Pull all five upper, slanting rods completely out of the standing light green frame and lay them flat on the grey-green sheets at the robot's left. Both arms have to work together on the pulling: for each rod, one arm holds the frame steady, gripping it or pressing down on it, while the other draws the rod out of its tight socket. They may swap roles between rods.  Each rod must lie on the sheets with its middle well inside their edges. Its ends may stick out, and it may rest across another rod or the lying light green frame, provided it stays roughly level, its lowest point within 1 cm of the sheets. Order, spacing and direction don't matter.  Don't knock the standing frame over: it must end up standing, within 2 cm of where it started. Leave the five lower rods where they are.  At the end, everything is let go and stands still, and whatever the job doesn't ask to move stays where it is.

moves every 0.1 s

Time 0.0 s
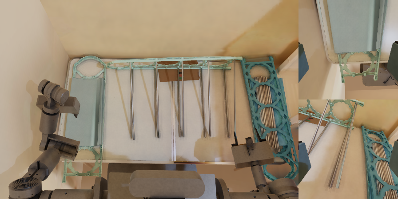C569 R609794319501539592595472511083e617768189 L409793340500600498600500495083e403766300

R498501502e500502503
R490503510500498501500e500508510
R480507519500497502500e501515521
R471509527501496502500e503521532
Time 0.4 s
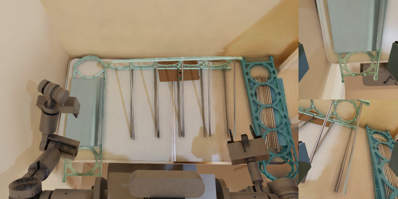C569 R604797324498540592596474513083e617773196 L409793340500600498600500495083e403766300

R463510534500494502500e503524542
R459510540500492500500e503525552
R457508545500492498500e504523560
R458506547500492496500e504519566
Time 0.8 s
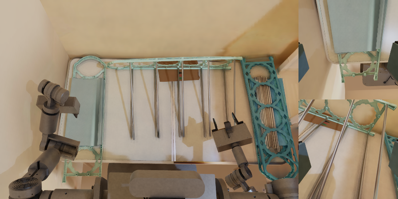C569 R587803341489542590594474524083e620782218 L409793340500600498600500495083e403766300

R461502549501492493500e503513570
R468499550501493490500e503507572
R476496551501495488500e503500572
R485492551502497487500e502493569
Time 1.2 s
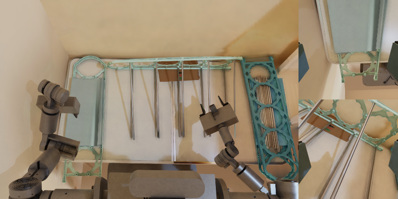C569 R576804362488545589586460532083e622784247 L409793340500600498600500495083e403766300

R493488549503498486500e502488563
R501484545503500486500e502484556
R506482540504502487500e502483548
R508482534504502489500e501484538
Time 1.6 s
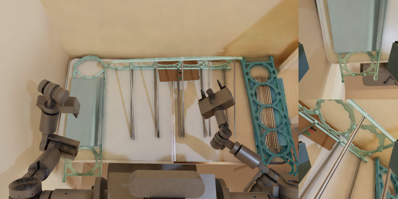C569 R578800379499544590577443529083e623778269 L409793340500600498600500495083e403766300

R508485525503501492500e501487527
R504489515502501495500e500492516
R500494506e499497507
R497497502
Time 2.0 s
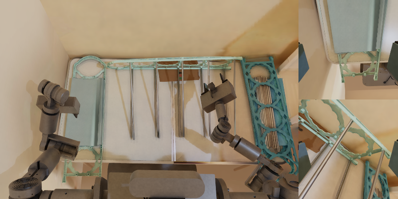C569 R581797384504542591573437526083e624775275 L409793340500600498600500495083e403766300

R497498501
R498498501
R498498501
R497498500
R498499500
hold
R495501503500498499500e500498503
R482505508500493495500e497495511
R468510515501487489500e494489520
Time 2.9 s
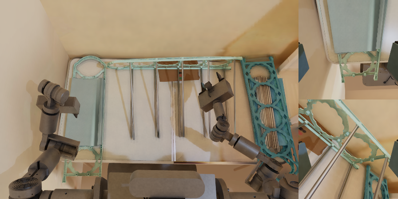C569 R576798387499542591567433532083e623773279 L409793340500600498600500495083e403766300

R460514520502483484500e491484528
R461516525502481480500e488479533
R468517528503481477500e487475535
R480512533504482475500e487472535
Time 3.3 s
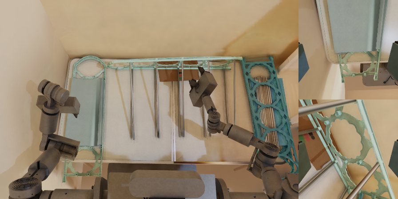C569 R561806398486542590532417544083e619764292 L409793340500600498600500495083e403766300

R493507536504484475500e487471531
R504500537505487476500e488472527
R511494535505490479500e489475522
R512491529504494484500e492480516
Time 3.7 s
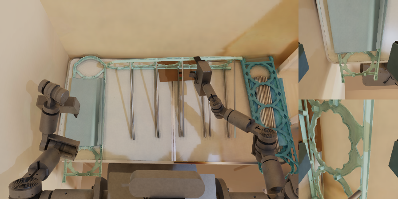C569 R563806413484543589496410543083e614753303 L409793340500600498600500495083e403766300

R508492517503497491500e495487510
R502496506501498497500e498495504
R501499502
hold
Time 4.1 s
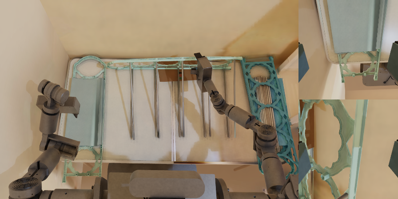C569 R564805416484543589490410541083e613751305 L409793340500600498600500495083e403766300

hold
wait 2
L503502502e501501499
L510508507502498500500e504503498
L520517513504497501500e508507495
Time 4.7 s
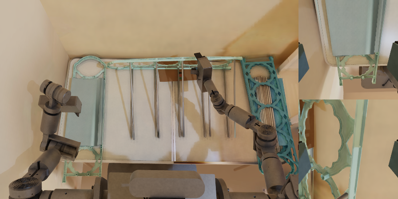C569 R564805416484543589490410541083e613751305 L412795342500600501600500497083e404767299

L530525516505496501500e511509493
L539530518506496501500e514511491
L547533519508497500500e517512490
L555535518509497499500e519513487
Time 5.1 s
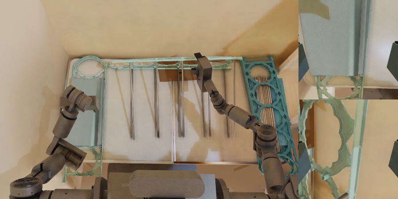C569 R564805416484543589490410541083e613751305 L430808351500599512600500504083e410772295

L560535514509498497500e520512487
L566533510511500495500e521512485
L568528505511501494500e520511484
L568524500509502493500e520509486
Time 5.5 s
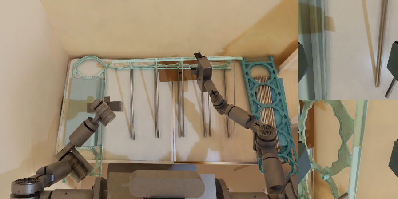C569 R564805416484543589490410541083e613751305 L458821355508596528600491504083e418776288

L564518496508502493500e518507487
L555513493507502493500e514506488
L542508493505502494500e510505491
L525505495503502497500e506502495
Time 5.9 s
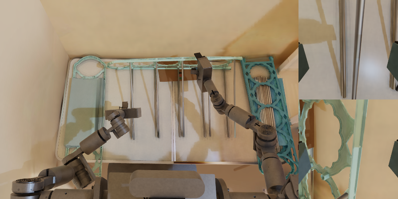C569 R564805416484543589490410541083e613751305 L479825353517591536598481500083e423779284

L509501498e503501498
hold
hold
hold
hold
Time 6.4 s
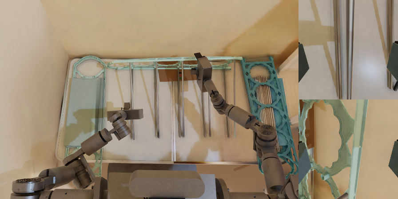C569 R564805416484543589490410541083e613751305 L480826352518591537598481499083e424779284

R500502501500500500462 L502506502500500500460
R499504502500500500462 L503511504500500500460
R498506502501500500477 L503512504500501500460
R498506502501500500494 L503511504500501500475
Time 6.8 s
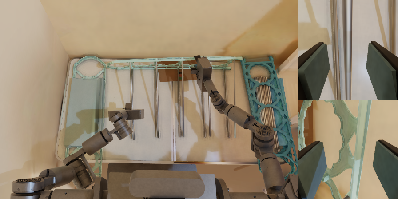C569 R564806417484542590490409540048e611752304 L482830353518591537598481498034e424779284

R499507500e495498502 L502508503500500500486e496497506
R500507498e498498502 L501504502500500500494e495497506
R502507497 L501502501500501500473
R501507497 L500501501500500500474
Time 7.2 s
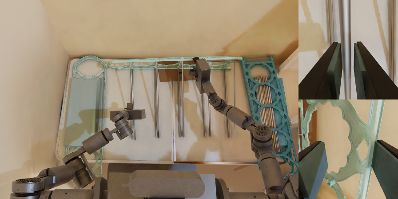C569 R563809416484541590489409540046e610752304 L483831354519591537598480498011e424778285

R501508496 L499500500500500500489
R501509495 L500499500500500500493
R501507496 L500500499499500500493
R500504497 L500501497497500500493
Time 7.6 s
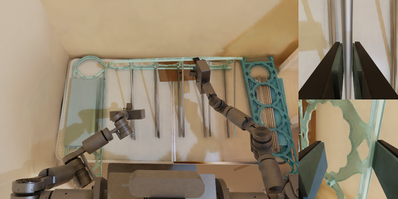C569 R563809416484540590489408538047e609753304 L483832354519592536598480498008e423778285

R500504498 L500500493
R500504498 L501500490498501500493
R500504498 L501502488
R500503498 L501502487499500500493
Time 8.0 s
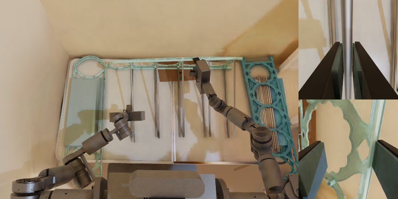C569 R563809416484540590489408538047e610753304 L483832350519592533598480498008e423778284

R500503498 L501502489
R500502499 L501497490498500500493
R500500500 L501492489497500500493
R500499501 L501491490497500499493
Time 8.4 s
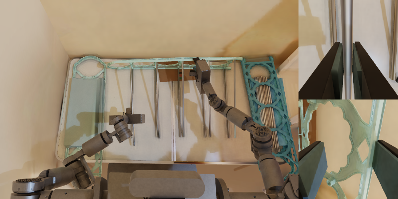C569 R563809416484540590489409539047e610753304 L482830346519593530598481499008e423779283

R500498501 L501491490497500499493
R500498500 L501492489497500500493
R500498500 L501492490
R500497501 L501493492498500500493
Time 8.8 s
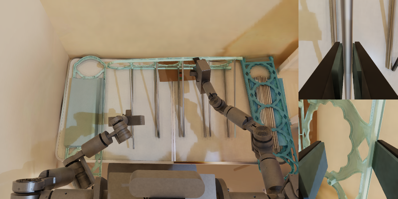C569 R564809416484541590489409540046e610752304 L482827341519595526598481499008e424779282

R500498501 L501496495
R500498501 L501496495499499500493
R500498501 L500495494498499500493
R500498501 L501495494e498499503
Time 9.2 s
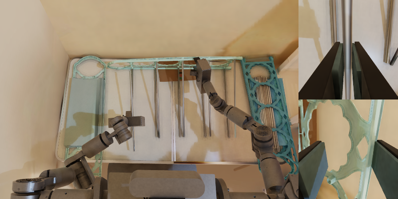C569 R564809416484542590490409540046e610752304 L483825338519595524598481501004e425779282

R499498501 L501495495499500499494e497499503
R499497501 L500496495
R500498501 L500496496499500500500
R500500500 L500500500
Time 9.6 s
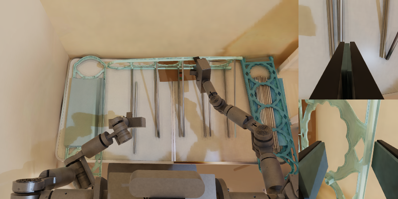C569 R564808416484542589490409540046e610751305 L484824336520595523598480500000e425779283

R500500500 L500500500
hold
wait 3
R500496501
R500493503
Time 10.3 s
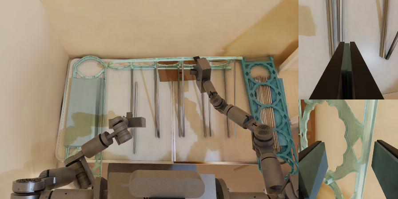C569 R564807417484542589490409541046e611751305 L484824336520595523598480500000e425779283

R499495502
hold
hold
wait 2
L502513486496501503500e505501497
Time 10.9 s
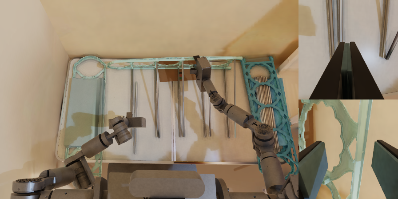C569 R563806417484542589490409540046e611750305 L484824336520595523598480500000e425779283

L506540453486502511500e515502492
L504555430480503517500e523501489
L501540443485503514500e519501490
L500516475493501506500e509500495
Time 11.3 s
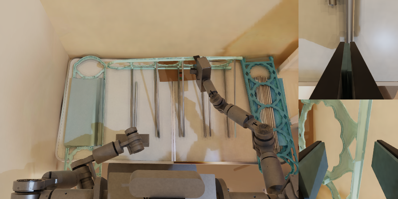C569 R563806417484542590490409540046e611750305 L483842313500600500600500499000e431780279

L501502495
hold
hold
hold
L501506500501500500518
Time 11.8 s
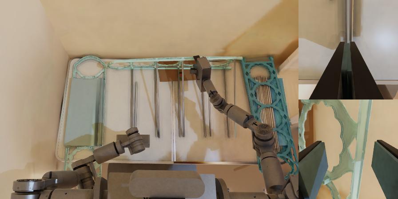C569 R563806417484542590490409540046e611750305 L484842313500600500600500499004e432780279

L503512500500499500518
L502508500500499500510
L501506500
L500508499
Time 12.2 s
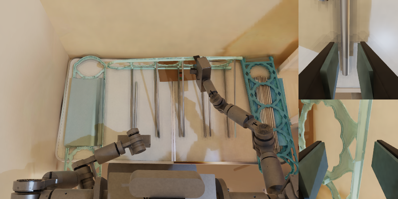C569 R563806417484542590490409540046e611750305 L485846313500600500600500500018e433780278

L499508499e505502493
L500507500e505502493
L501505499
L500504500
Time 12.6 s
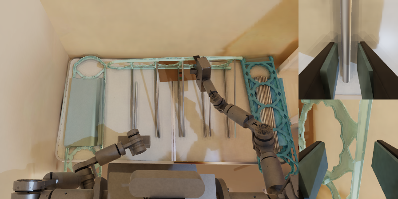C569 R563806417484542589490409540046e611750305 L485848313500600500600500500018e433780276

L500503500
L500503499
L500503499
L500503500
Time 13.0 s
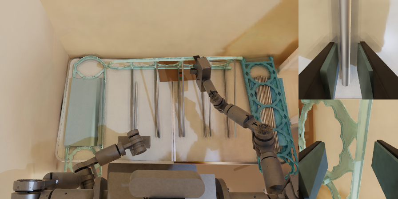C569 R563806417484542589490409540046e611750305 L485849313500600500600500500018e433781276

L500502500500500500482
L500500500500501500482
L500500500500500500493
L500500500500500500493
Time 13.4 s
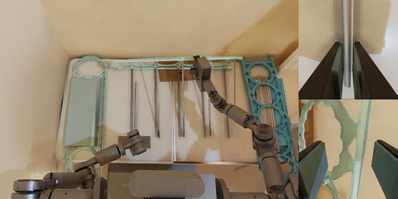C569 R563806417484542590490409540046e611750305 L485850313500600500600500500008e434780276

L500500500500500500493
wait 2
L500495500
L500489500
L500486500
L501486500
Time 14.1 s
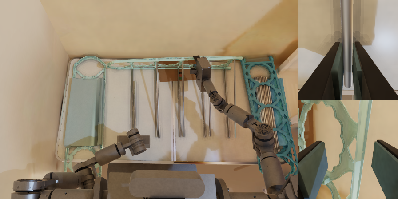C569 R563806417484542590490409540046e611750305 L484846313499600500600501500008e434780276

L501487500
L500486501
L500486501
L501492500
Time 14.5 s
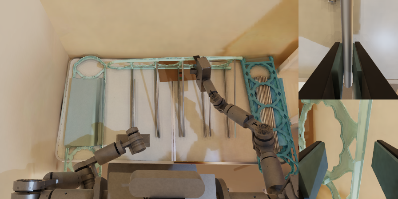C569 R563806417484542590490409540046e611750305 L484841313499600500600501501008e434780277

L501498500
hold
hold
L494500507500496499493e496500503
L478501526500484498493e486499509
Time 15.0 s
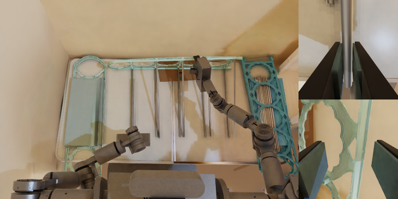C569 R563806417484542590490409540046e611750305 L483840315501600500600499506008e433780278

L458500549501470497493e475497516
L444495564503462495493e467495520
L441489565505462494493e467494518
L445485559506466494493e471493515
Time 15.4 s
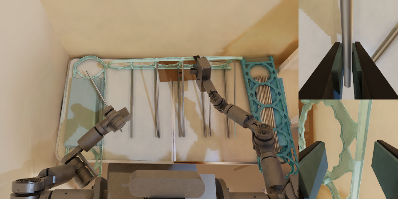C569 R563806417484542590490409540046e611750305 L461837341508599507582490556008e421778285

L463488538504478496493e481495510
L485495515501492498493e493497504
L497499503
hold
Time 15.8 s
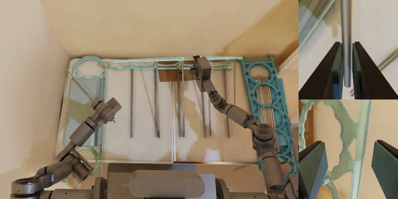C569 R563806417484542590490409540046e611750305 L454835349509599510573487567008e417777287

hold
hold
L500506500
L500512500
L500513499
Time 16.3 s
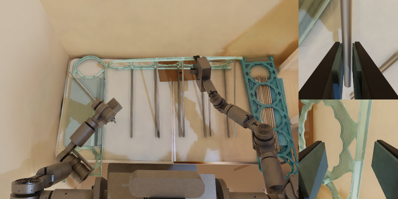C569 R563806417484542590490409540046e611750305 L454838349510599510573486566008e417777287

L500512499
L500511500e493499502
L500510500e492499503
L498509500
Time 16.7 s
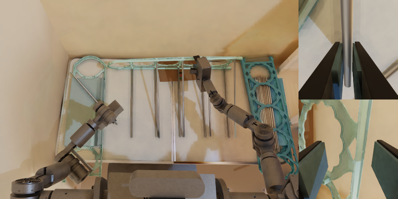C569 R563806417484542590490409540046e611750305 L456842348510599510574486566008e416777287

L499505500
L500502499500500501514
L500500500500500500510
hold
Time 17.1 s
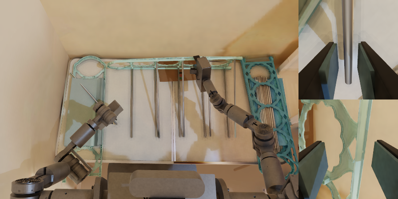C569 R563806417484542590490409540046e611750305 L455843348510599510574486566019e415777287

hold
hold
hold
hold
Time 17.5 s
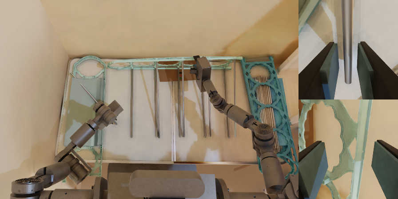C569 R563806417484542590490409540046e611750305 L455843348510599510574486566018e415777287

L499494499
L499488498
L499487499
L500493500
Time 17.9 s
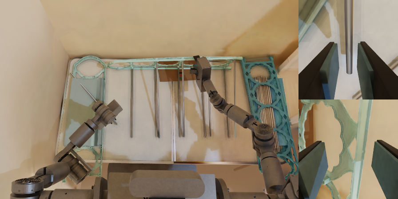C569 R563806417484542590490409540046e611750305 L455839348510599510574486566018e415777287

L500492500500500500512e493497505
L500487500500500500512e493496506
L499491501501500501505
hold
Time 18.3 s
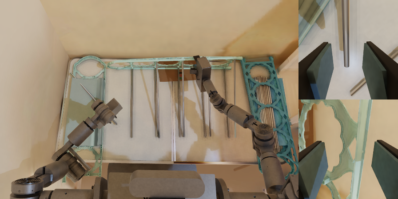C569 R563806417484542590490409540046e611750305 L455836348509599510573486566030e413776289

hold
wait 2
L504501502501502499500e501500500
L516503505504507497500e504501498
L532504509507513494500e508502497
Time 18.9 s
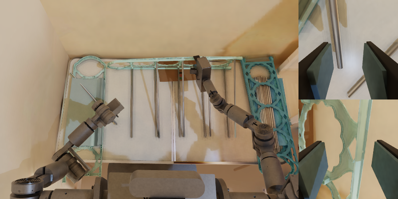C569 R563806417484542590490409540046e611750305 L459836350513598514578481560030e414777288

L546504510510518493500e512503496
L557502512514522492500e515503494
L563499511516524491500e516504493
L566495508518525491500e517504492
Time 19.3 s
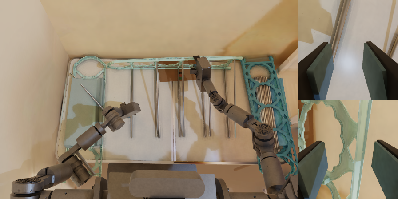C569 R563806417484542590490409540046e611750305 L484836355533590528588460524030e420778286

L564491505519524491500e516503492
L560488501518521492500e515503492
L551487499516517494500e514501494
L538489498512513495500e510501496
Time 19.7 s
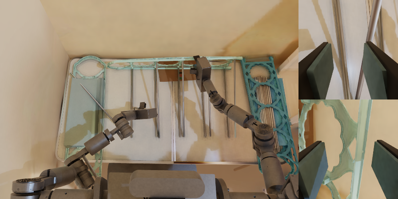C569 R563806417484542590490409540046e611750305 L508831356552577537585449486030e426779283

L521493498507507497500e506500498
L508497499502503499500e503500499
L502500499
hold
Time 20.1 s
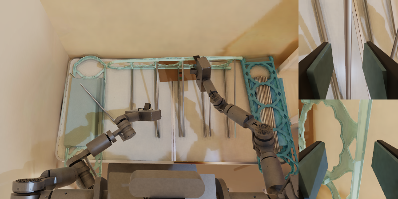C569 R563806417484542590490409540046e611750305 L512830354556574537583448480030e427779282

hold
hold
R501501500 L503504503501500500494
R502503501 L507509505501499500494
R502504501 L508510505
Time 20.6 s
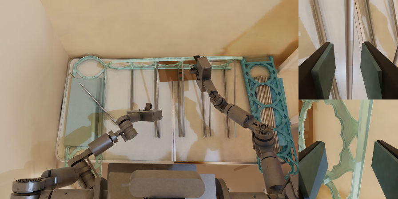C569 R564806417484542590490409540046e611751305 L514833355555574537583448480025e429778282

R501503500 L505506503e498495511
R501504498 L504505502e496495512
R501507497 L504507503
R501508497 L503504502500501500475
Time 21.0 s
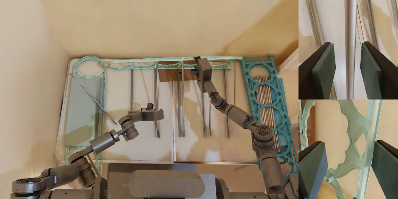C569 R565808417484541590490409540046e611752304 L515836357555574538583448480018e429777285

R501508496 L501500501500500500475
R501508495 L500500501500500500490
R501510495 L500500500500500500493
R500507496 L499500499499500501493
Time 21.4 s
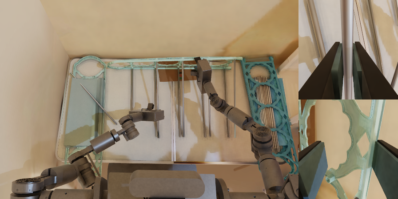C569 R565809416485539591489408538047e610753304 L516836356555575537583449479008e429776286

R499505497 L500500497497501500493
R500505498 L501501493
R500504498 L501501491499501501493
R499504498 L501502487498500500493e496503497
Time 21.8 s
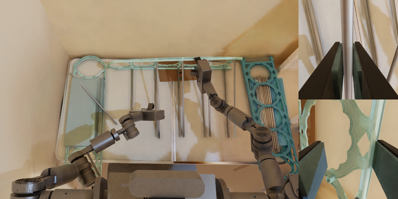C569 R565809416485539591489408538047e610753304 L517834355556575535583447481008e429776286

R500504498 L501502486498500500493
R500505498 L501503488
R500504500 L501499488
R499503502 L501495487
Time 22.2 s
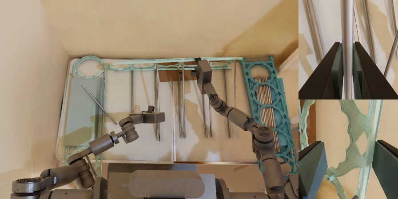C569 R566809415485540590489408539047e611753304 L517834350556576534583447482008e428778284

R500500500500500500500 L500500500500500500493
R500500500500500500500 L500500500
R500511497 L500499496
R501507498 L501500497
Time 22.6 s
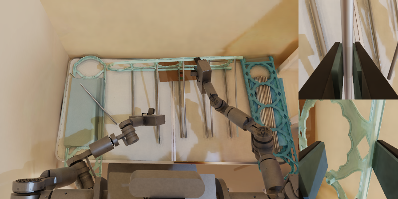C569 R565809416484539591489408538046e611753304 L517834349556576534583447482008e428779283

R500503497
R500502498
R500502498
R500501498
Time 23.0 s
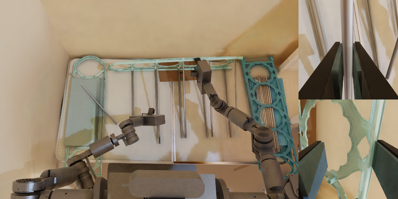C569 R565809415484540590489408538047e611753303 L517834349556576534583447482008e428779282

R500500498
R501505497
R501506497
R500502499 L500496495499501500493
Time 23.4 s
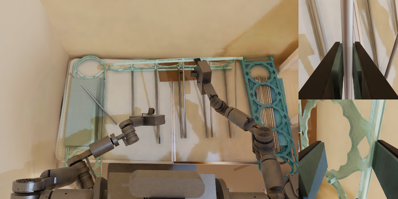C569 R565809415484540590489408538047e612753303 L517834348556576534583447482008e427779282

R499501500 L500492490
R499500501 L501491490
R499500501 L501493490
R499500501 L501493491
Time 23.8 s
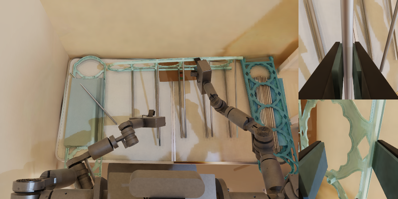C569 R565809415484540590489409539047e611753304 L517830345556576533583447482008e427780281

R499499501 L501493491
L500495493
R500500500 L500495494e504503492
R500499501 L500495494e505503492
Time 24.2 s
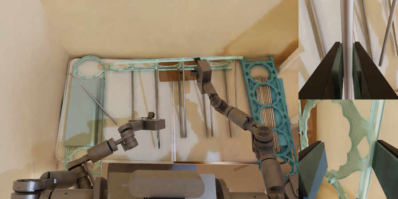C569 R565809415484541590489409539046e611753304 L516828341555576533583448482008e426781278

R499499501 L500496494
R499499500499500500500 L501496495
R499499500 L501497495500501501493
L501497496
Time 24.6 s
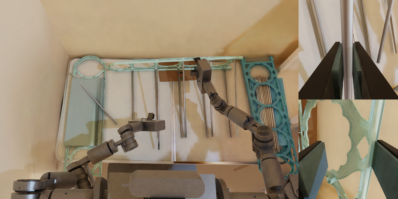C569 R565809416484542590489409540046e611752304 L516827340555577533584448481008e427782277

R500499501 L500497497
L500497497
R500500501 L501497497
R500499501 L500498497e503502494
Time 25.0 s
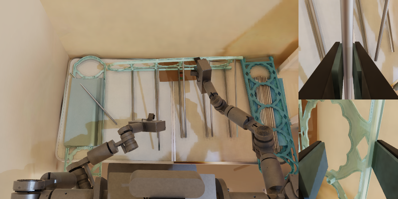C569 R565809416484542589489409541046e611752304 L516826338555577533584448481008e427782276

L500498497e503502494
L501498497
L500499498
R500499500 L500499498
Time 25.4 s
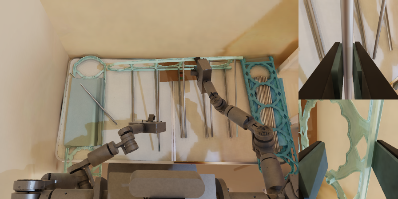C569 R565808416484542589489409541046e611752304 L516825337555577532583448481008e428782275

R499499500 L500498498
L500498498
L500499498
R500499501 L500499498
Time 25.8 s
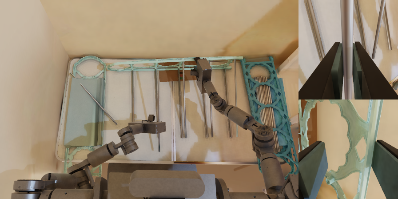C569 R564808416484542589489409541046e611752304 L516824337555577533583448481008e428783274

L500498498
L501498499
L501499499
R500499501 L500499498
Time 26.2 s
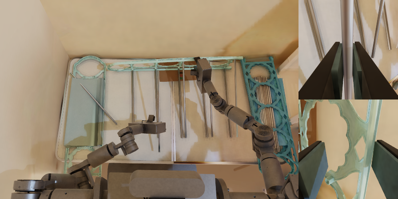C569 R565808416484542589490409541046e611752305 L516824336555577533584448481008e428783274

hold
hold
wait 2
L489505505497497501493e496500502
L459519517491489504493e485499507
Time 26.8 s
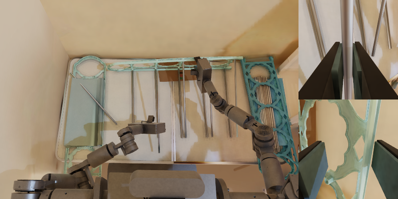C569 R565808416484542589490409541046e611751305 L513825337553579531585448487008e426783275

L423531530485478507493e473498512
L394533536480470508493e464496515
L382525534479465507493e460493517
L380513531481463506493e459490517
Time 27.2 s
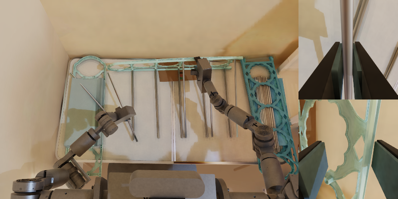C569 R565808416484542589490409541046e611751305 L469837351530592525583462540008e413781281

L392502523484466503493e462489514
L417495515489472501493e470490510
L450494508494483501493e482493506
L481497503498494500493e493497503
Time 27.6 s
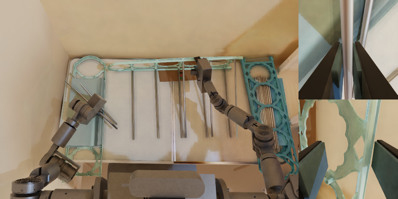C569 R565808416484542589490409541046e611751305 L438837357519596519564473571008e401778285

L497499501
hold
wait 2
L500506500
L500511500
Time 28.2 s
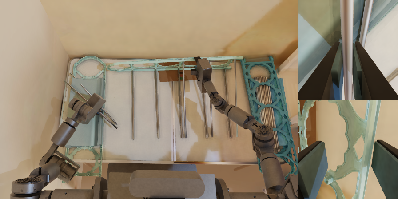C569 R565808416484542589490409541046e611751305 L438838358520596520564472572008e401777285

L500512500
L500511500
L500508499
L500503499500500500514
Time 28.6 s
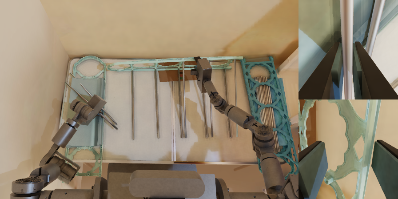C569 R565808416484542589490409541046e611751305 L438842358520596520564472572011e401778284

L500501500500500500510
hold
hold
hold
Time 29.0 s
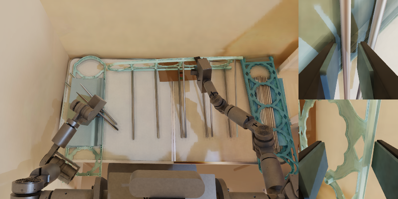C569 R565808416484542589490409541046e611751305 L438842357520596520564472572018e401778284

hold
hold
R501497496 L499494499
R501493493 L498488497
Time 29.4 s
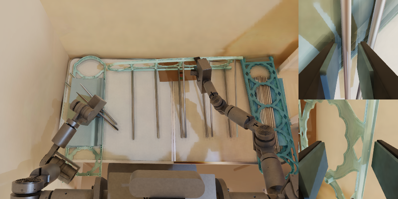C569 R564807415484542589489409541046e612751305 L438840357520596519564472571018e401778284

R502492492 L497486497
R502495496 L498492499
R502495495e510489505 L499495500500500500526
R502492491e513486506 L500493500500500500526
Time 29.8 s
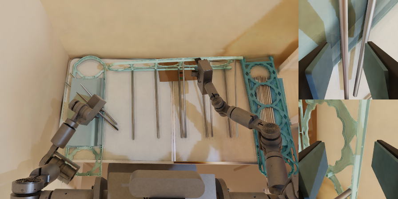C569 R565804412484542589490409541046e617748306 L438837356520596519565472571038e401778284

R503490491 L500492500500500500513
R503492494 L500494500
R502497498 L500497500
hold
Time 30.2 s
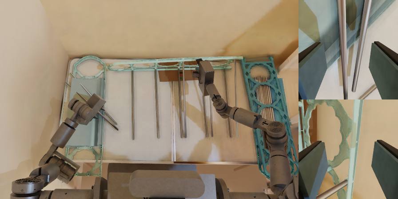C569 R566802410484542589489409541046e621746306 L438835356520596519565472571044e401778284

hold
hold
L502500501e501500501
L509499502501503498500e502499501
L519497504502506494500e502500501
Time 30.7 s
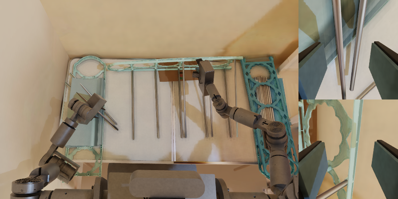C569 R566802410484542589489409541046e621746306 L440834357523595520566470569044e401778285

L529496505503508491500e503500502
L537493507505510489500e505500502
L545488508507511487500e506500502
L551484508508512484500e506500502
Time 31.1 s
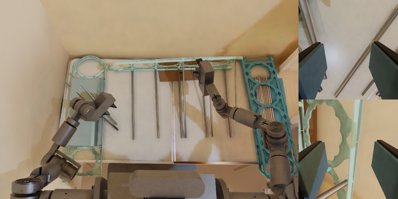C569 R566802410484542589489409541046e621746306 L454831359540589522568455558044e402777285

L555478510510512482500e507499503
L556471511512511481500e508499503
L558464513514511480500e510499504
L557458515515509479500e511499504
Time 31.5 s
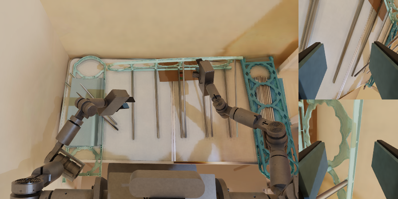C569 R566802410484542589489409541046e621746306 L483816364571565527557424532044e406777287

L554450517517506477500e511499504
L548445519518502477500e511499503
L540442522518499478500e511498504
L531440525518496479500e512497505
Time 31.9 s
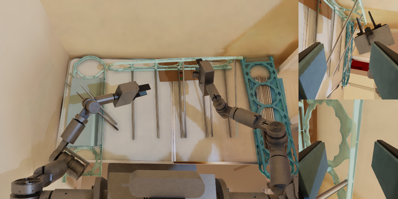C569 R566802410484542589489409541046e621746306 L502792373588527538527404507044e411776288

L521440529517492480500e513497505
L511446531515488483500e512497504
L502450535513484484500e513497504
L494459536510482486500e513497504
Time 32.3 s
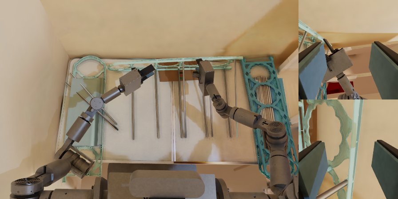C569 R566802410484542589489409541046e621746306 L506769388581494558501401488044e416775290

L486468537507480489500e513496504
L481479536503478493500e512496504
L478491534499478495500e512496504
L478501529497480498500e513496503
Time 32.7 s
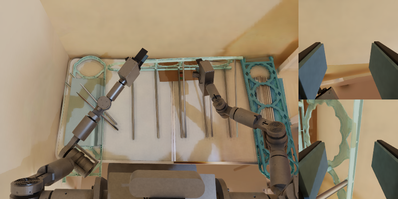C569 R566802410484542589489409541046e621746306 L497761404556484581496401484044e421773292

L477511525494480501500e514496502
L478520521490481503500e518498499
L481528515487483503500e514497501
L485533509486487505500e510496502
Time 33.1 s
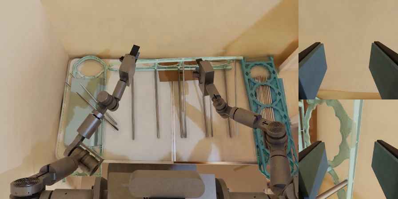C569 R566802410484542589489409541046e621746306 L488772412532501595504400500044e427772293

L489535503485489506500e510496502
L492535498485491507500e509496502
L496534494486494507500e508497502
L498532492486496506500e507497502
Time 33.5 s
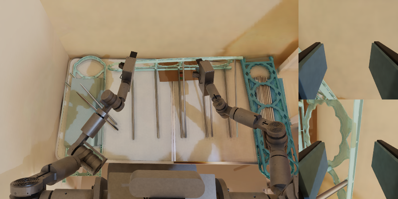C569 R566802410484542589489409541046e621746306 L484785412520522595513403520044e430770293

L500529490487498506500e506497501
L501524490489499505500e505498501
L501519491491499504500e504498501
L502513493494500503500e503499501
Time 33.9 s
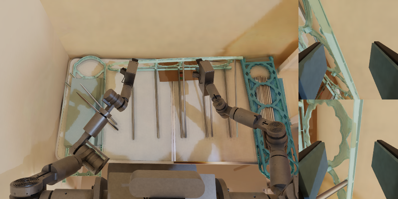C569 R566802410484542589489409541046e621746306 L484796407515540591520409536044e432769294

L501507495497500501500e501500500
L500502498e500500500
hold
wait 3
R499501498500501502500e501501499
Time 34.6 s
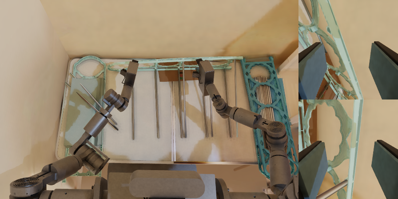C569 R566802410484542589490409541046e621746306 L484798406514542589521410539044e432769294

R497505492499503505500e501505497
R496510484499505509500e502510493
R494513476499507513500e503515490
R493514471500508516500e503518487
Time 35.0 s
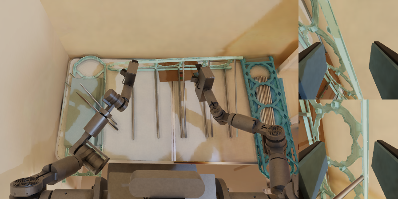C569 R564806403486540591508409541046e621751303 L484798406514542589521410539044e432769294

R492512467500509519500e503520485
R493510465500510521500e503521483
R493507464501510522500e503520483
R495503466501509522500e503518483
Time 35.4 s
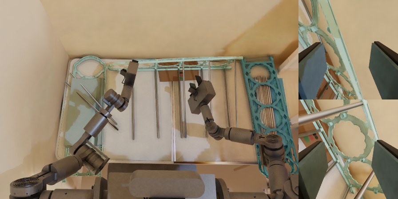C569 R561808390488534593539415536046e622758297 L484798406514542589521410539044e432769294

R495500468501508521500e503517483
R498498474501507518500e502514486
R499498480501505514500e501510489
R500499488501503508500e500506493
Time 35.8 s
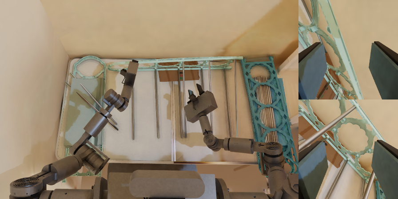C569 R559807379489528595564428528046e623764291 L484798406514542589521410539044e432769294

R500500495500501503500e499502498
hold
hold
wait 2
R498503496500501503500e497504496
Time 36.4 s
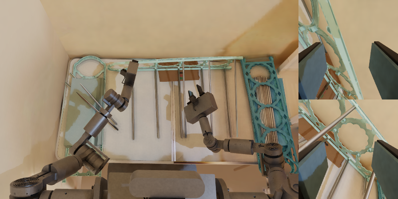C569 R559807378489527596566430527046e623764290 L484798406514542589521410539044e432769294

R492512485499503509500e492514486
R486522471497505517500e487525473
R484531458495508524500e483532460
R486536449494511527500e480534449
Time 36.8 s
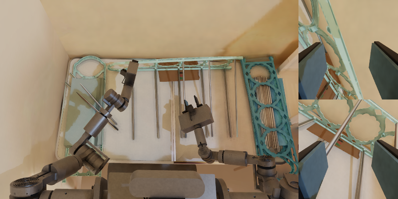C569 R554817364491528596586454521046e617775277 L484798406514542589521410539044e432769294

R488539442493512528500e478532442
R492538439492513526500e479526440
R496533443493513522500e481518445
R498526454494510517500e485511456
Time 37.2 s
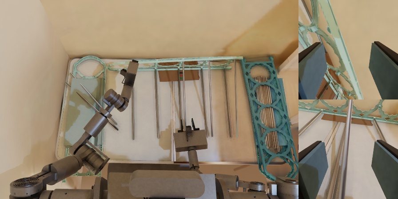C569 R551831341497533594599489506046e609785255 L484798406514542589521410539044e432769294

R499516471496506510500e491505472
R500507488498503503500e496502489
R500502497
hold
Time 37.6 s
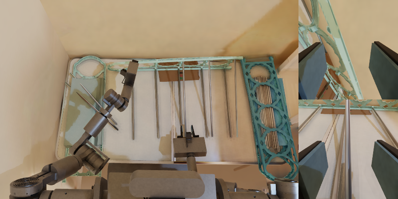C569 R550834336499535593600495502046e607786249 L484798406514542589521410539044e433769294

hold
hold
R500502502500500500479 L502505504
R500505503500500500479 L504509507
R500506503501500500491 L505510508e499488514
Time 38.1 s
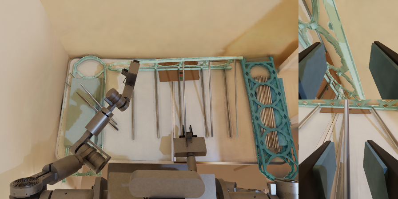C569 R551835336500535594600495502027e606786250 L486801408515543589520410539044e434767296

R499506503 L505509508e498486517
R499506503 L504509509
R499506503 L504510509
R500506503 L505509508
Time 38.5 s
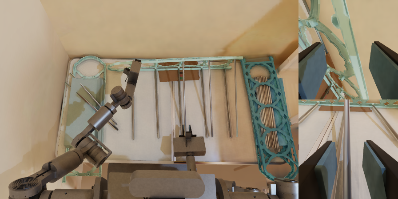C569 R551838338500535594600495502026e605786251 L488805411515542589521410539044e436762301

R500506503 L506508508
R499508504 L503508504e502487511
R499509504 L500507499e495494507
R499505502499500500475 L499506497
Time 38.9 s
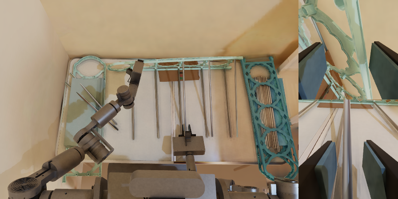C569 R551841339500535594600495502019e603786252 L490808412516542589520410539044e438757304

R499501501499500500475 L495508496
R500500500500500500489 L495508495
R500500500500500500494 L494509495
R500500499499500500494 L496506497e493500503
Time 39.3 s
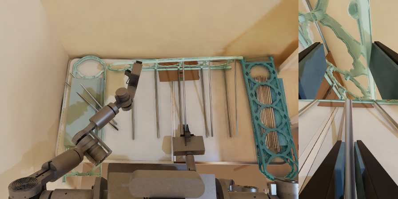C569 R550842339500536593600495502008e603786252 L489809411516541590520409538045e436759303

R500500497497500500494 L499503499e494496506
R501501493
R501501489498500499494
R501501488
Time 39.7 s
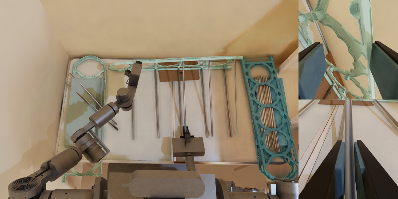C569 R550841336500538592600495502008e604786250 L489809411516541590520409538045e435758304

R501501489498500500494
R501501489
R501501492 Le496496505
R501497492497500500494 L501497501e496493507
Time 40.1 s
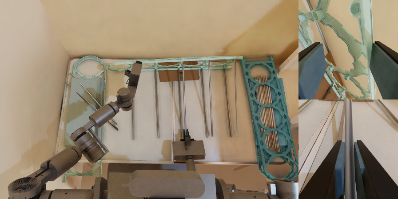C569 R550841332500541591600495502008e605786248 L489809411516541590519410538045e435757305

R501493490495500500494 L502493503
R501492489494500500494 L504492503
R501492488494500500494 L504490504
R501492488494500500494 L503490504
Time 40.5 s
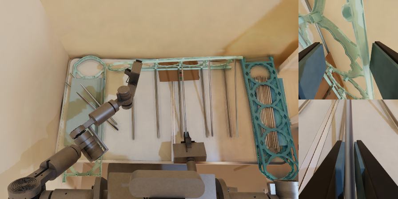C569 R550838327500548588600495503008e608786244 L489808412515542589520410539045e435755307

R501493489494500500494 L503490504
R501496494 L502495502
L501498501e499495504
Le498496504
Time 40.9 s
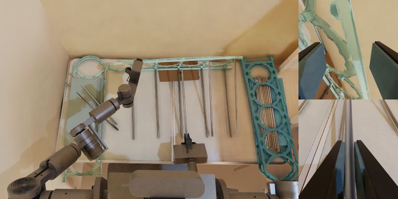C569 R550836325499551586600495504008e609786243 L490806413515542589520410539045e435754308

hold
hold
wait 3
R494501501500499500494e498500502
R477503501499495503494e494500508
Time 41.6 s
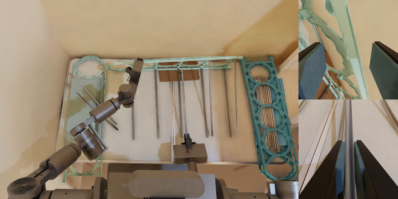C569 R548837325498552585600496505008e608786244 L490806413516542589520410539045e435753308

R456505501497490506494e489499516
R437506500495485509494e484498524
R423505497494482510494e479496531
R415503492494480510494e474493535
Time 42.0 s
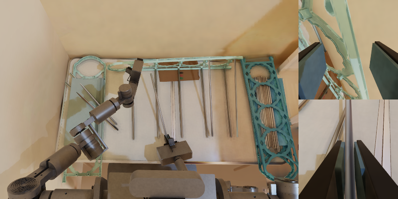C569 R525840325475557579597509524008e603786252 L490806413516542589520410539045e435753308

R411500487493477510494e471490538
R415499482492476509493e470486539
R422497479491477508493e468482539
R431496478492478505493e467478538
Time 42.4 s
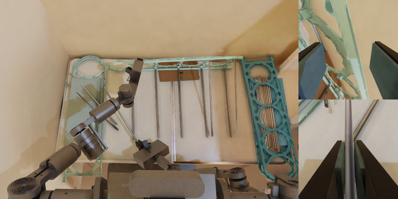C569 R488841317443560556580528553008e590780269 L490805413516542589520410539045e435753308

R442496480493479503493e468475535
R453495483493481502493e470474531
R464494487494484500493e472474526
R472494490495486499493e475474522
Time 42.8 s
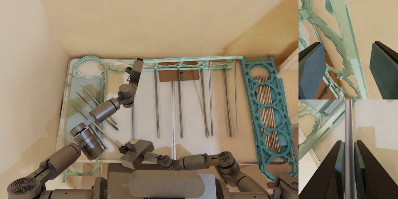C569 R465840309427563528560538570008e576768283 L490805413516542589520410539045e435753308

R479493494496489499493e478476518
R485493499497492499493e483480513
R490495500498494499493e487486508
R495497501500496499493e493492505
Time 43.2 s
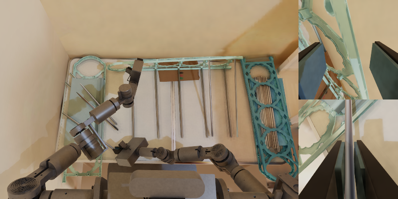C569 R460838307426565516552541575008e570761289 L490805413516542589520410539045e435753308

R498498501e497497502
hold
hold
hold
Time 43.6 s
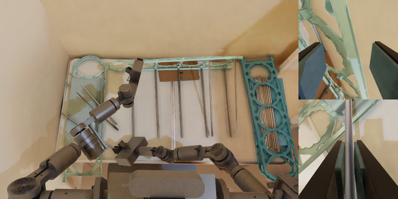C569 R459837308426565516552541575008e569761288 L490805413516542589520410539045e435753308

hold
R500506500
R500512500
R500515498
R500512499
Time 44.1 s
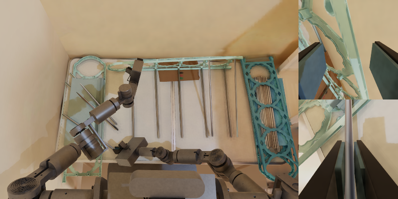C569 R459842308426565516552540576008e568764284 L490805413516542589520410539045e435753308

R500506499499501500514
R500501499499501500510
hold
hold
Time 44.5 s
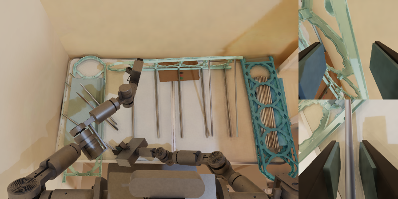C569 R459843308426565516552541575018e568765283 L490805413516542589520410539045e435753308

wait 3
R501495502
R503489504
R504487506
R502489501501499500512
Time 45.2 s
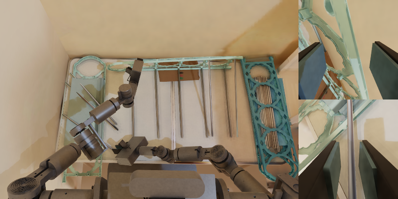C569 R460838308426565516552541575022e569761288 L490805413516542589520410539045e435753308

R500489495501499500512
R500489492500500500505
R501488492
R501488492
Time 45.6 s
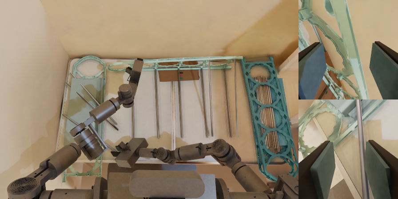C569 R460833305426565516552541575030e571757293 L490805413516542589520410539045e435753308

R500490494
R500490493
R500489492
R500489492
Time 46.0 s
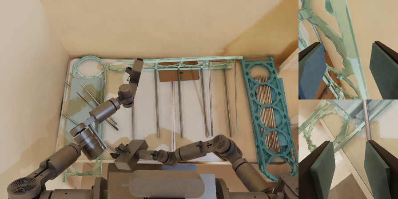C569 R460829302426565516552541575030e571753296 L490805413516542589520410539045e435753308

R500489493
R500488493
R500490493
R500495496e503503499
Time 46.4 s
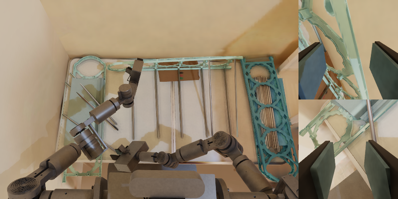C569 R460825300426565516552540575030e571750299 L490805413516542589520410539045e435753308

Re504506497
hold
hold
hold
R502501502e502501500
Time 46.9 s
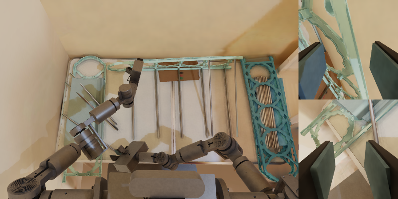C569 R460825300426565516552540575030e572752298 L490805413516542589520410539045e435753308

R508503508500504501500e509507499
R517506517501508502500e519516497
R527510525502512502500e529523494
R539514531502515502500e537528489
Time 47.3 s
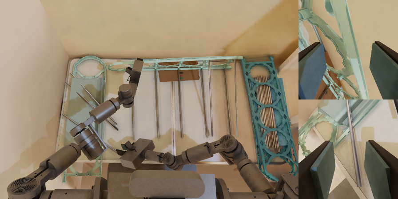C569 R469827308427562528561540569030e581759295 L490805413516542589520410539045e435753308

R551518534502518501500e545531484
R566522539504521500500e551533477
R578522537506522500500e555531471
R593522535507524498500e559528463
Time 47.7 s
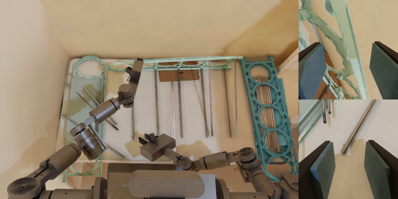C569 R494834322437559551577536553030e600771287 L490805413516542589520410539045e435753308

R604520529509525495500e560523458
R612515522510524494500e559516455
R612508514511522493500e556508455
R612501507512520491500e553501455
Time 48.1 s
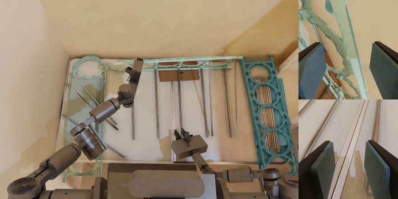C569 R546839332469551580595520524030e626778266 L490805413516542589520410539045e435753308

R602493500511516490500e547496458
R589488496511513491500e540492463
R572486494510510492500e532490471
R550488494507507494500e521492480
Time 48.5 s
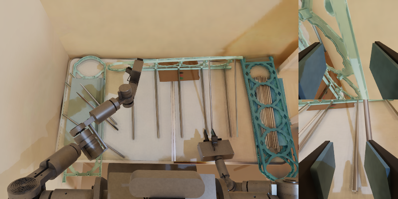C569 R580833330490540591600505508030e641775252 L490805413516542589520410539045e435753308

R530492496504504497500e513494488
R511498498e505498495
hold
hold
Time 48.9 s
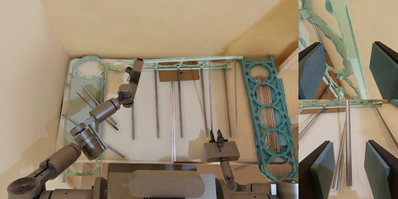C569 R586832329493538592600503506030e644774249 L490805413516542589520410539045e435753309

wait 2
R499505502500500500495 L499502501500501501500
R499511504500500500495 L497503501
R499513505 L497502502
R498513506 L497503502499499500500
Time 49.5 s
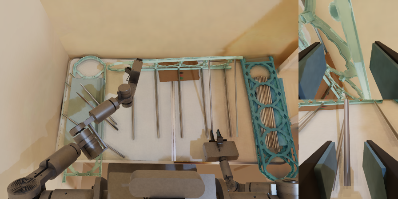C569 R586836331493538592600503506027e642775250 L489807413515543589522411539045e435753309

R498512506 L497503502
R498509504 L498501501
R499509504 L499503499
R499511505 L498507498e502497501
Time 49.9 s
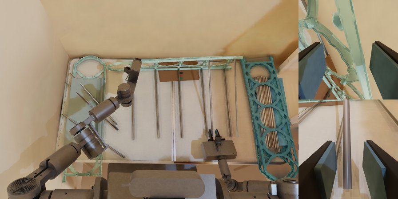C569 R585841333493538592600503506026e640776252 L488808414515543589521411540045e435752309

R499509504 L499505499e502497502
R499503502500500500474 L497505498
R499500500500500500474 L496507496
R500500500500500500489 L496509495
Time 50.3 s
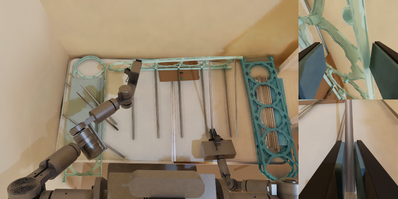C569 R585842333493538592600503506008e638777252 L488809413516542589520410539045e435753309

R500500500500500500493 L495509495
R500501499499500500493 L496507497
R500501497497500499494 L498504498
R501500493 L498503498
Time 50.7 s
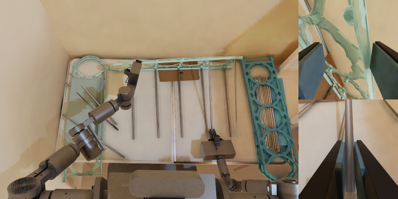C569 R585842333493540592600503506008e639777252 L488809412517541590520410538046e434754308

R501500490498500500494 L498503499
R501502487 L498503499
R501501486498500500494 L498504499
R501501489 L499503499
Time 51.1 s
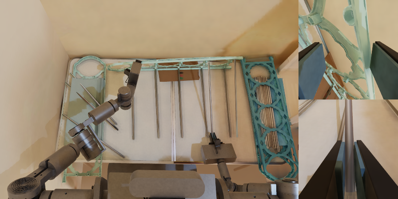C569 R585843327493542590600503506008e640776250 L488809412517541590520410538046e434754308

R501496492497500500494 L500501500
R501492493495500499494 L500499500
R501491493494500499494 L500498500
R501492494495500500494 L501498501
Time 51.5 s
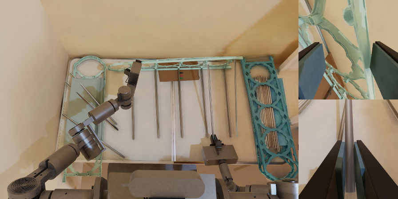C569 R585840324493549587600503506008e643774248 L488809412516542589521410539046e434754309

R501492495496500500494 L501497501
R501493495496500500494 L501497501
R500495496497500500494 L501498501
R501496497497500500494 L501498501
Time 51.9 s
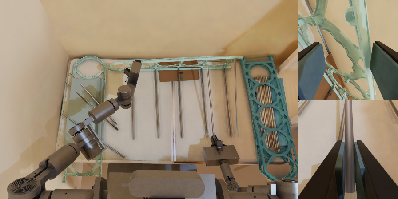C569 R585838323493553585600503506008e646773247 L488809413516543589521410539046e434753309

R501495497497500500494 L501497501
R501495497497500500494 L501497501
R500496497 L501498501
R500496497498500500494 L501498501
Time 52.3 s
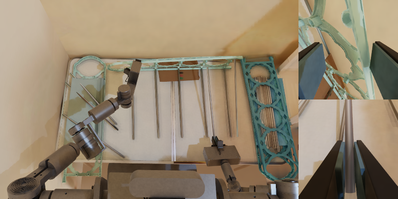C569 R585835321493557582600504506008e647772247 L488808413515543589521411540046e434753309

R500497497 L501498501
R500497498498500500494
R500497498 L500499500
R500497499498500500494 L501499500
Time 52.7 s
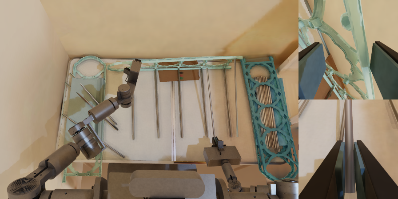C569 R585834320493559580600504506008e648772246 L487808413515543589521411540046e434752310

R501498498 L500499501
R500497499 L501498501
R500498499499500499494 L501498500
R500498498 L501499500
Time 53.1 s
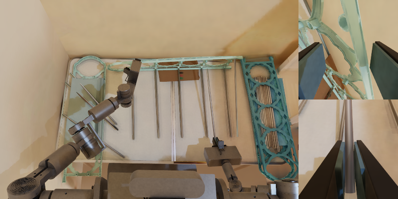C569 R585834319494561579600503506008e649771246 L487808413515543589522411540046e434752310

R500498498499500500494 L500499501
R500499499
R501498499498500500494 L501498500
R501498499
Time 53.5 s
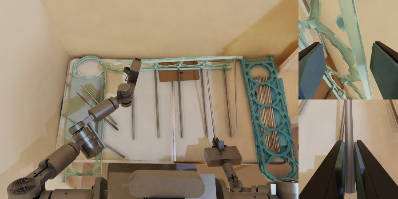C569 R585833318493562578600504506008e649771246 L488807414515543589522411540046e434752310

R500498499 L500499501
R500498499499500500494 L500499501
R500498499 L501498501
hold
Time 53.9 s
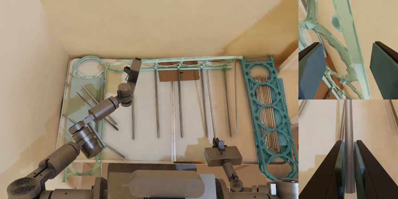C569 R585832318493563577600504506008e649771247 L488807414515543589522411540046e434751310

hold
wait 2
R492503500499499501493e496502503
R468511500497494504493e487507512
R437518501494489508493e474513525
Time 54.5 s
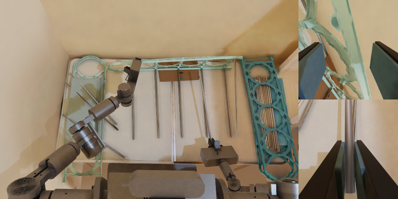C569 R576835318486566574599508511008e645772251 L488807414515543589522411540046e434751310

R410521501493484511493e461515537
R391518498493479512493e451512547
R379511495492475511493e440506555
R376501491493473510493e432497559
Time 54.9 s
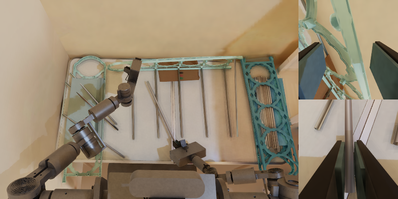C569 R529843317453569555587528540008e624776271 L488807414515543589522411540046e434751310

R381493489495473508493e427485559
R394488488498473505493e426475554
R411483491500475502493e430467544
R425481494501478499493e433462535
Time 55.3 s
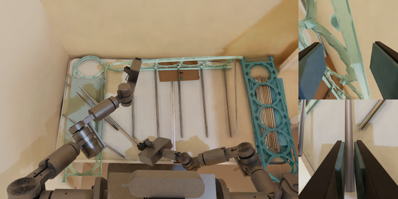C569 R490840313433567532567536565008e598767291 L488807414515543589522411540046e434751310

R438479497503481499493e441461525
R453480499504485499493e452465516
R467483501504490498493e465472509
R481489501503494499493e479483504
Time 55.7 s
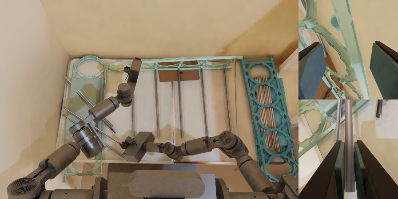C569 R468832312429568518551532580008e577753299 L488807414515543589522411540046e434751310

R493495500e492494501
hold
hold
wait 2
R500507500
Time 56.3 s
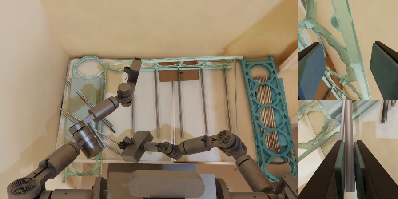C569 R467831312429568518550531581008e575752299 L488807414515543589522411540046e434751310

R500512500
R500514499
R500514500
R500508499
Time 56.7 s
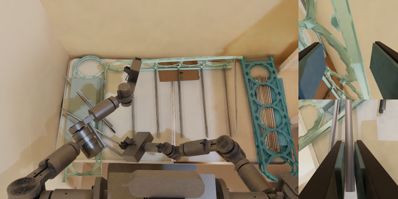C569 R468837313429568518550530581008e575757295 L488807414515543589522411540046e434751310

R500508499
R500512500
R499515499
R499515499
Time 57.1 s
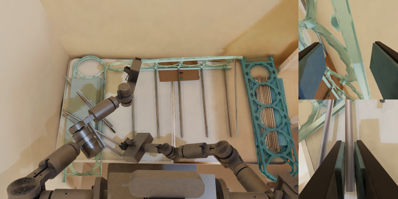C569 R467842313429568518550530581008e574761291 L488807414515543589522411540046e434751310

R500508498499500500514
R500502499499501500510
hold
hold
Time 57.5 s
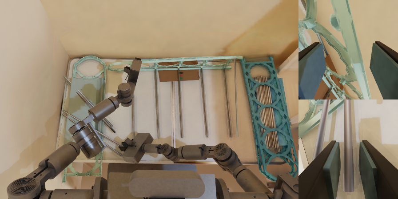C569 R467843313429568518550531581019e574762290 L488807414515543589522411540046e434751310

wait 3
R501494501
R502488503
R503487504
R502488501501499500512
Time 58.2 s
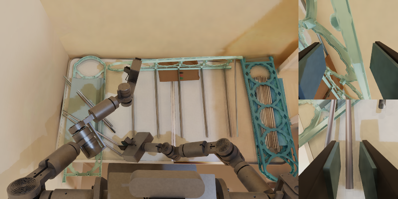C569 R467839313429568518550531581022e575758294 L488807414515543589522411540046e434751310

R500488495501499500512
R500488493500500500505
R500488493
R500488493
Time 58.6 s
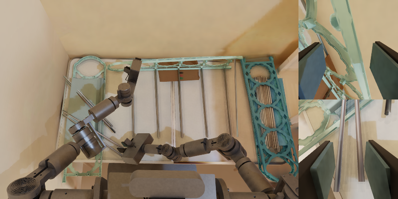C569 R467833310428568518550531581030e575754298 L488807414515543589522411540046e434751310

R500488493
R500489494
R500495497
Re503504498
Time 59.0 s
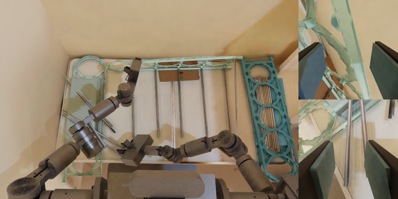C569 R467830308429568518549531581030e576752300 L488807414515543589522411540046e434751310

Re503505498
hold
hold
hold
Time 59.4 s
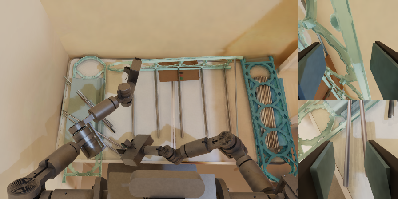C569 R467830308429568518550531581030e576753299 L488807414515543589522411540046e434751310

hold
hold
R502500499499501500500e504503500
R508501497497504502500e514512496
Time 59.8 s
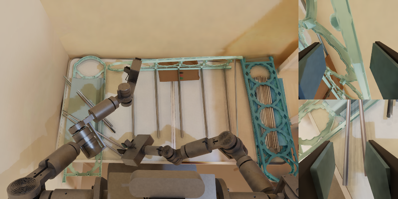C569 R468830308428567518551532580030e579755298 L488807414515543589522411540046e434751310

R516502495495507505500e528523491
R526503498494511507500e541533483
R538503504494516508500e552540473
R553505511495520508500e561541462
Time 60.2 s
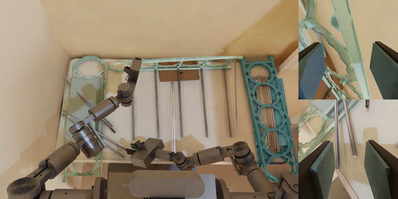C569 R481831309426561528560543567030e596768289 L488807414515543589522411540046e434751310

R571506518497524506500e568538451
R589508524500526503500e571530441
R605507526503527499500e571519435
R614504523506527495500e565507435
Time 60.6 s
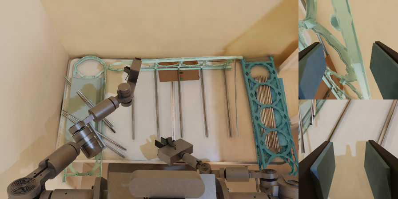C569 R520832318441557557580543541030e624778265 L488807414515543589522411540046e434751310

R620499518508525492500e561496436
R612493511508521490500e553487444
R597488506508517490500e543483454
R572488502507511492500e531484467
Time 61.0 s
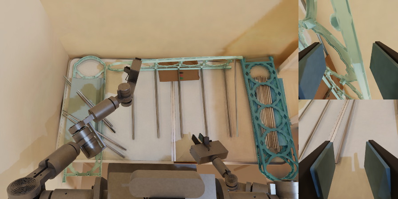C569 R564828323468554577594527520030e644775243 L488807414515543589522411540046e434751310

R543492501504506495500e518489481
R516497500501502498500e506496493
R503500499
hold
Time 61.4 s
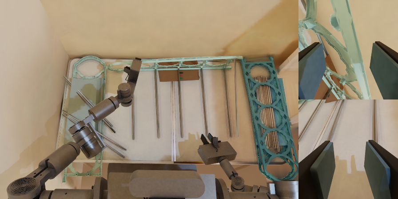C569 R572826322472554580596523518030e648772238 L488807414515543589522411540046e434751310

hold
hold
R527502507503505494500e505497494
R586503517509514482500e516487480
R626499517512518473500e525479471
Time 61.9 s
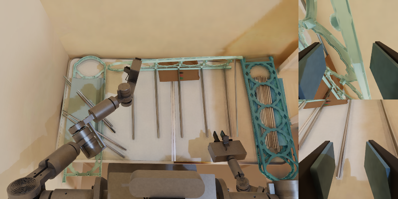C569 R595826327492549587600505506030e651769234 L488807414515543589522411540046e434751310

R603494508510513477500e520480477
R544496501504505490500e509491490
R508500499
hold
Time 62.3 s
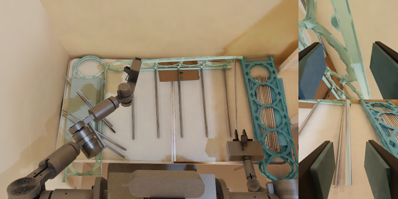C569 R615825327507544589599490498030e656765229 L488807414515543589522411540046e434751310

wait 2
R500506502500500500495 L500500499
R501511504500500500495 L500501499
R501513505
R500513504
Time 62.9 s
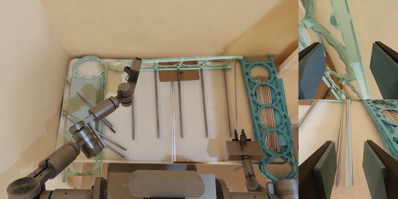C569 R615829329507544589599490498027e654766230 L488806414515543589522411540046e434751310

R500513504 L501500499
R500510504 L500501499
R500509504 L499503499
R500511505 L499506498
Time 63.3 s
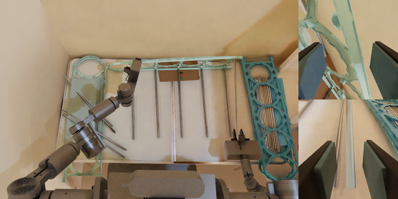C569 R615833330507544589599490498027e653768232 L488807414515543589521411540046e434752310

R500509504 L499505498
R500504502500500500474 L498506497
R500501500500500500474 L496508496
R500500500500500500489 L495509495
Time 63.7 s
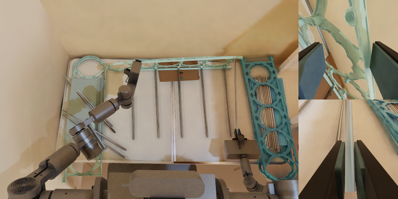C569 R615836331507544589599490498008e652769233 L488809413515543589521410539046e434753309

R500500500500500500493 L495509495
R500501499499500500493 L497506497
R500503497498500500494 L498503498
R500503493 L499502498
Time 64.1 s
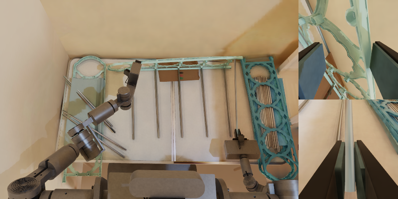C569 R615836330507545589599490498008e652769232 L488809412516542589520410538046e433755308

R500502490 L499503499
R501501487498500500494 L499503499
R501501486 L499502499
R501501489 L500502499
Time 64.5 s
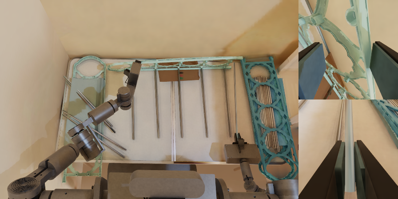C569 R615837325506547588599490498008e653768230 L488809412516542589520410538046e433755308

R500496492496500500494 L500501500
R500490493494500500494 L501498500
R501488494495500500494 L501497500
R501489494495500500494 L501497501
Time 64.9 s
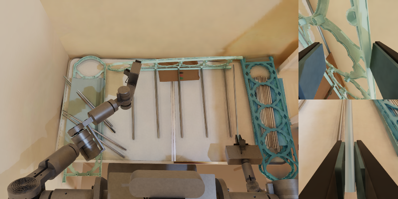C569 R615833322506553584599490499008e655765228 L488809412516543589521410539046e433754309

R500490495495500500494 L502497502
R500491496496500500494 L502497501
R500492496497500500494 L501497500
R500493496497500500494 L501497501
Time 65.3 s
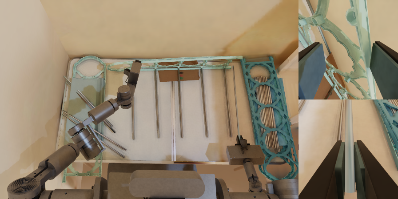C569 R615830320506558581599490499008e657763227 L488809412515543589521411540046e433754309

R500494496497500500494 L501498501
R500494497497500500494 L501497501
R500494497497500500494 L501498501
R500494497497500500494 L501498501
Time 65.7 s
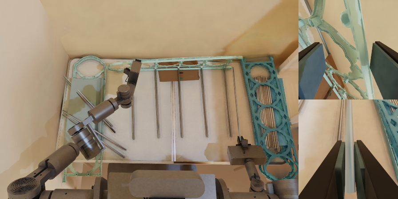C569 R615827319507561579599490500008e659762227 L488808413515543589521411540046e433753309

R500495498 L501498500
R500496498498500500494 L501498500
R500497498 L501499501
R499497499 L501499501
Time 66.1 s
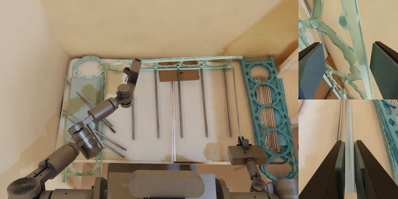C569 R615825318507563577599490500008e660761228 L487808413515543589522411540046e433753310

R500497498498500500494 L500499500
R500497498 L500498500
R499497499
R500498499 L501500500
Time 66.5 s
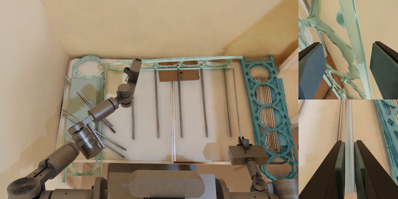C569 R615824318507565576599490500008e660760228 L488807413515543589521411540046e433752310

R500498499498499500494 L501499500
R500498499
R500497499e498501497 L500500501
R500498498e498502496 L500499501
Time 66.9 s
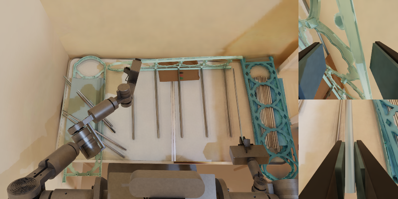C569 R616823317507566575599489500008e661759227 L488807413515543589522411540046e433752310

R500499498498501500494
R499499499
R498498499 L501499500
R500498499
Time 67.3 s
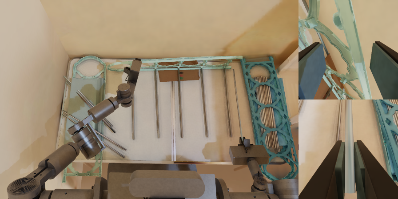C569 R615823317507567574599489500008e660760227 L488807413515543589522411540046e433752310

R500498499499499500494 L501499501
hold
hold
hold
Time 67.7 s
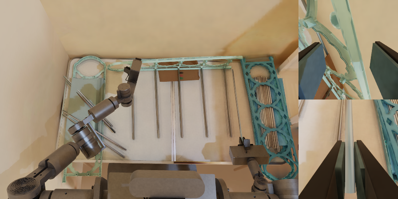C569 R615822316507567574599489501008e661760227 L488806414515543589522411540046e434752310

hold
R494504500499500502494e498503502
R476513501498498505494e492510508
R451523503497495510494e483519516
R425529505495492515494e474527525
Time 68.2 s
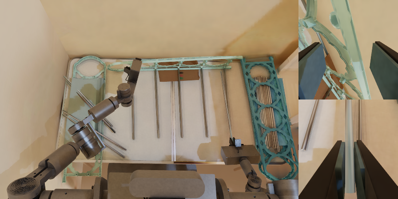C569 R600829317495570571600501506008e655765233 L488806414515543589522411540046e434752310

R402530506494489518494e466530535
R384526505494485520494e458530546
R371519502494482520494e450526554
R366510498495479518494e442519562
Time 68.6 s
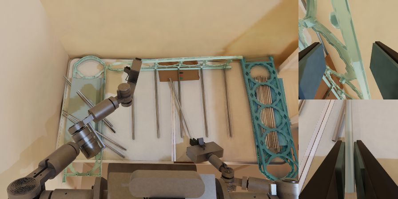C569 R549840319459570558591531527008e637776253 L488806414515543589522411540046e434752310

R366500493496476516494e437508567
R376494490497475512494e433496568
R390490489499475507494e430485565
R406488491501476503494e430474559
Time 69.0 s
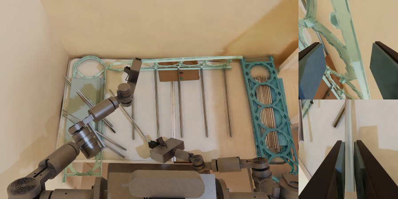C569 R499839315431564534570546555008e610774281 L488806414515543589522411540046e434752310

R423488496503478499494e433466550
R440488502506481496494e438461540
R453487507507484496494e445460530
R464488512507487495494e453463521
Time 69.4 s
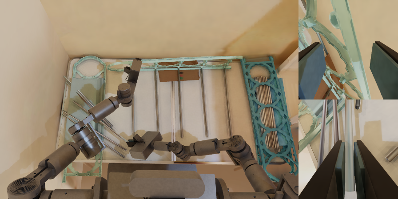C569 R475835316427566520555539574008e586759297 L488806414515543589522411540046e434752310

R475489514507491495494e463469513
R481489512506493496494e473476508
R490493507504496498494e484486504
R496497503e495495501
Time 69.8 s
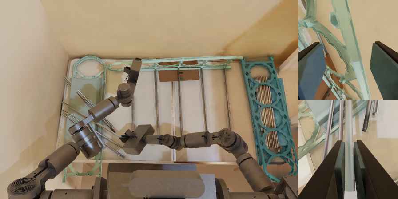C569 R469831321429568518550532580008e575750301 L488806414515543589522411540046e434752310

hold
hold
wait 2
R500506500
R500512500
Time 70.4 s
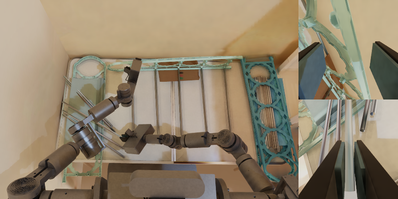C569 R469833321429568518550531581008e575752300 L488806414515543589522411540046e434752310

R500514500
R500514499
R500508498
R500508499
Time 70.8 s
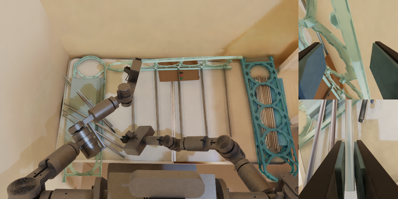C569 R469838321429568518550531581008e574757295 L488806414515543589522411540046e434752310

R500512500
R500515499
R499514499
R499508498500500500514 L499496495
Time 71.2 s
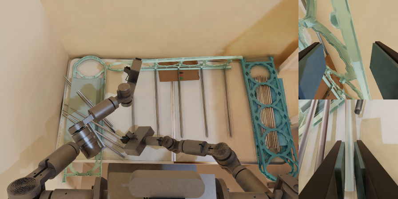C569 R469843321429568518550531581011e573761290 L489805413515543589521411540046e433752310

R500503498499500500510 L498492491
L500492493
R501494502 L499493492
R501489503 L498492491
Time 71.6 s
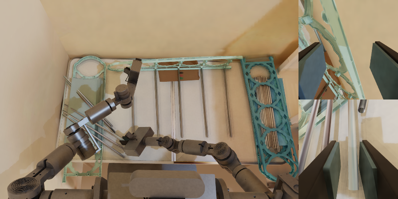C569 R468842321428568517549531581019e573761291 L488801410515543589521410540046e428755309

R502488505 L498492490
R502492503 L499494493e494511492
R501492501501500500512 L499496495e498511492
R500491500500500500512 L499497495
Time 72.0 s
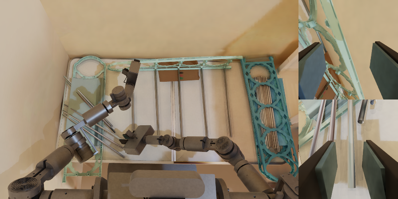C569 R469838322428568518549531581028e574757295 L487799407515543589521411540046e425759307

R500492501500500500505 L499497496
R501493501 L500497496
R500493500 L499498497
R500493501 L499498497
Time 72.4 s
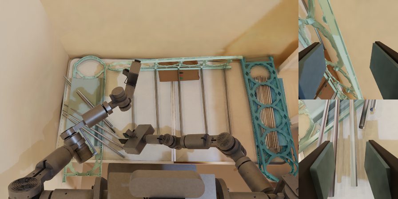C569 R469835322428567518550531581030e575754298 L487797406515543589521410539046e424759307

R500494500 L499498497
R500495500 L500499498
R500496500 L500499498e501506495
R501496501 L500498498e501506494
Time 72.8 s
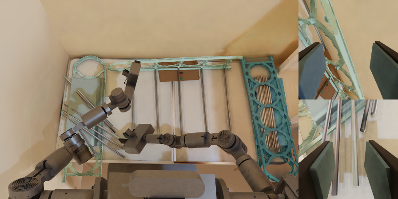C569 R469832322428567518549531581030e575751300 L487797405515543589522411540046e424761306

R500496501 L500499498
R500497500 L500499499
R500497500 L499499499
R500497500 L499499498
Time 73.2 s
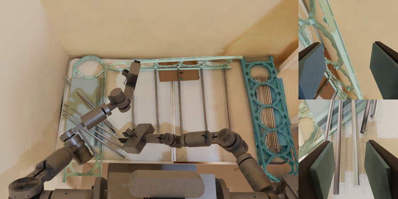C569 R469831322428567518549531581030e575750301 L487796404515543589521410539046e424761305

R500497500
R500498500 L500499499
R500498500
R500498500 L500499499
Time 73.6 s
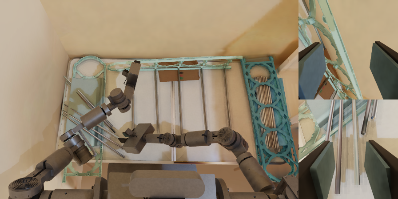C569 R469830322428567518549531581030e575749302 L487795404515543589521410539046e423762305

R500498500
R500497500 L500500499
R501497501 L500499499
R500498501 L500499498
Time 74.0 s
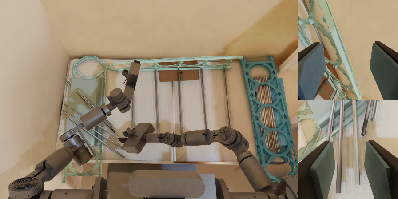C569 R469829322428567518550531581030e576748303 L487795403515543589521410539046e423762305

R500498500
R500498500
hold
hold
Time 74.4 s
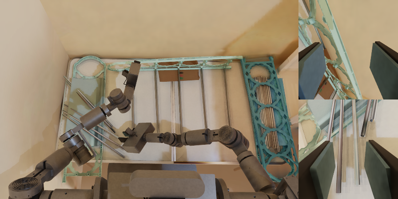C569 R469828322428567518550531581030e576747303 L487795403515543589521410539046e423762305

hold
hold
hold
hold
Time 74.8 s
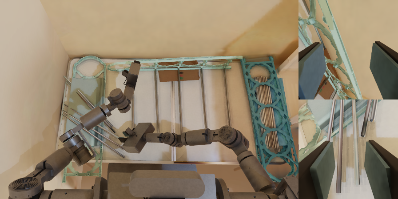C569 R469828322428567518550531581030e576747303 L487795403515543589521410539046e423762305

hold
hold
hold
hold
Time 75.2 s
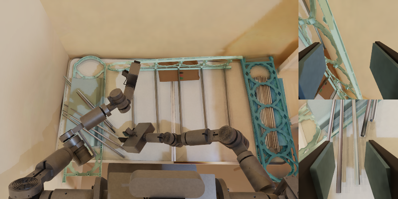C569 R469828322428567518550531581030e576747303 L487795403515543589521410539046e423762305

hold
hold
hold
hold
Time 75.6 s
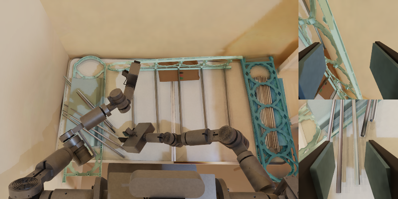C569 R469828322428567518550531581030e576747303 L487795403515543589521410539046e423762305

done
